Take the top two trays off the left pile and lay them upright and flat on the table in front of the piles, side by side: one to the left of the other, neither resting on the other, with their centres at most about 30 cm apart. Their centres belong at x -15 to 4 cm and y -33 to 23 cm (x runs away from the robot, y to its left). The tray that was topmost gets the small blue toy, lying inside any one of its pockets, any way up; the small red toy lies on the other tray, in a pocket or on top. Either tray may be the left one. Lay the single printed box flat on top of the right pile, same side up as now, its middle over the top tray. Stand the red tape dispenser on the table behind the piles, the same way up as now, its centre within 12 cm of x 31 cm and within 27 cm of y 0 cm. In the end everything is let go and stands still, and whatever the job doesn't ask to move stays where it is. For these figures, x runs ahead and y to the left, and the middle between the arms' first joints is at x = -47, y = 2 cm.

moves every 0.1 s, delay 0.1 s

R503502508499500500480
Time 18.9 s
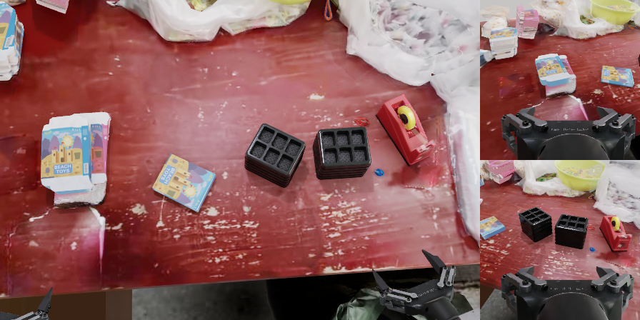C569 R574747298469560574594507534102e582710154 L401748286512560579598506480102e416701138

R506504515498499499480
R512507534497498498486e543513536
R517512547495498498500e557515553
R520514556495497497500
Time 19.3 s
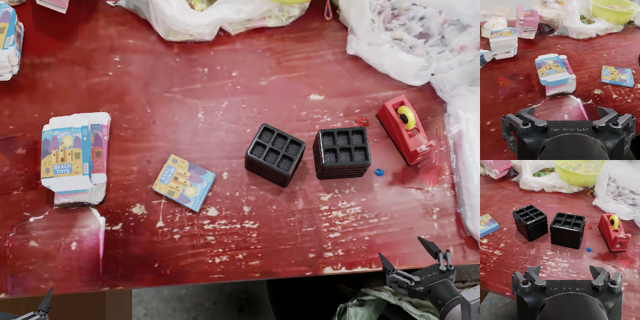C569 R578750310469565569593507535082e596711167 L401748286512560579598506480102e416701138

R521515559495497497500
R523517558493497496500e576463575
R525518558493497496500e559465578
R527518558493497495500
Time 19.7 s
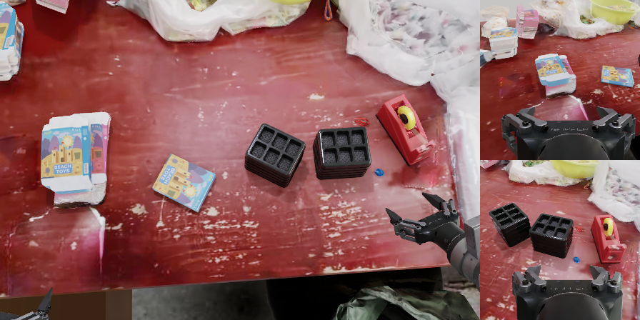C569 R586756334468571562592507538082e621705196 L401748286512560579598506480102e416701138

R527518559493498496500
R525515560494498496500e515483575
R526514561494499496500e507484574
R527513558494499496500
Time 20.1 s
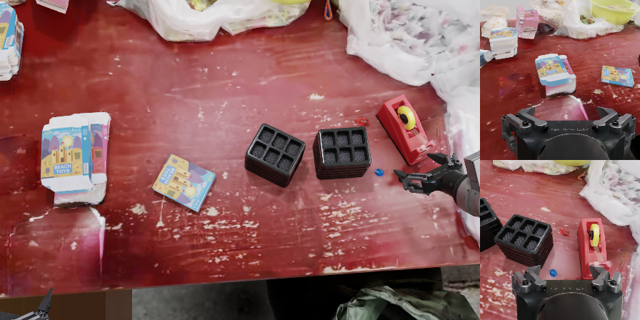C569 R594764358470579554591507541082e628699225 L401748286512560579598506480102e416701138

R526512556495499497500
R517509541496499498500
R511505528
R505502513
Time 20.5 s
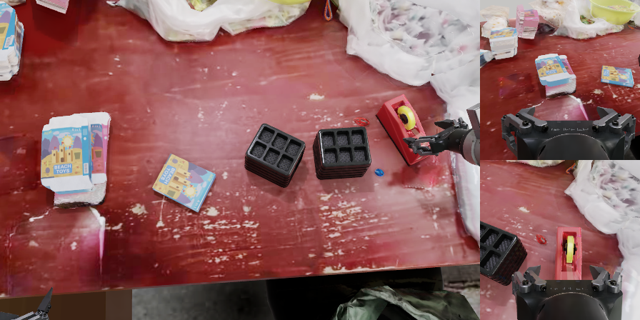C569 R600768374472583549590505543082e625698244 L401748286512560579598506480102e416701138

R502501504e501495506
Re502494502
R502500500
hold
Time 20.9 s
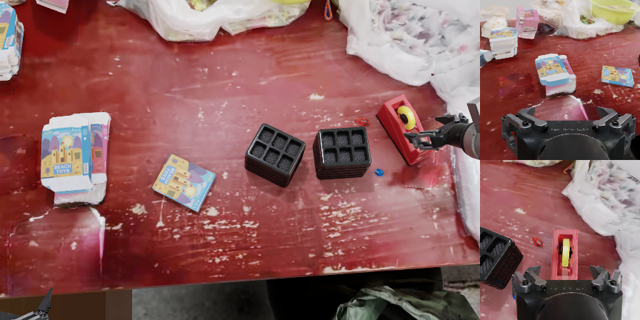C569 R601768376472583548590506543082e624698248 L401748286512560579598506480102e416701138

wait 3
R499508502500501500500
R499517504499502500500
R495529506
R494534510
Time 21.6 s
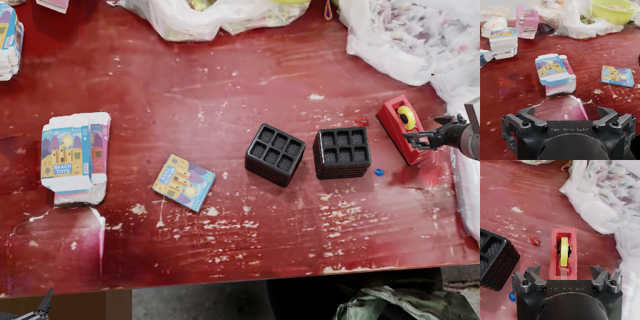C569 R601774378473583549591506541082e622699250 L401748286512560579598506480102e416701138

R495528508
R497520506e494501510
R500508504500501500460e499497506
R500503501500500499460
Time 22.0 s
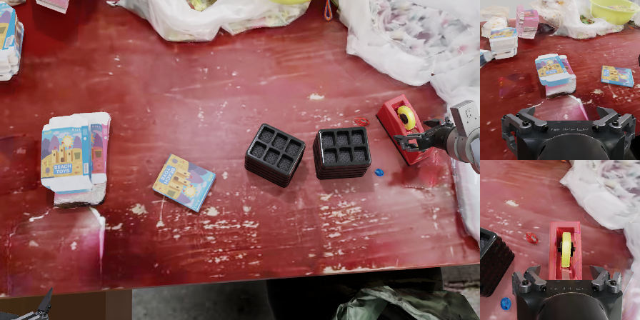C569 R599783381473583548591506541071e619702253 L401748286512560579598506480102e416701138

R499500500500500500467
R498500500500500500486
R498500500500500500486
R498500500500499500486
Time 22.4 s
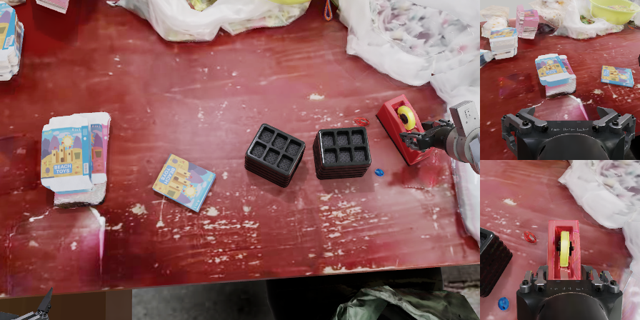C569 R600783381474583549591505540053e619702254 L401748286512560579598506480102e416701138

R498491500
R498482500
R499475502
R501470506
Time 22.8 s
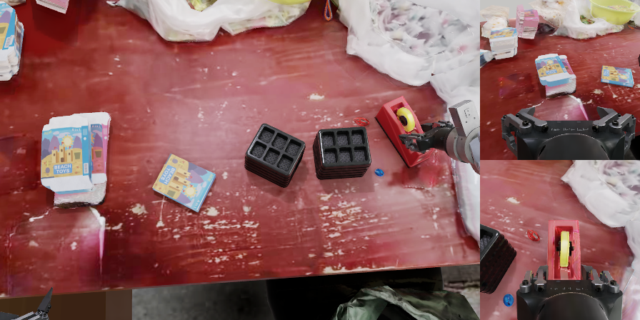C569 R599781379473584547591506541053e620701253 L401748286512560579598506480102e416701138

R501478507
R501487506e504492500
R500493504e503494500
R502493504
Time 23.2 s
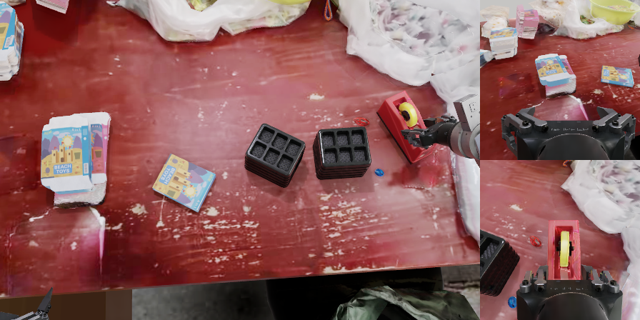C569 R599776379473584547591506541053e622698253 L401748286512560579598506480102e416701138

R502492505
R502493505
R501494504
R501497502
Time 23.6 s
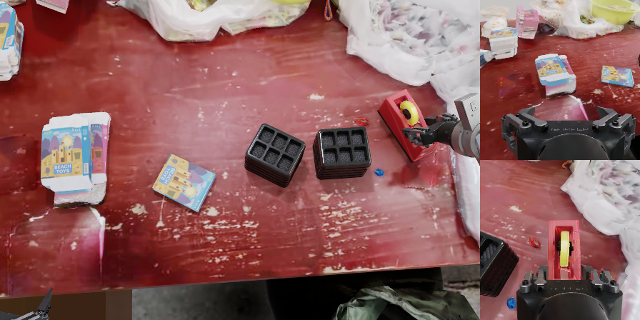C569 R599775380473584548591506541053e622698253 L401748286512560579598506480102e416701138

R501498501
hold
hold
hold
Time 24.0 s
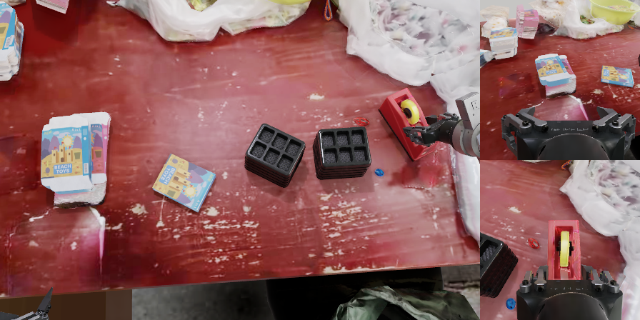C569 R599774380473583548591505541053e622697253 L401748286512560579598506480102e416701138

hold
R494493503
R489486505
R474469513
R463458518501501501490
R454456522
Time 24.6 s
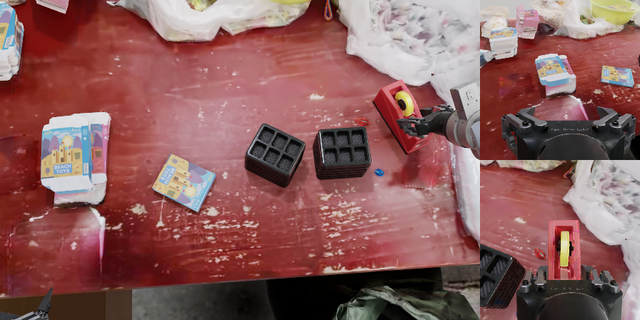C569 R590763385472582549592508539053e622689258 L401748286512560579598506480102e416701138

R452463522
R445476525e483460542
R440484529500499498490e474472544
R439498529
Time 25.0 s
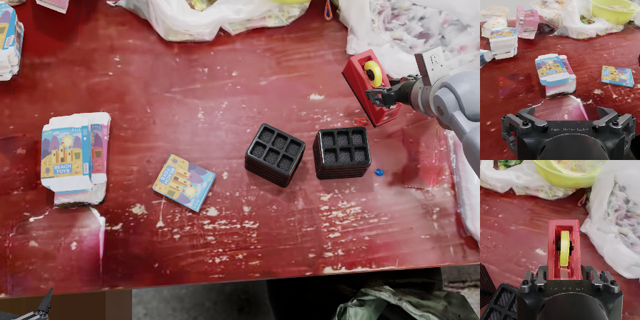C569 R568752395473583549592507539053e617674273 L401748286512560579598506480102e416701138

R440508530
R443524527
R446533526499501500490
R454545522e450517531
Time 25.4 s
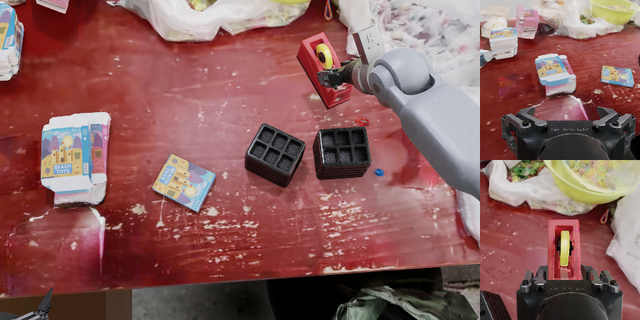C569 R544759407474583549592506539053e601676288 L401748286512560579598506480102e416701138

R459551520e448519527
R476552512
R487548507
R499533504
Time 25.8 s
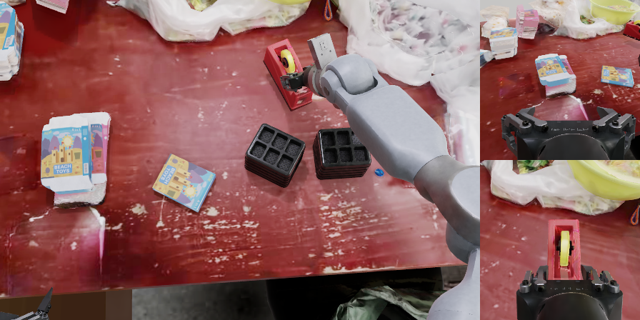C569 R530777413473583549592507539053e585683296 L401748286512560579598506480102e416701138

R503521501
R503509501500501499524
R502506500500501499524
R500505498500500499519e497495503
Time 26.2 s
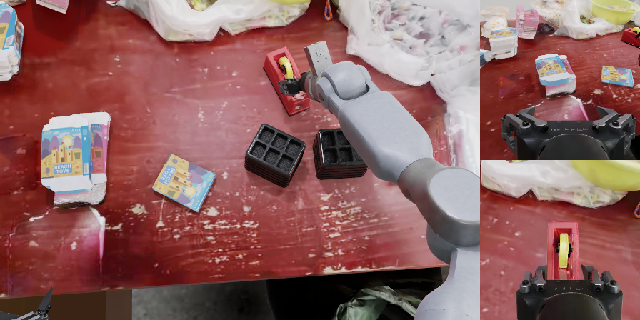C569 R530781414474583550592506538064e580687297 L401748286512560579598506480102e416701138

R500507496499499499505e498495503
R502507496
R501506496
R501506496
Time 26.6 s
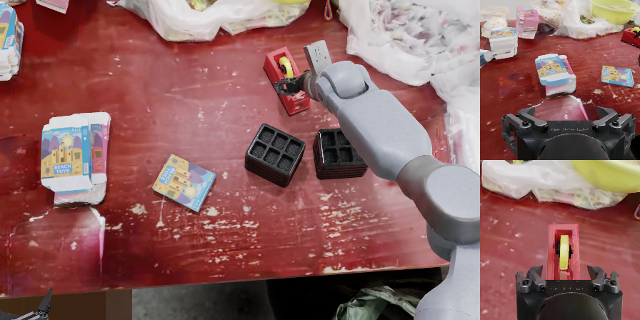C569 R530781414474583550592506538075e580685297 L401748286512560579598506480102e416701138

R501504498
R500502499
hold
hold
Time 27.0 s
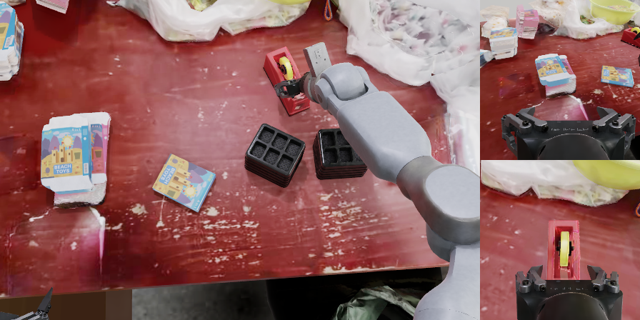C569 R530782413474583549592506538075e580685297 L401748286512560579598506480102e416701138

hold
hold
R501492498 L508501505499501500460
R502484496 L516502509498501500460
R506465491 L535503520497503500467e473507516
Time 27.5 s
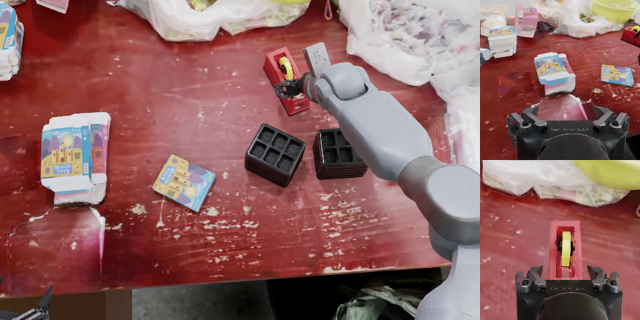C569 R531780412475583549592506538075e584683296 L404748288512562578598506480072e411702142

R507450486 L549505528496504501485e462515528
R513452483500501500500 L560505532495506501495
R518463480499502500500 L562505533495506500500
R533478473498505499500e536475481 L563510530493507502500e401478601
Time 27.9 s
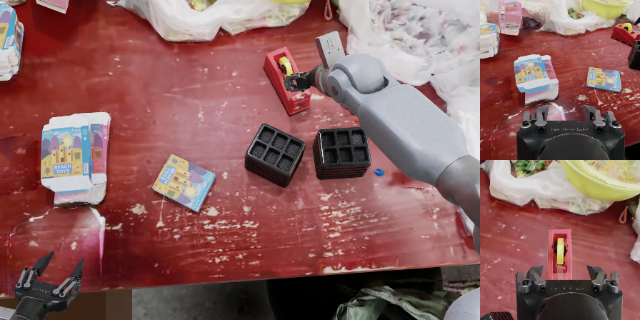C569 R537763406476584549593506536075e597674291 L424751302515566573597505475059e390703161

R545485470497508499500e538475477 L563511530493507502500e429492616
R553490466496508498500 L558510531494506503500
R553490465496508498500 L556509533494505503500
R552489466496508499500 L559508535494506502500e502512611
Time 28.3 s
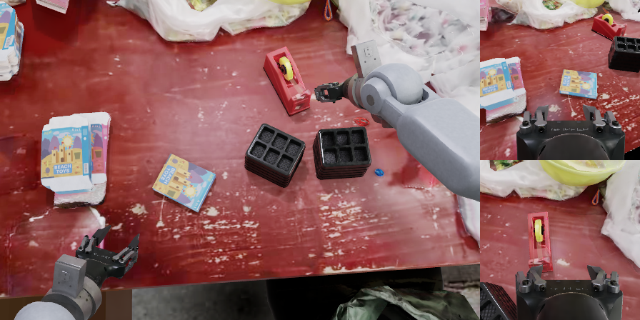C569 R558758393484587547597505523075e611667281 L449754314520573565595503468059e369703203

R550489467496507499500 L559509537494506503500e515508610
R551488468496508499500e526481468 L561510539494506504500e528507605
R551488468496508500500e523476469 L560509539495505504500e537503594
R551489469497508499500 L555509537495504503500
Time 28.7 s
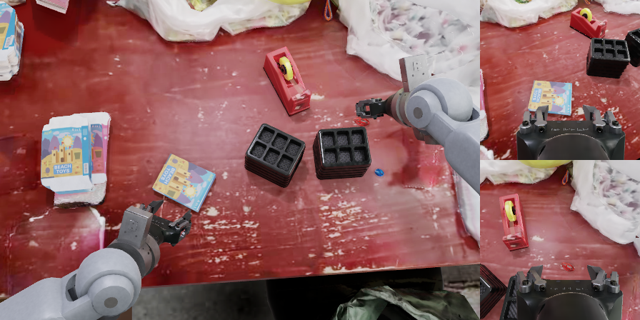C569 R578753380490590543599506512075e623660269 L474758328522580556592502460059e377707242

R549491470497508499500 L552510536495504503500
R533494478497505499500e509479482 L552510537495504503500e546484565
R522495486498503499500e504483490 L552511537494504504500e548476562
R509497494 L549510536495504504500
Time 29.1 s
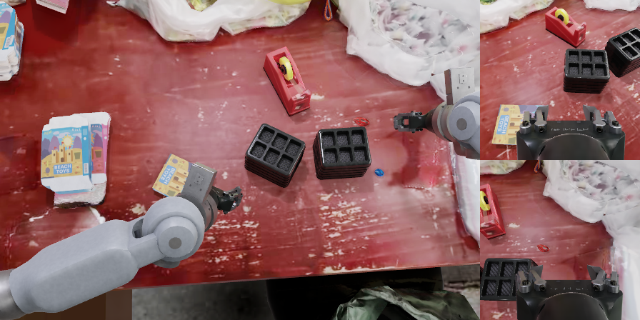C569 R593751371494591540600505503075e628654260 L498761342524585548588501453059e396703270

R504499497 L547510535495503503500
L532508526496501502500e536474532
Re497487504 L518505519498501502500e524477522
Re496487504 L505504510
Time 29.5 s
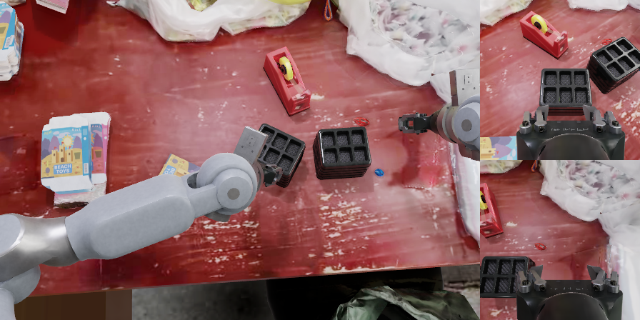C569 R594750371494591540600505503075e628652259 L513763351524587542587501450059e411696284

L501502503
hold
hold
hold
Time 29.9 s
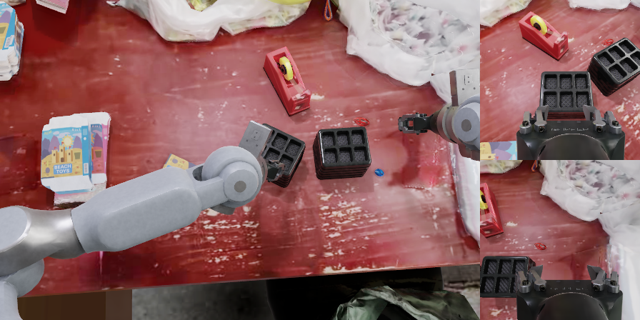C569 R594751371495591540600504503075e627649260 L514764353523588542586501450059e413693286

hold
L503507502
L505515505
L507524509e511494507
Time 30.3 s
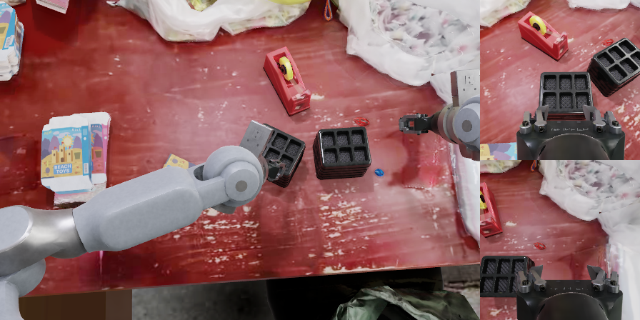C569 R594750371495591540600505503075e627649260 L515766354523588542586501449059e414693287

L507529512e514491509
L502521512
L500514508
L500506505500499500467e504491505
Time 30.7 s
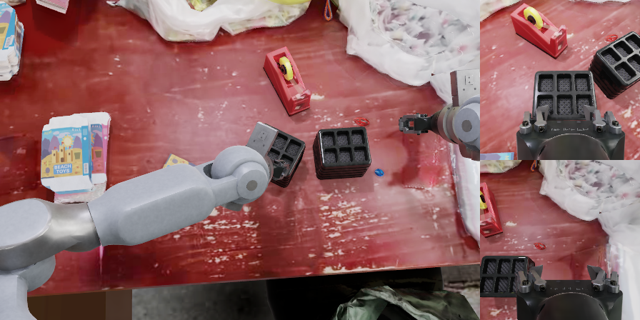C569 R594750371495591540600505503075e627649260 L517775358523588542586501449059e418691289

L501503501500500500467e502491504
L499499502501500501477
L500500500500500500491
L500500500500500500491
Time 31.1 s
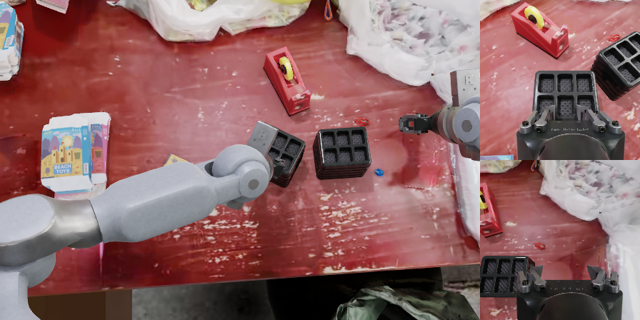C569 R594750371495591540600505503075e627649260 L518776358523588542586501450035e419689290

L500500500500500500491
L500492500
L500483500
L501476501e497476507
L500476502e497470509
L499486502
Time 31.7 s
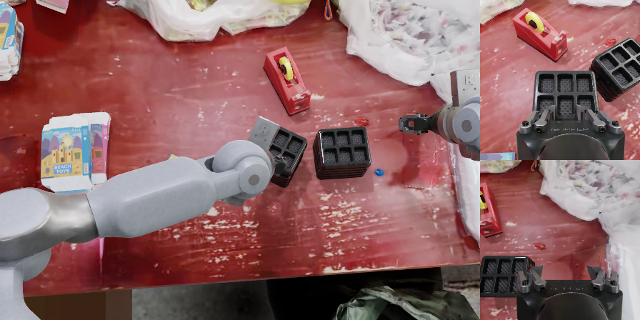C569 R594750371495591540600505503075e627649260 L518768358523588541586501450035e418684291

L499496500
hold
hold
L498500501
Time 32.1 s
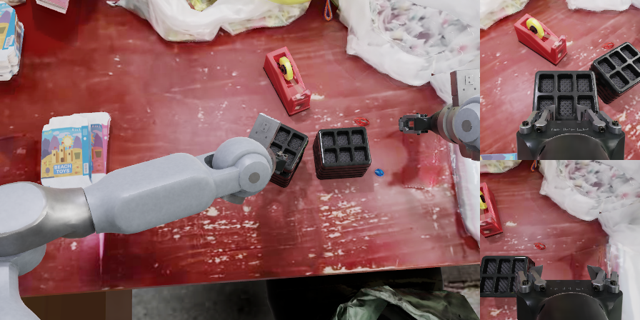C569 R594750371495591540600505503075e627649260 L518767358523588541586501449035e418681292

L498500501
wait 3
L499501493500498500490
L498501485500495500490
L499503466500491500490
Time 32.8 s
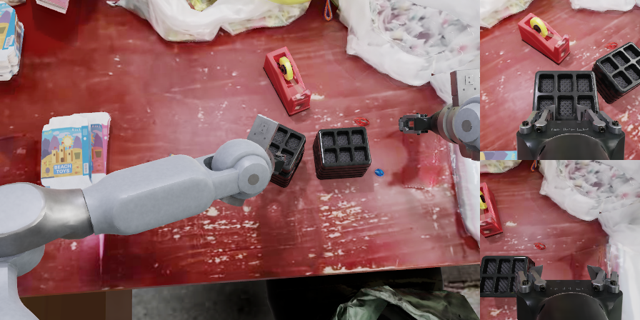C569 R594750371495591540600505503075e627649260 L517767357521588543588502452035e418682292

L498503453500487499490e497512496
L500505441499486499490e500518494
L498506440499485500490
L501510438499485499490
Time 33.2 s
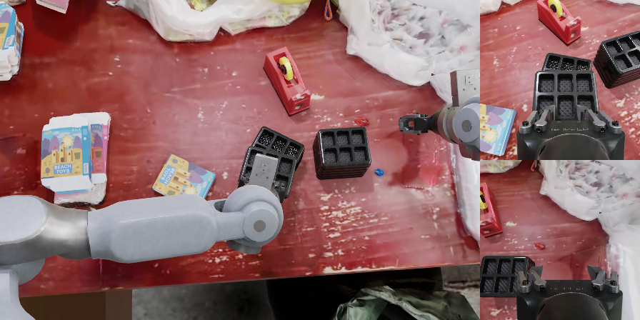C569 R594750371495591540600505503075e627649260 L513769339510588547596503473035e417688290

L501512440500486499490
L500525444499487499490
L500535449499488499490
L498541463499491500490e517518494
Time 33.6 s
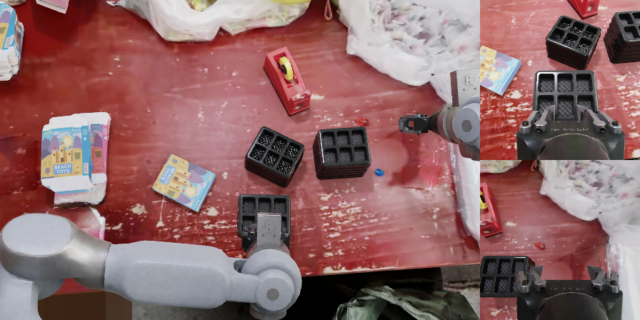C569 R594750371495591540600505503075e627649260 L512779314500588548600501498035e423699286

L500542474499494500490e515514495
L499530491
L500520497
L502508502501500500517
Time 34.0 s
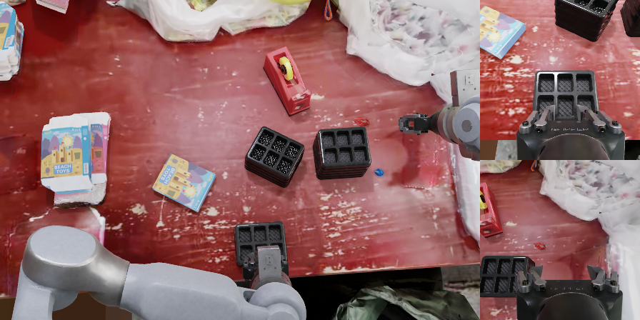C569 R594750371495591540600505503075e627649260 L511792307497588547600502504035e427705284

L502504500500500500517e505492506
L503501499500501500513e504491506
L502498503
L502500500
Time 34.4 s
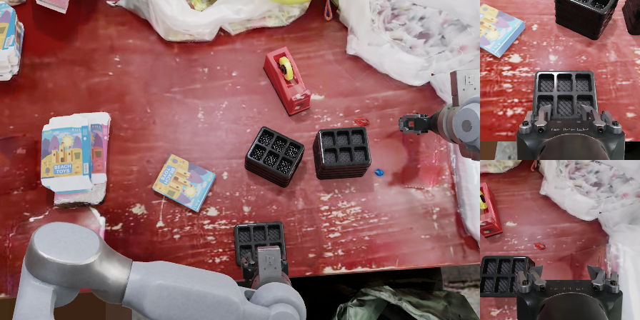C569 R594750371495591540600505503075e627649260 L511793307496588547600502503051e428703285

L502500500
hold
hold
hold
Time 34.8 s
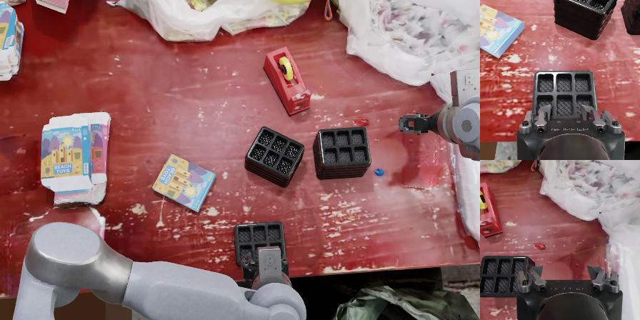C569 R594750371495591540600505503075e627649260 L512793307497588547600502503051e428703285

L501492500
L500485501
L501477509500503499507
L501475517500505499507
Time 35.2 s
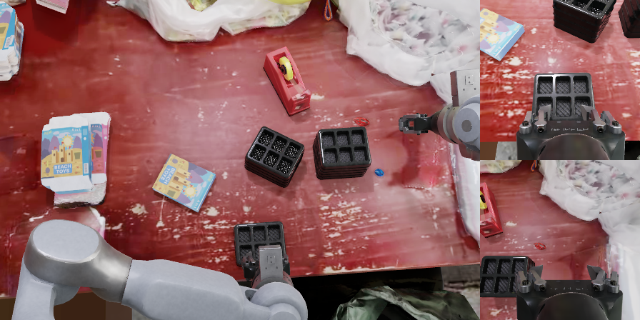C569 R594750371495591540600505503075e627649260 L512788308498588547600502501053e427700287

L501477533501510500505e487469513
L503481542501514500500e484466512
L499482551501515500500
L499483550500515500500
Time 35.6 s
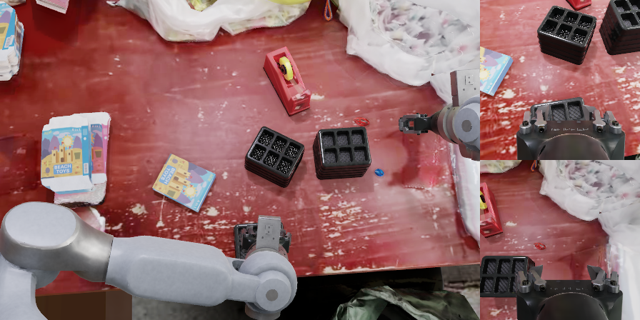C569 R594750371495591540600505503075e627649260 L514780323508588546598501481057e421689290

L499481553501515500500
L500481552501515500500
L498482550501513500500e489489500
L498483548501512500500e493491500
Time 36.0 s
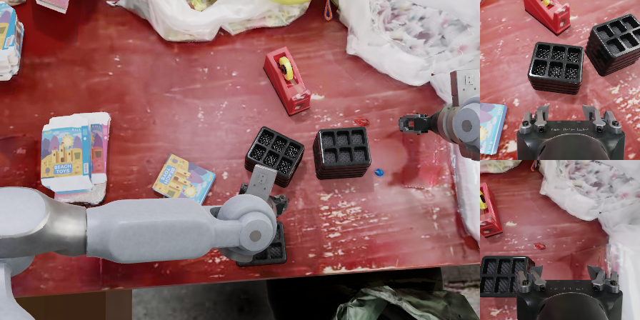C569 R594750371495591540600505503075e627649260 L515772343519588543590501457057e416679292

L498490533500508500500
L497492524501504501500
L498497511
L499498505
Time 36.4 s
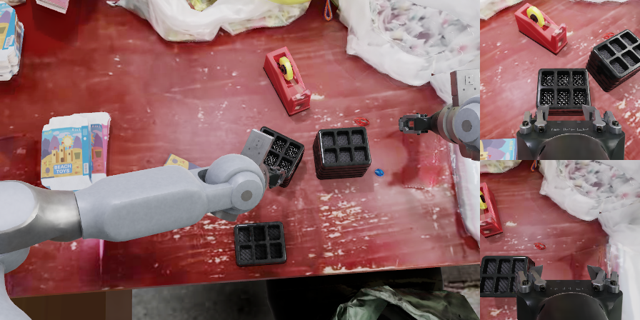C569 R594750371495591540600505503075e627649260 L515769353522588542587502450057e415677292

hold
hold
L502506504
L504513507
L504522510
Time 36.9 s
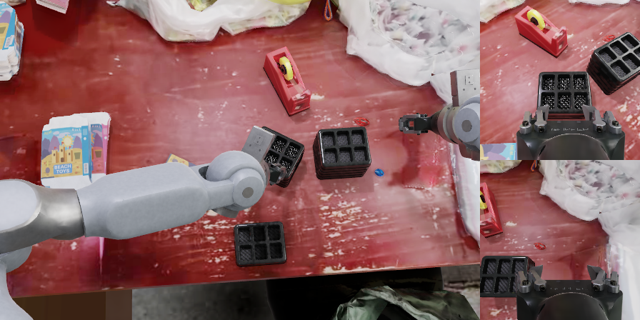C569 R594750371495591540600505503075e627649260 L516771354523588542586502449057e417678293

L504527513
L502521511
L500514508e509499503
L500506505500499500468e505495502
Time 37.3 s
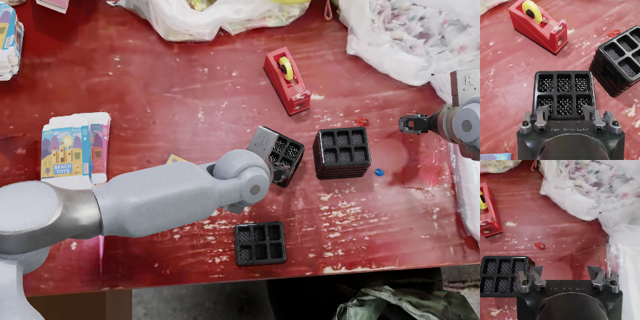C569 R594750371495591540600505503075e627649260 L518780358523588542586501450057e421681293

L499502502500499500468
L499500501500500500478
L499500500500500500491
L499500500500500500491
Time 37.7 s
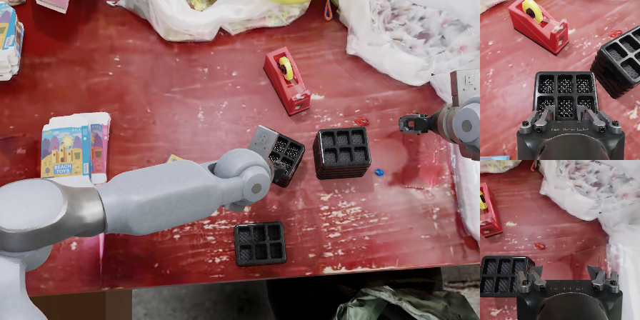C569 R594750371495591540600505503075e627649260 L518780358523588542587501450035e422680294

L499500500500500500491
L499492500
L499483500
L500477502
L501476501
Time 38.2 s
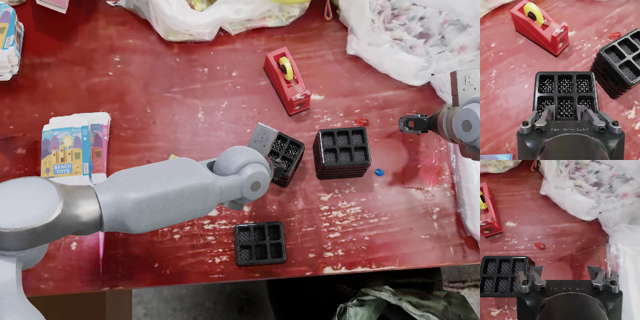C569 R594750371495591540600505503075e627649260 L518775358523588541586501450035e421678294

L500486500
L500495500
hold
hold
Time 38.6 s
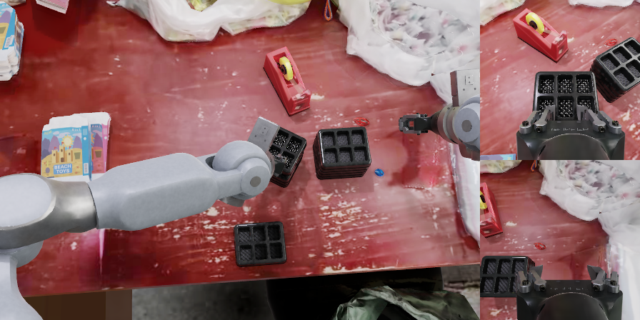C569 R594750371495591540600505503075e627649260 L517771358523588542586501450035e419676294

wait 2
L496500494500498500490
L491501488500496500490
L483503474500493500490
L475504462500490500490
L472505452499489499490
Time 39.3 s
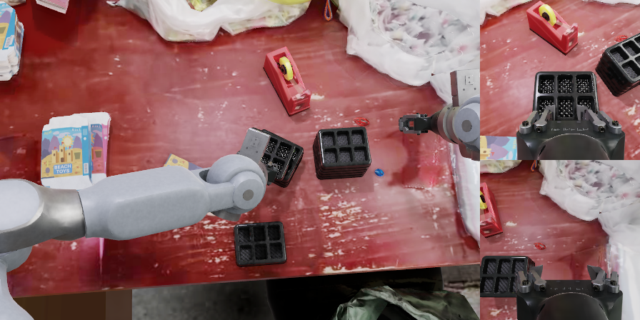C569 R594750371495591540600505503075e627649260 L509772350517588545592503461035e413678291

L471504449499488499490
L470505448500488499490
L470506447500489499490e475520482
L469510448499489500490e478522481
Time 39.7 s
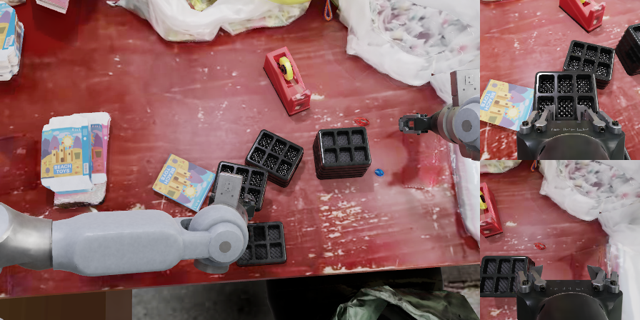C569 R594750371495591540600505503075e627649260 L494774330508587548598502480035e403683285

L471511450499488499490
L472516452499488499490
L470524452499489500490
L478531464499492500490
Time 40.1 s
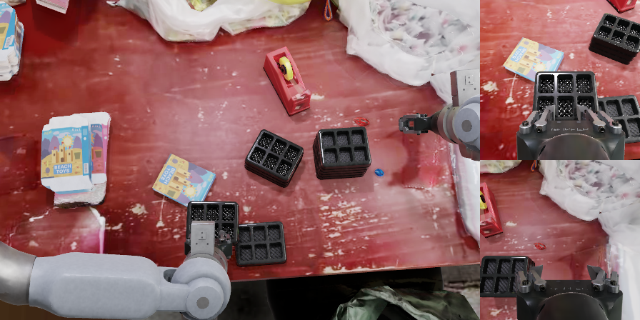C569 R594750371495591540600505503075e627649260 L481781312500587549600501499035e396691278

L486536475499495500490
L493527490
L497519496e505501503
L500508501500500500517e506495507
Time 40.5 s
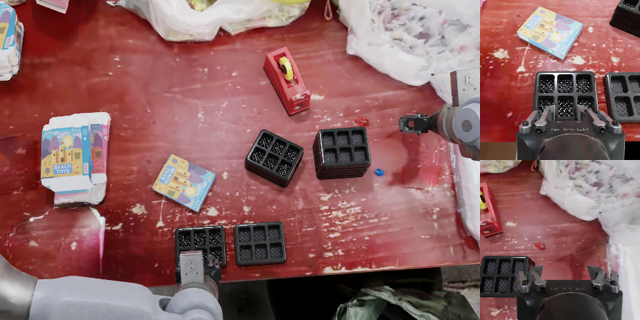C569 R594750371495591540600505503075e627649260 L478791305497588548600501503035e395696275

L501503501500500500517
L501500502500500500513
hold
L502500501
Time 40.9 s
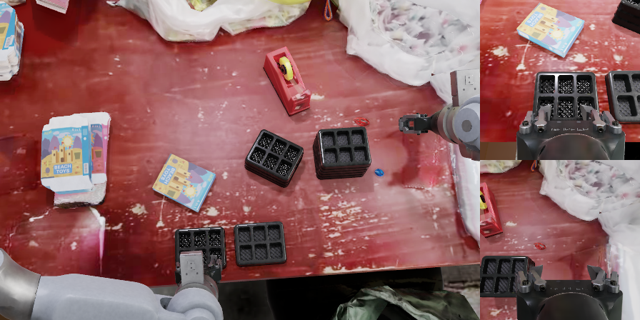C569 R594750371495591540600505503075e627649260 L477793305497588547600502504051e396695276

L502500501
hold
hold
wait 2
R498505498500496500460 L500492500
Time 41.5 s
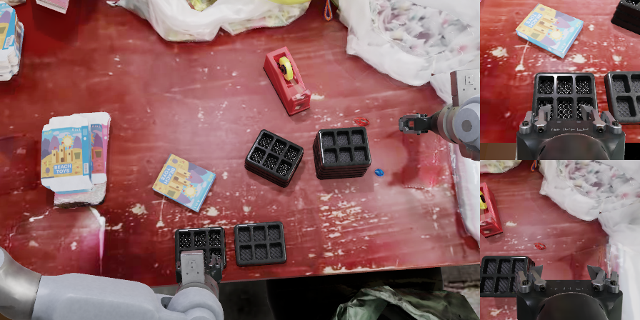C569 R594750371495591540600505503075e627649260 L478793305497588547600501503051e396694276

R497509496499492500460 L500484500
R497521489498484500466 L489476502502501500540
R496528485498477499485e495494507 L478472504503501500540
R496534481496475499495e492492512 L461472505504502500539e461469482
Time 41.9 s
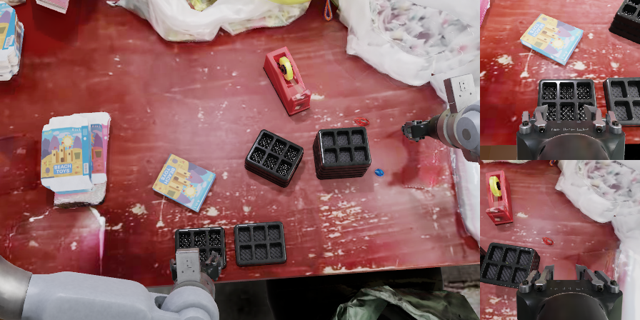C569 R590758367484592537596506527031e626649262 L473784306497587549600502503080e389688273

R497533482496474498500 L452474507505504500521e451465469
R497533484498474498500 L445475506506503501510
R496535481497473498500 L446474506506503500500
R496534482497474497500 L447475505505504500500
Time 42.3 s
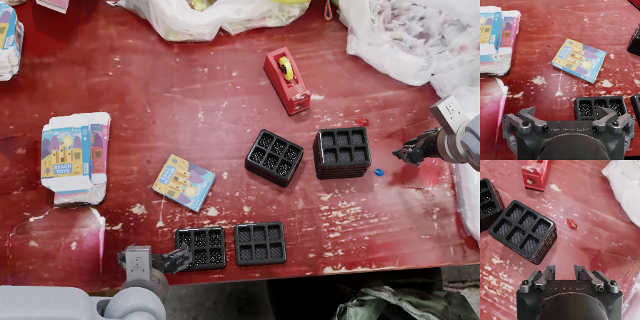C569 R586771360473593524577506563031e622649268 L452773310500582557600502497101e371676256

R497532485498475497500 L445475507506503500500e458475425
R498524488498482498500 L445475507506503500500e466479417
R501516493499490498500 L445475507506502500500
R501507498500495499500 L445474509507502499500
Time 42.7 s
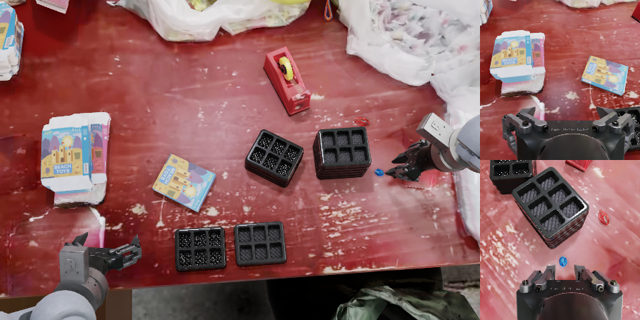C569 R583780355471594515557505582031e618651274 L429763313504577564600502492101e357665226

R501503498 L444473510507502499500
R502501500 L443475510506502500500
L446476510506502500500
L460483508504500501500
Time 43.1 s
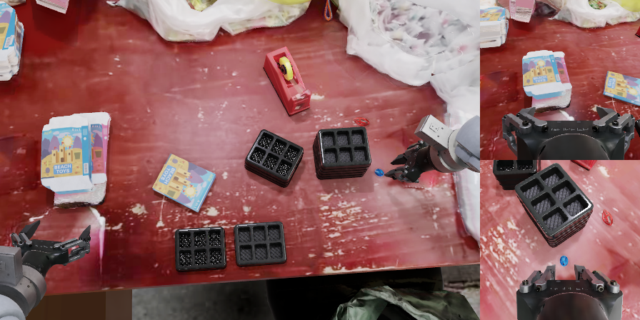C569 R583781355471595514556505583031e617652275 L411754316508571570599501487101e355658201

L473490506503499501500e503492485
L490494503e501493495
L493499500
hold
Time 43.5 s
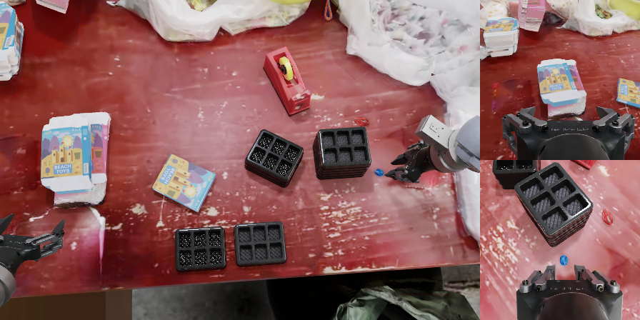C569 R584781354471595514556505583031e617652275 L402751318508569572599502487101e356656193

hold
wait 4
R498508500
R495516501500499500500
R493522503
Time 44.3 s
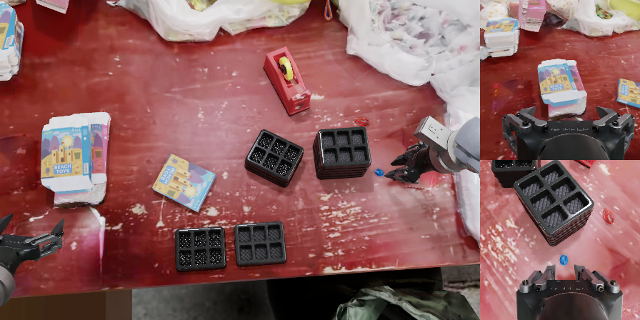C569 R583784354471595514555505583031e616654277 L402750318508569572599503487101e356656193

R492523506
R495516504
R497508502
R500502503501500500479
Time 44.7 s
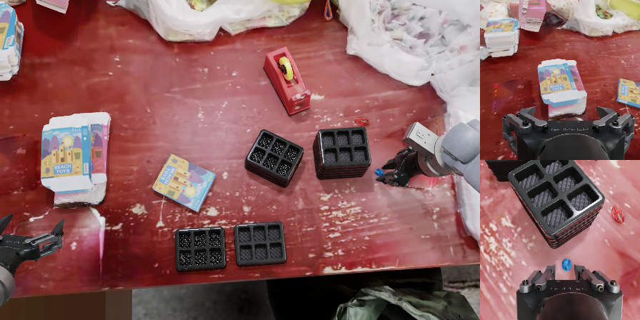C569 R581791355471595514555505583031e613658280 L402750318508569572599503487101e356656193

R499500502500500500479
R500499502500500500486
R499499501500500500494e503503497
R499499501500500500494e503503497
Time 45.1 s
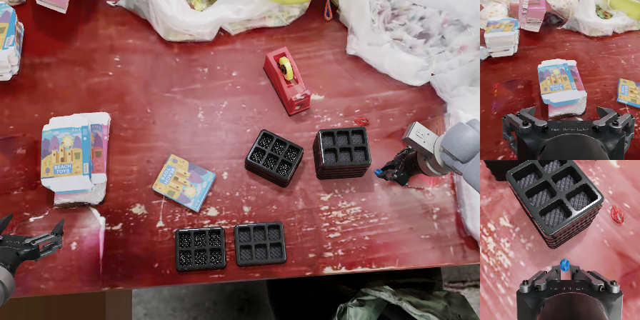C569 R581791356471595513554504584015e613658280 L402750318508569572599503487101e356656193

R499499500500501501495
R500491500500500500504
R501483500
R500477502
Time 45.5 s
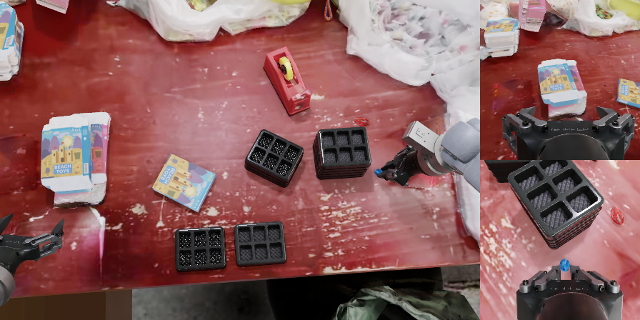C569 R581788356471595514555505584015e614657279 L402750318508569572599503487101e356656193

R500477500
R500486500
R500495500
R500500499
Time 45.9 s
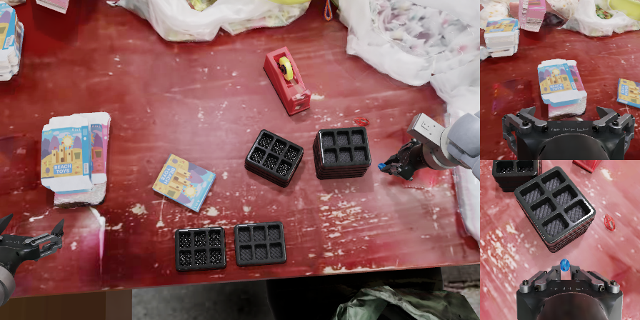C569 R580782356471595514555505584015e616653277 L402750318508569572599503487101e356656193

hold
hold
hold
hold
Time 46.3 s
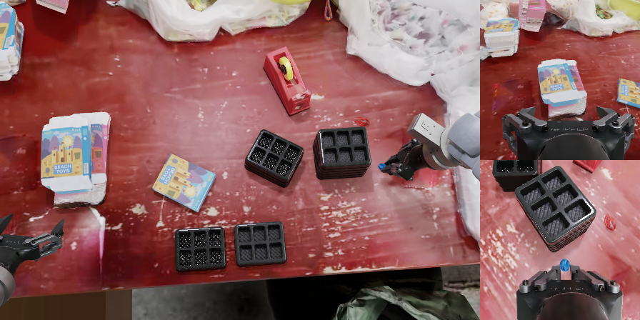C569 R581782356471595514554505584015e616653277 L402750318508569572599503487101e356656193

hold
R500492500
R500484500
R499463502
R498448500
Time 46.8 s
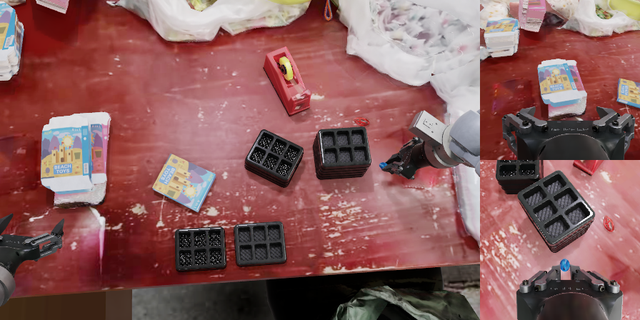C569 R581776355471595513555505584015e618650273 L402750318508569572599503487101e356656193

R487440496e518479470
R478441488e519483467
R460455477
R451469470
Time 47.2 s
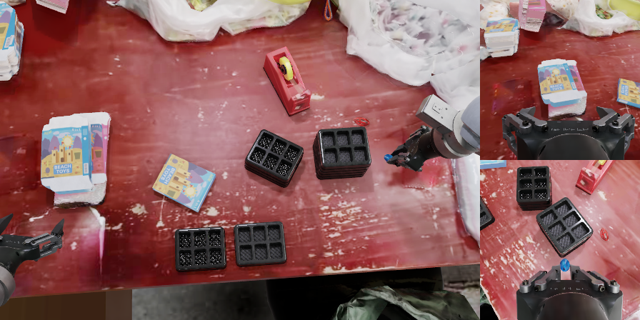C569 R574754351472595514556504583015e624643264 L402750318508569572599503487101e356656193

R445488461
R444498461
R444508458
R444514459
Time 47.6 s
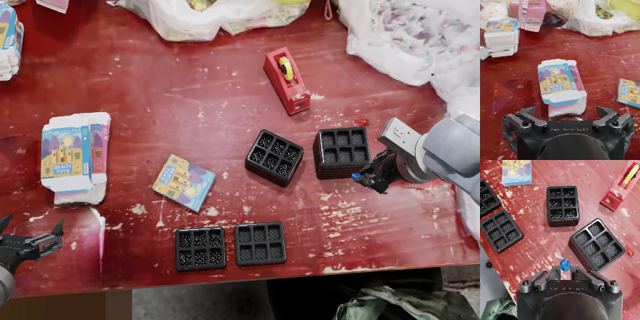C569 R555752337472595515556504583015e626642260 L402750318508569572599503487101e356656193

R447521459e490500518
R448525460e485500526
R452530460
R452533461
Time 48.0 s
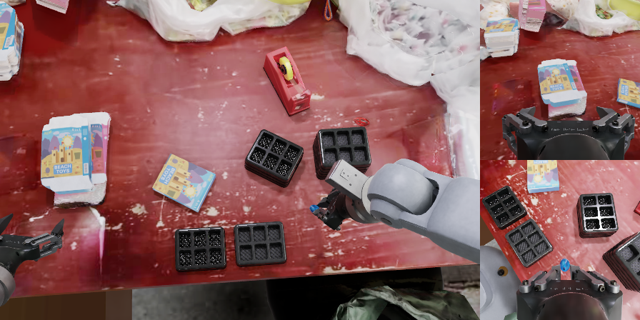C569 R535760323471595515556504583015e622644267 L402750318508569572599503487101e356656193

R454532463
R457531465e468512538
R469522474e471503531
R482515482
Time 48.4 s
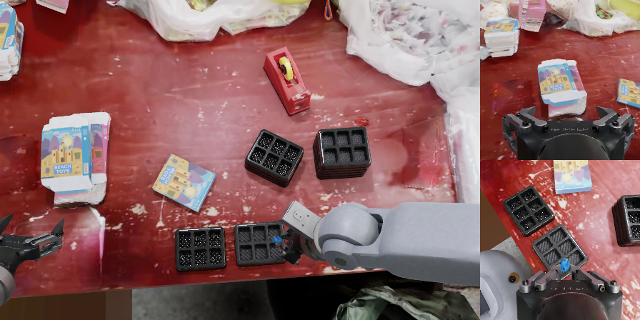C569 R516773308471595514555505584015e612650280 L402750318508569572599503487101e356656193

R492507493
R497503496
hold
hold
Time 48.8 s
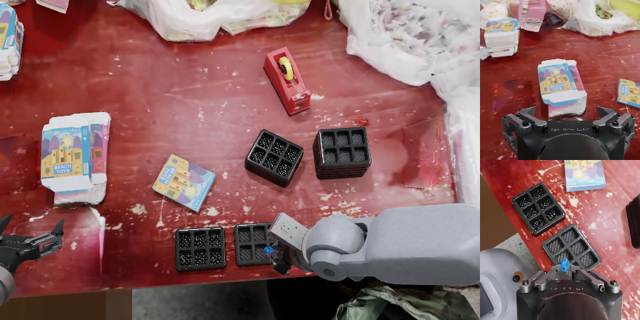C569 R514775306471595514554505584015e608652285 L402750318508569572599503487101e356656193

hold
R496506503
R492513505
R491523506
R492529506e479512518
R496523504e483507513
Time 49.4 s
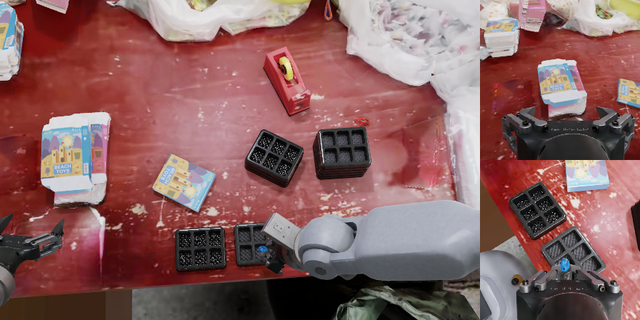C569 R510783308470594514554505584015e604655288 L402750318508569572599503487101e356656193

R501514501
R501507500500501500514
R501503500500500500511
R501501501500500500507e495495503
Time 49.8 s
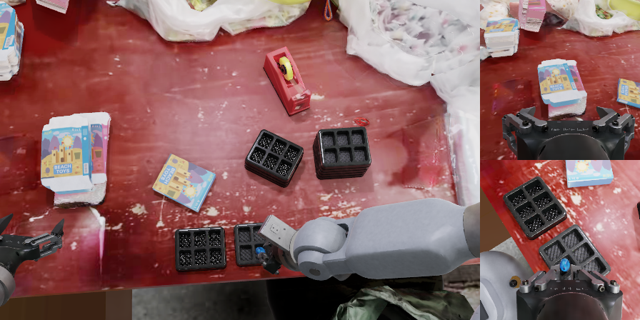C569 R510786308471595514555505584025e600657291 L402750318508569572599503487101e356656193

Re495495503
hold
hold
hold
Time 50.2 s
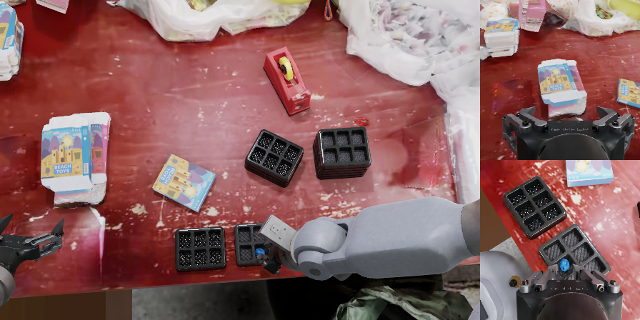C569 R510787309471595514555505584026e600655291 L402750318508569572599503487101e356656193

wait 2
R500492500
R500483500
R508474509501500501510
R515469518502500502510
R528468533502502503507
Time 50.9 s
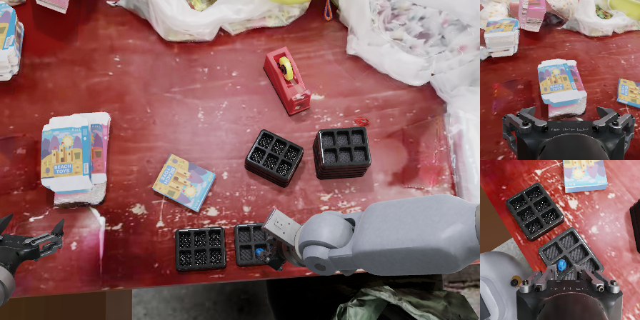C569 R513777312469594515555505584034e604649287 L402750318508569572599503487101e356656193

R535468540502502503500
R542469548504503503500e522474472
R541469547504503503500e519478474
R543471548503503503500
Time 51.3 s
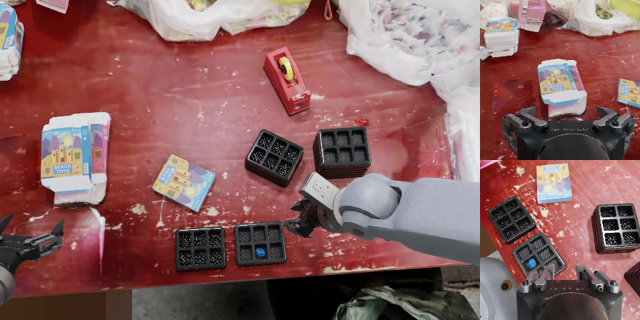C569 R528765328464592517556506583035e614640277 L402750318508569572599503487101e356656193

R542472549503503503500
R544476550504503503500
R544479550504503504500
R547485551504503503500
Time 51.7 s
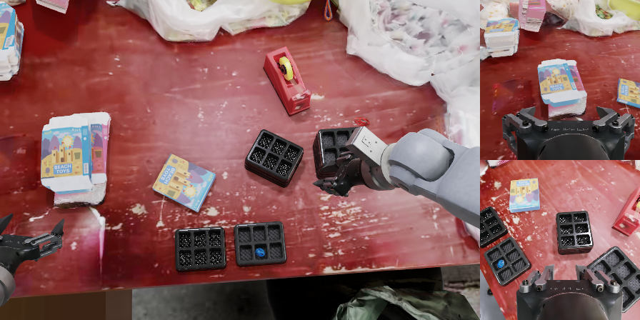C569 R542755344460589521557506582035e618637270 L402750318508569572599503487101e356656193

R547488552504503503500
R547495551503503503500
R548499552503503503500e498520511
R546510551503503503500e494528516
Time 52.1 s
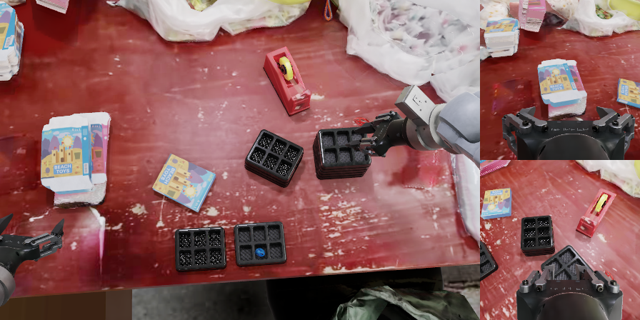C569 R559751364455586525558507581035e618640272 L402750318508569572599503487101e356656193

R545519549504503503500
R538538538502503501500
R530550532502503501500
R518559518e481554521
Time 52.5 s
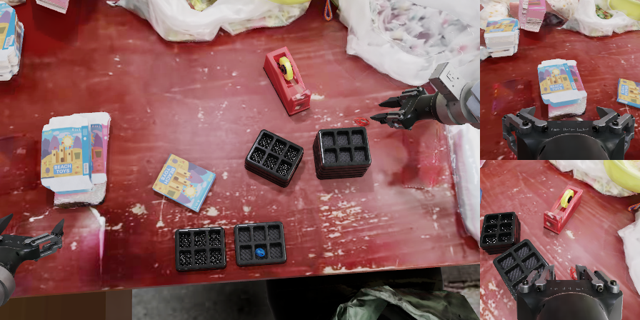C569 R575761381452582531561506579035e613653280 L402750318508569572599503487101e356656193

R513561509e481555514
R505544504
R501528502
R500511502
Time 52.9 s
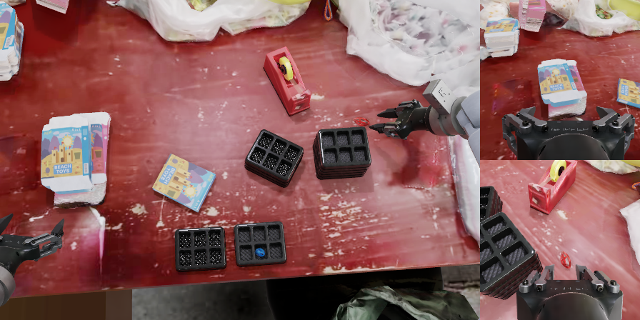C569 R579781385452582531561506579035e606671286 L402750318508569572599503487101e356656193

R499504500
hold
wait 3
R494508505500499501500
R489516508500498501500
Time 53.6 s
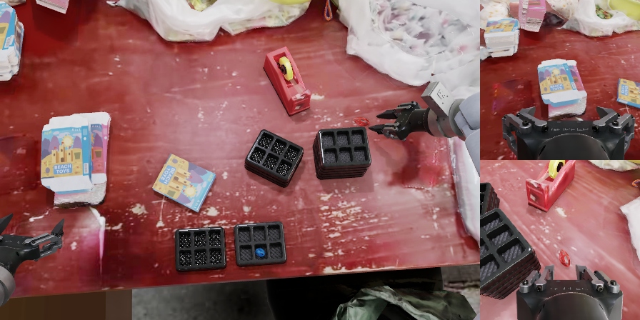C569 R578784386452582531561506579035e603675287 L402750318508569572599503487101e356656193

R488520508
R491519509
R495512506
R498507503
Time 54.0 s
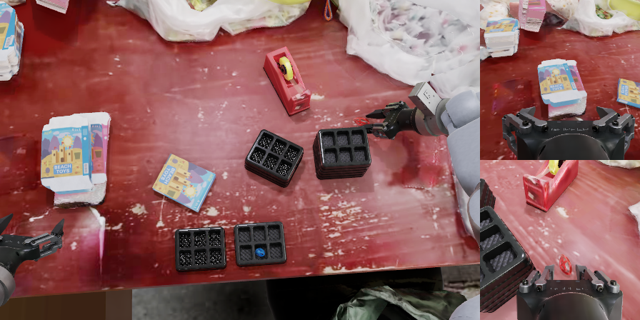C569 R573791389451582530560506580035e596682290 L402750318508569572599503487101e356656193

R500503501500500499478
R500503499500500499478
R499502497499499500485
R500502497499499500495
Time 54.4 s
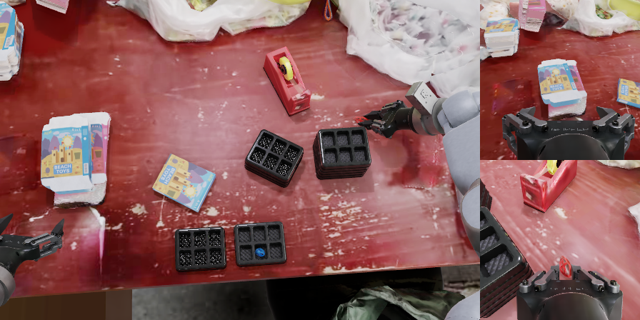C569 R573791389451582531560506580019e595683291 L402750318508569572599503487101e356656193

R501502499500500500495
R500502499500500500495
R504495495500500500505
R508488492
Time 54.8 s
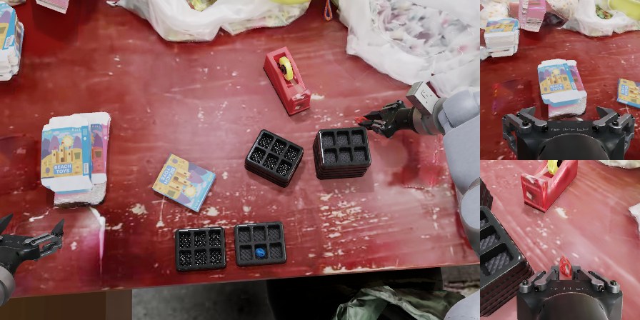C569 R574791389451582531560506580019e596682290 L402750318508569572599503487101e356656193

R511481492
R511479495
R506487497
R502495500
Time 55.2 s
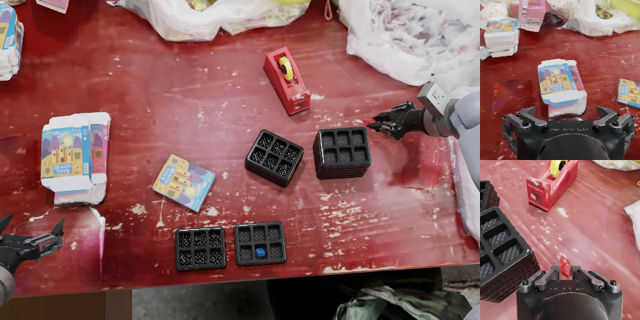C569 R578785386451582531560506580019e602676288 L402750318508569572599503487101e356656193

hold
R501498501
R501498501
R501498502
R501499502
hold
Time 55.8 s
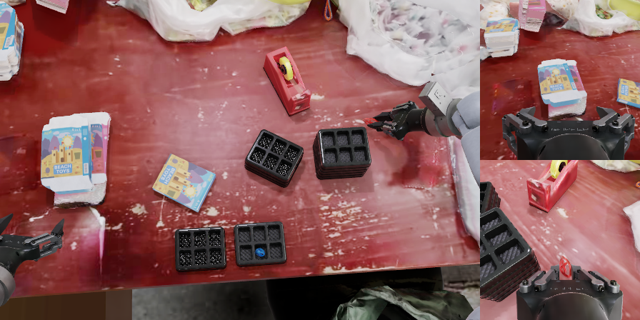C569 R578784386451582531560505580019e603675288 L402750318508569572599503487101e356656193

hold
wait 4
R500491500
R499482499
R497461497
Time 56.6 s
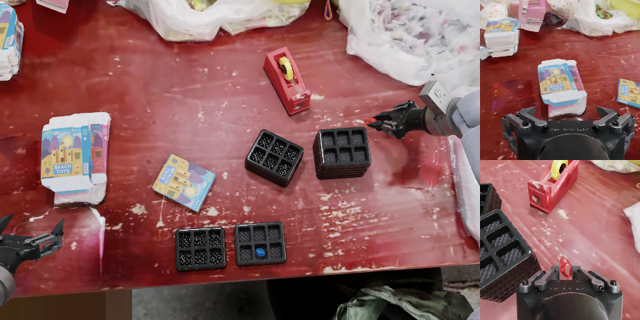C569 R577781386451582531560506580019e605671286 L402750318508569572599503487101e356656193

R493446493
R480440485
R469444476e533465466
R456459464e531478463
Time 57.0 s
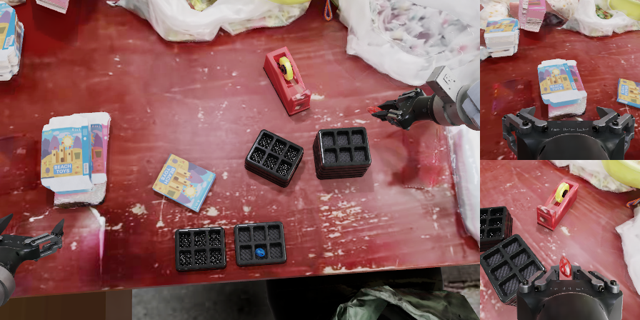C569 R572761380453583531561505579019e615657278 L402750318508569572599503487101e356656193

R447468461
R442485453
R443493452
R443501451
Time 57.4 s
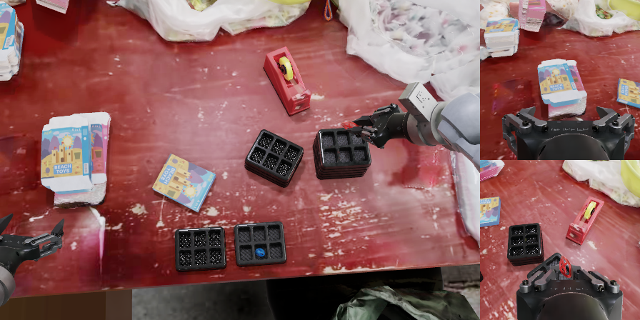C569 R552753364452582532561505579019e623652267 L402750318508569572599503487101e356656193

R444503452e508512488
R445507452e505515494
R445510452
R446514452
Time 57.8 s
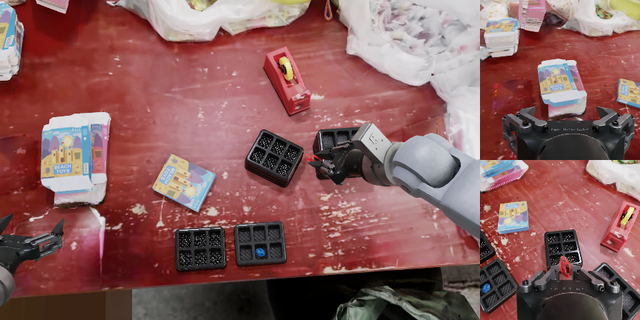C569 R532756346452582532561505579019e625656265 L402750318508569572599503487101e356656193

R446516452
R447519452
R447521452
R448524453
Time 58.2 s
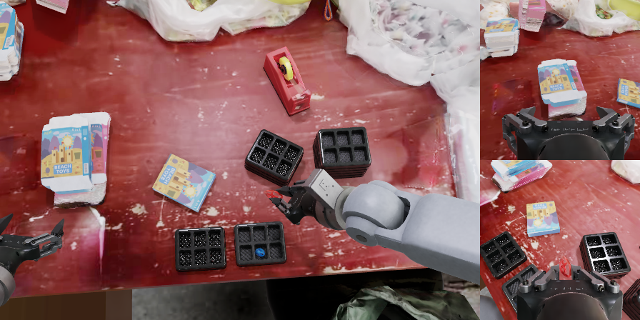C569 R511764329452582532561504579019e620662272 L402750318508569572599503487101e356656193

R449524453e476534525
R452523455e475538523
R453522457
R465516468
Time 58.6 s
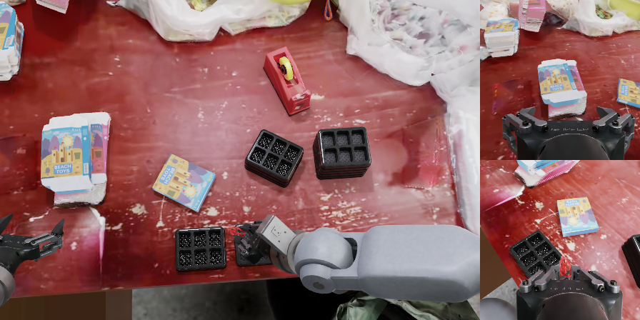C569 R492773312452582532561504579019e611673281 L402750318508569572599503487101e356656193

R477510478
R491504492
R497501497
hold
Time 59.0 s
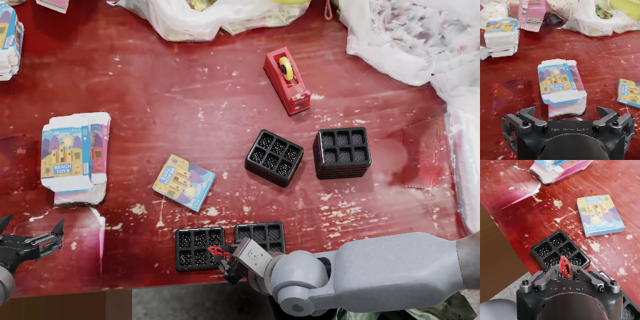C569 R487776306451582531559506580019e605679285 L402750318508569572599503487101e356656193

hold
R494504505
R488509509
R485518511
R485525512
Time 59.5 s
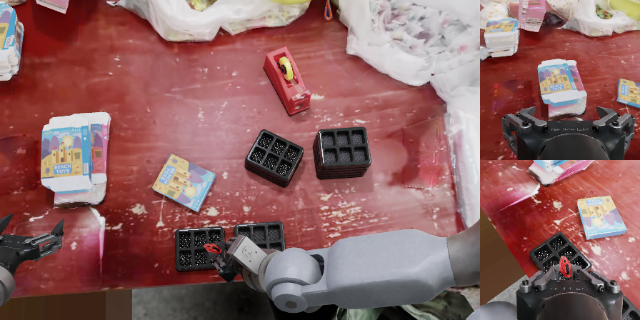C569 R483780309451582531560506580019e601681287 L402750318508569572599503487101e356656193

R492521507
R498513503
R501507500499500499514
R501503499499500499511e501505497
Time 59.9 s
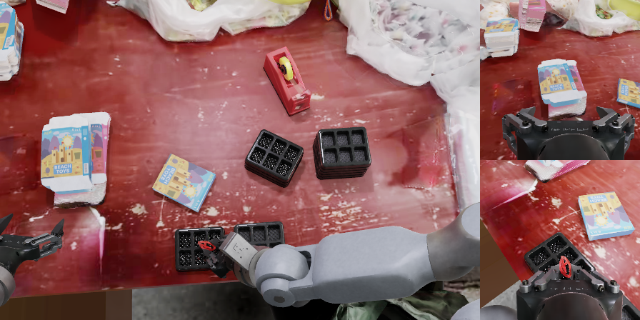C569 R481786311452582530560506580021e597685288 L402750318508569572599503487101e356656193

R500501500500500500507e502505497
hold
hold
hold
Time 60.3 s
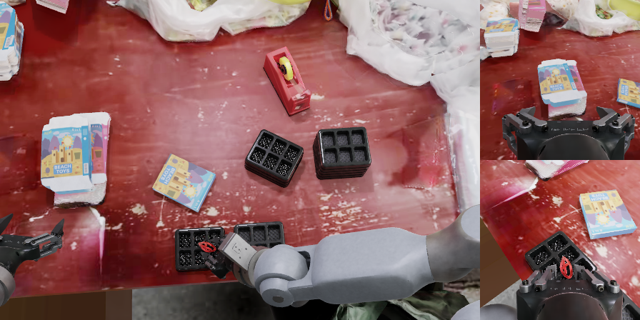C569 R480786311452582530560506580029e598685288 L402750318508569572599503487101e356656194

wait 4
R500491500 L504502502499504500500
R501482500 L508505504499508500500
R511475500501502501540 L517509511498516501500
R522474499501504502540 L524514514497522501500
R540476495501508502540 L525515518497524501500
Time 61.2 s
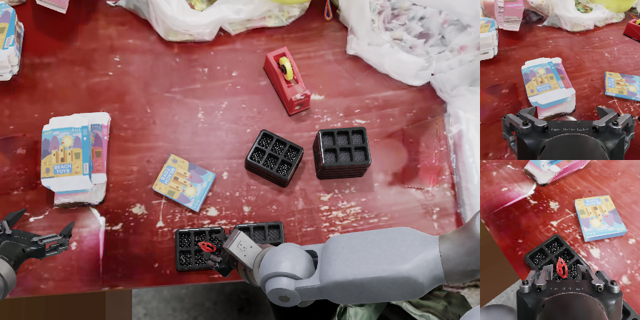C569 R486778311452581532562506578060e605681283 L410754321524571566593502464101e355658200

R552478494502510503540 L524517519497525502500
R558480492502511503531e552490442 L525517520497525503500
R558480492502511502517e549490435 L524517519497525503500
R557480491502511503505 L525516520498526503500
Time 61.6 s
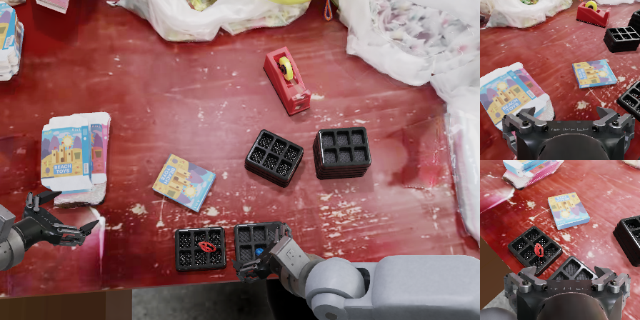C569 R509769310455578543573505568101e623675264 L423761327545575548572501431101e355662218

R557480492502511503500 L524517521498526503500
R559481492502512502500 L525517521498525503500e514520552
R559479494503512502500 L524517521499525504500e518522552
R558480493503511502500 L525517520499525503500
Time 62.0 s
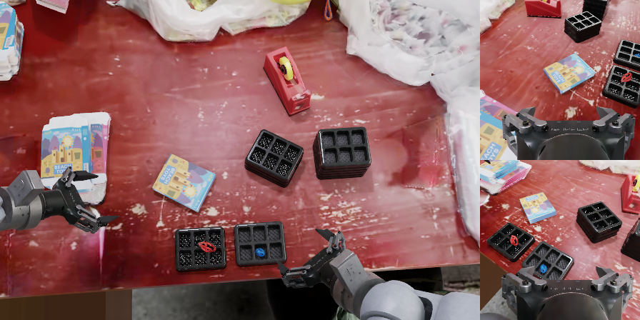C569 R533761307460575553583506556101e635665235 L436769334557578525538502408101e361669240

R559480494503512502500 L525517521499525503500
R560480495503512502500 L524518521500525504500
R560480495503512502500 L524518521500525505500
R558480497503512501500e488465449 L524518520500525505500
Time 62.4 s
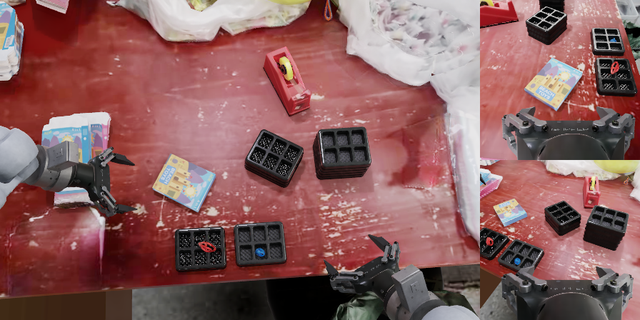C569 R558753305466571562591507542101e637654207 L449775341558581501499502400101e375675263

R555481497503511501500e486464461 L524518521501525505500e554519549
R540488495502507500500 L521518520501524504500e558519543
R528493497501505499500 L523516520501522503500
R511497499 L513513516501515504500
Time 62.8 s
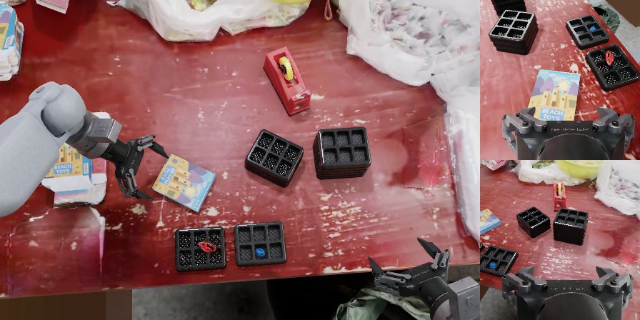C569 R574747304473569567595506532101e633644193 L459781347552584483465502406101e393681280

R504499500 L506510511500509503500
L498506506500503502500
L499503503
L498501500
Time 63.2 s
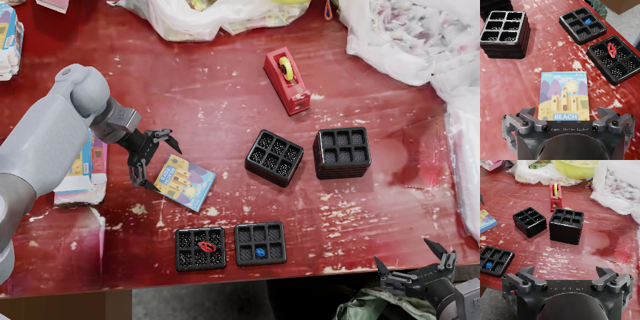C569 R576747304474569568595506531101e632643191 L463784350547585477454502411101e407683287

hold
hold
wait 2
L506506499
L513513497
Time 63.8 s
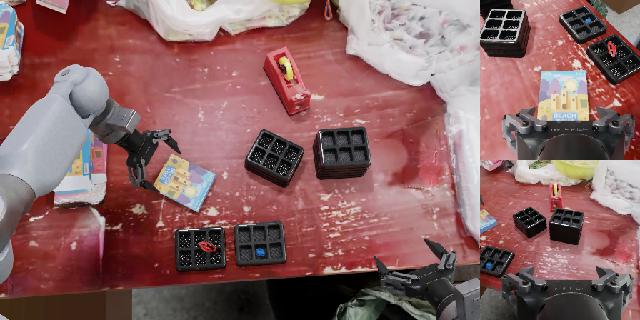C569 R576747304474569568595506531101e632643191 L463785350547586478455502411101e408684287

L512520495
L506523497
L500519500
L500514500
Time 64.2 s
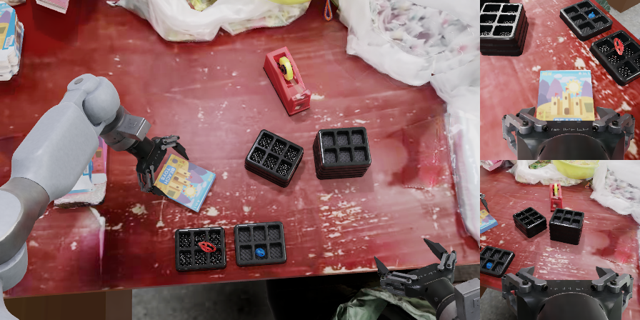C569 R576747304474569568595506531101e632643191 L466792349547585477454502411101e411687288

L500507501500499500481
L500503500500499500481
L501500500500500500486
L501501499500500500492
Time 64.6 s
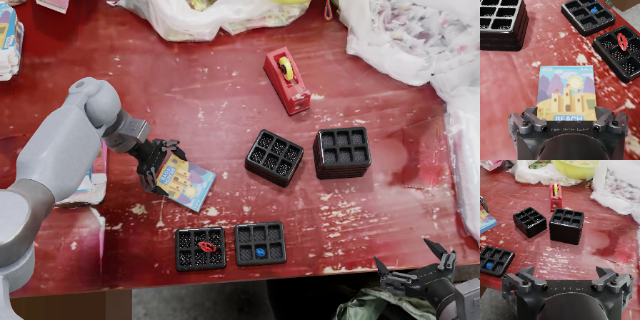C569 R576747304474569568595506531101e632643191 L466794349547586478455502411088e412689288

L501502499500500500494
L501502499500500500494
L501501499500500500494
L501493499500500500504
L501484499
L500477501
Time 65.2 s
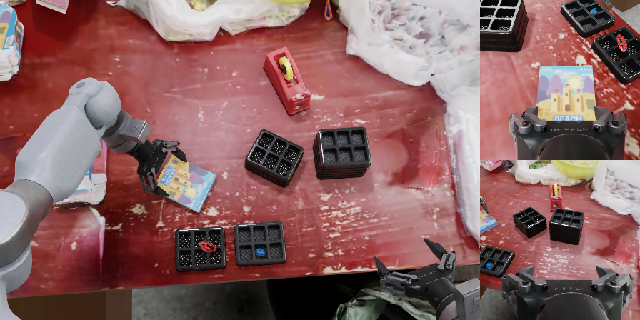C569 R576747304474569568595506531101e632643191 L466793349547586478455501411088e411688288

L500475501
L501484500
L502493500
L501497499
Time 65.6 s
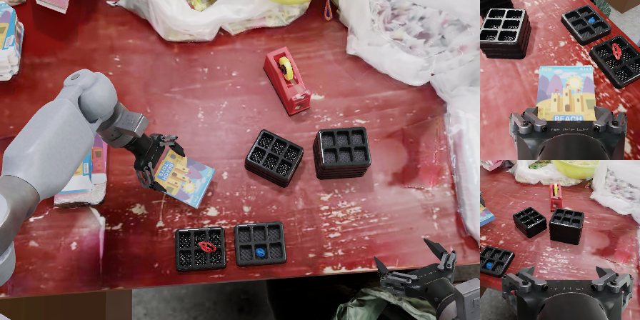C569 R576747304474569568595506531101e632643191 L466787349547586478455502411088e407684287

L501497500
L500498501
L500498501
L500498501
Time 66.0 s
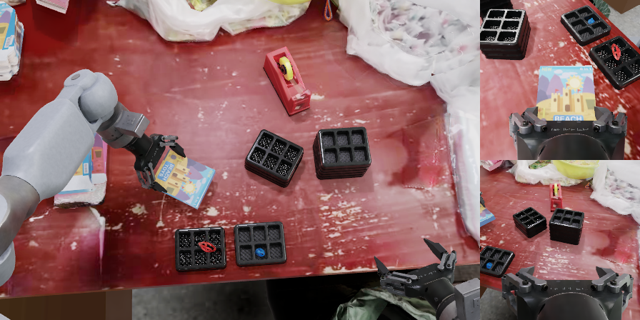C569 R576747304474569568595506531101e632643191 L466787349547586478455502411088e407684287

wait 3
L506495501500499499500
L512490501500497499500
L526480504499493498500
L537472505499490497500
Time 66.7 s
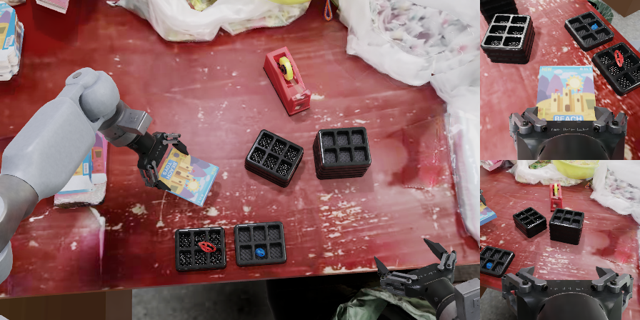C569 R576747304474569568595506531101e632643191 L471782350549585480461501408088e406682287

L547470505500488497500
L549472504500487497500
L553476503500488496500
L553480504500487496500
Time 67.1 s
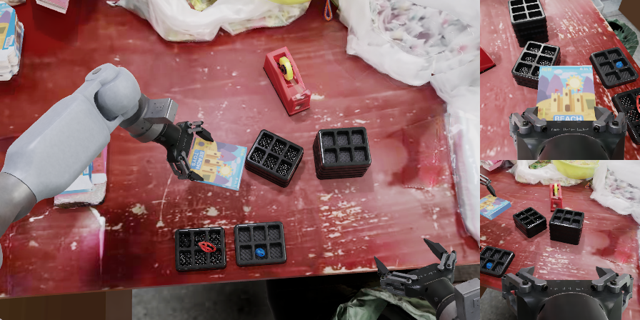C569 R576747304474569568595506531101e632643191 L488772353555583489478502403088e404680287

L555486504499486496500
L557490503499486496500e512518500
L556495502500486497500e515523499
L557495503501486496500
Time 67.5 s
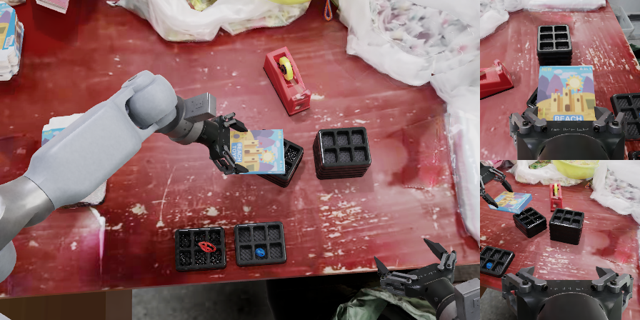C569 R576747304474569568595506531101e632643191 L510766357560580502500502400088e408683288

L558495503501486496500
L556497503500486496500
L556497503500486496500
L555497505501485496500
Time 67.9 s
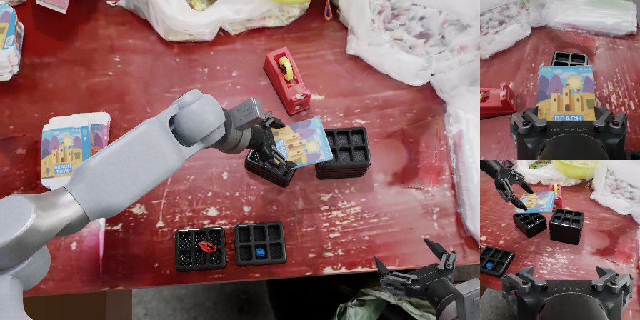C569 R576747304474569568595506531101e632643191 L535764361562576519526503403088e419693288

L554498504501486496500
L552500503501486497500e539515499
L535511503500490498500e529507500
L519522501501495500500
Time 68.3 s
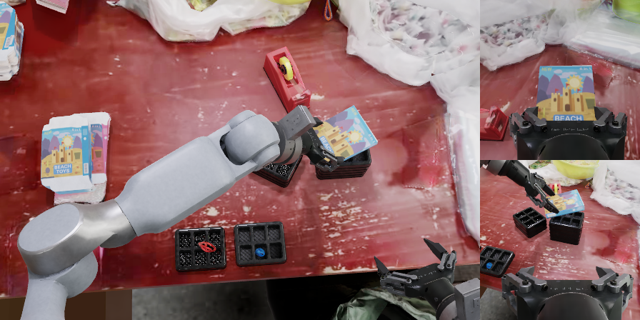C569 R576747304474569568595506531101e632643191 L557763362562572531543502410088e432701287

L502524504500496501500
L501517499
L499508501500500500514e499488507
L499506499500500501514e498483509
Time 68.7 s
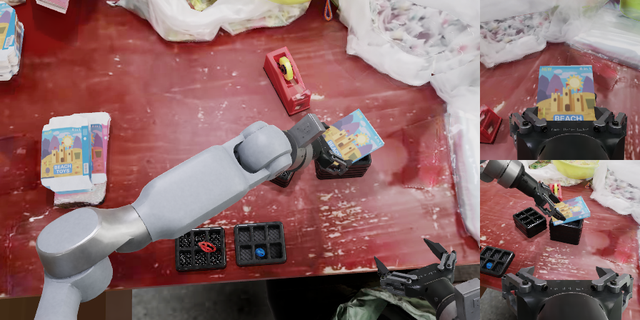C569 R576747304474569568595506531101e632643191 L558770362562572532546500411091e436702287

L496503503502500502510
L497503502
L497503500
L497503500
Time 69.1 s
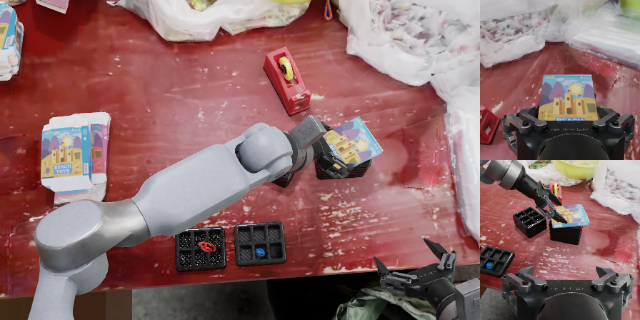C569 R576747304474569568595506531101e632643191 L558770363561572533546502411100e436699289

L498502500
hold
L498494499
L496486498
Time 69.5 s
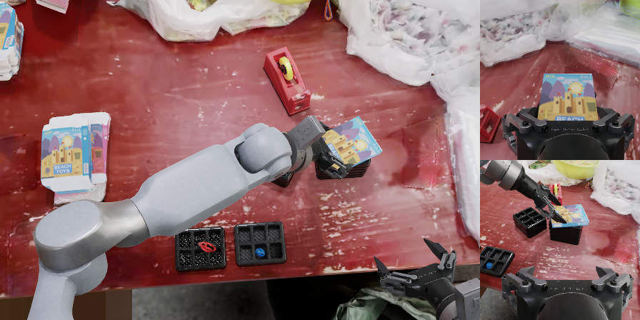C569 R576747304474569568595506531101e632643191 L557771362560573533546503411100e434697289

L489466494
L484451490e468474508
L476446484e458469505
L468451478
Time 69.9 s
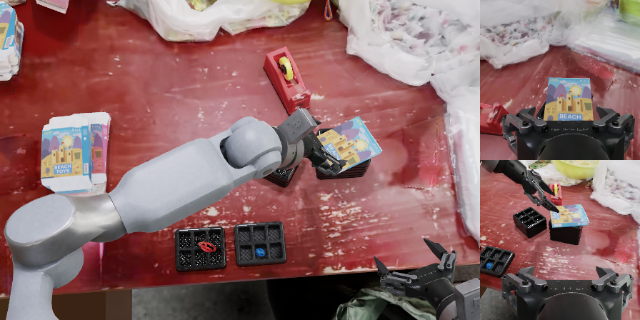C569 R576747304474569568595506531101e632643191 L548754360560573534547503412100e423690290

L466457475
L470456476e459457498
L480469482e472463498
L488481489
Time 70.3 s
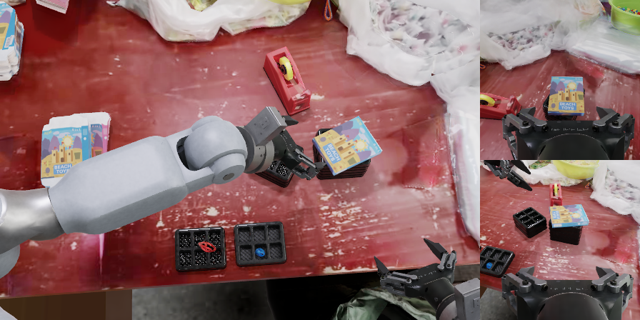C569 R576747304474569568595506531101e632643191 L535739352560572534547503412100e407678289

L495493493
L498497498
L501498499
hold
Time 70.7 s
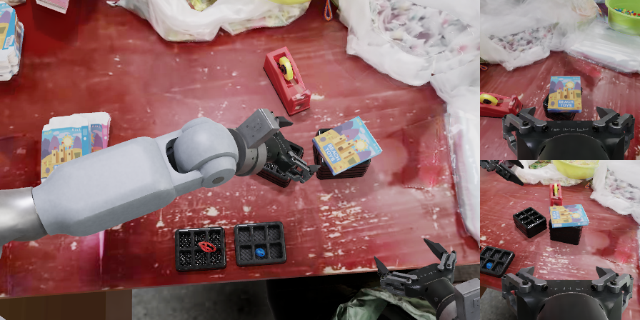C569 R576747304474569568595506531101e632643191 L534737350560573533546503411100e404675288

hold
hold
hold
hold
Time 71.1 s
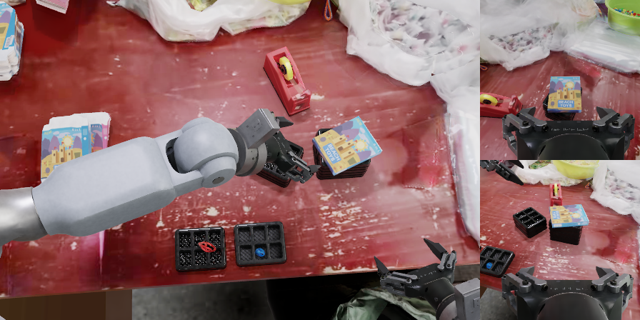C569 R576747304474569568595506531101e632643191 L534737350560573533546503411100e404675288

hold
hold
hold
hold
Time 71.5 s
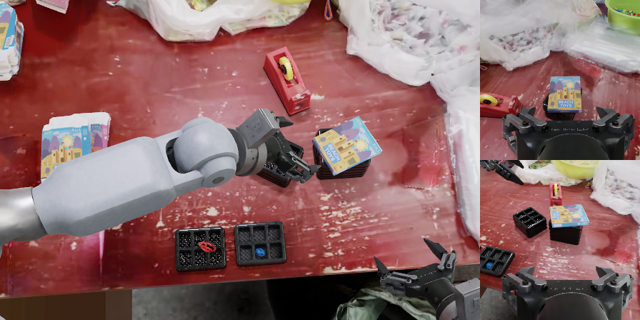C569 R576747304474569568595506531101e632643191 L534737350560573533546503411100e404675288

hold
hold
hold
hold
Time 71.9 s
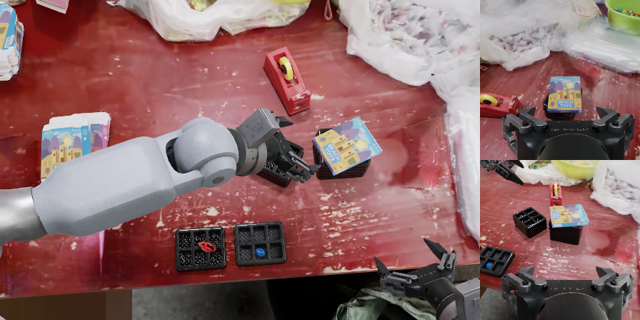C569 R576747304474569568595506531101e632643191 L534737350560573533546503411100e404675288

done
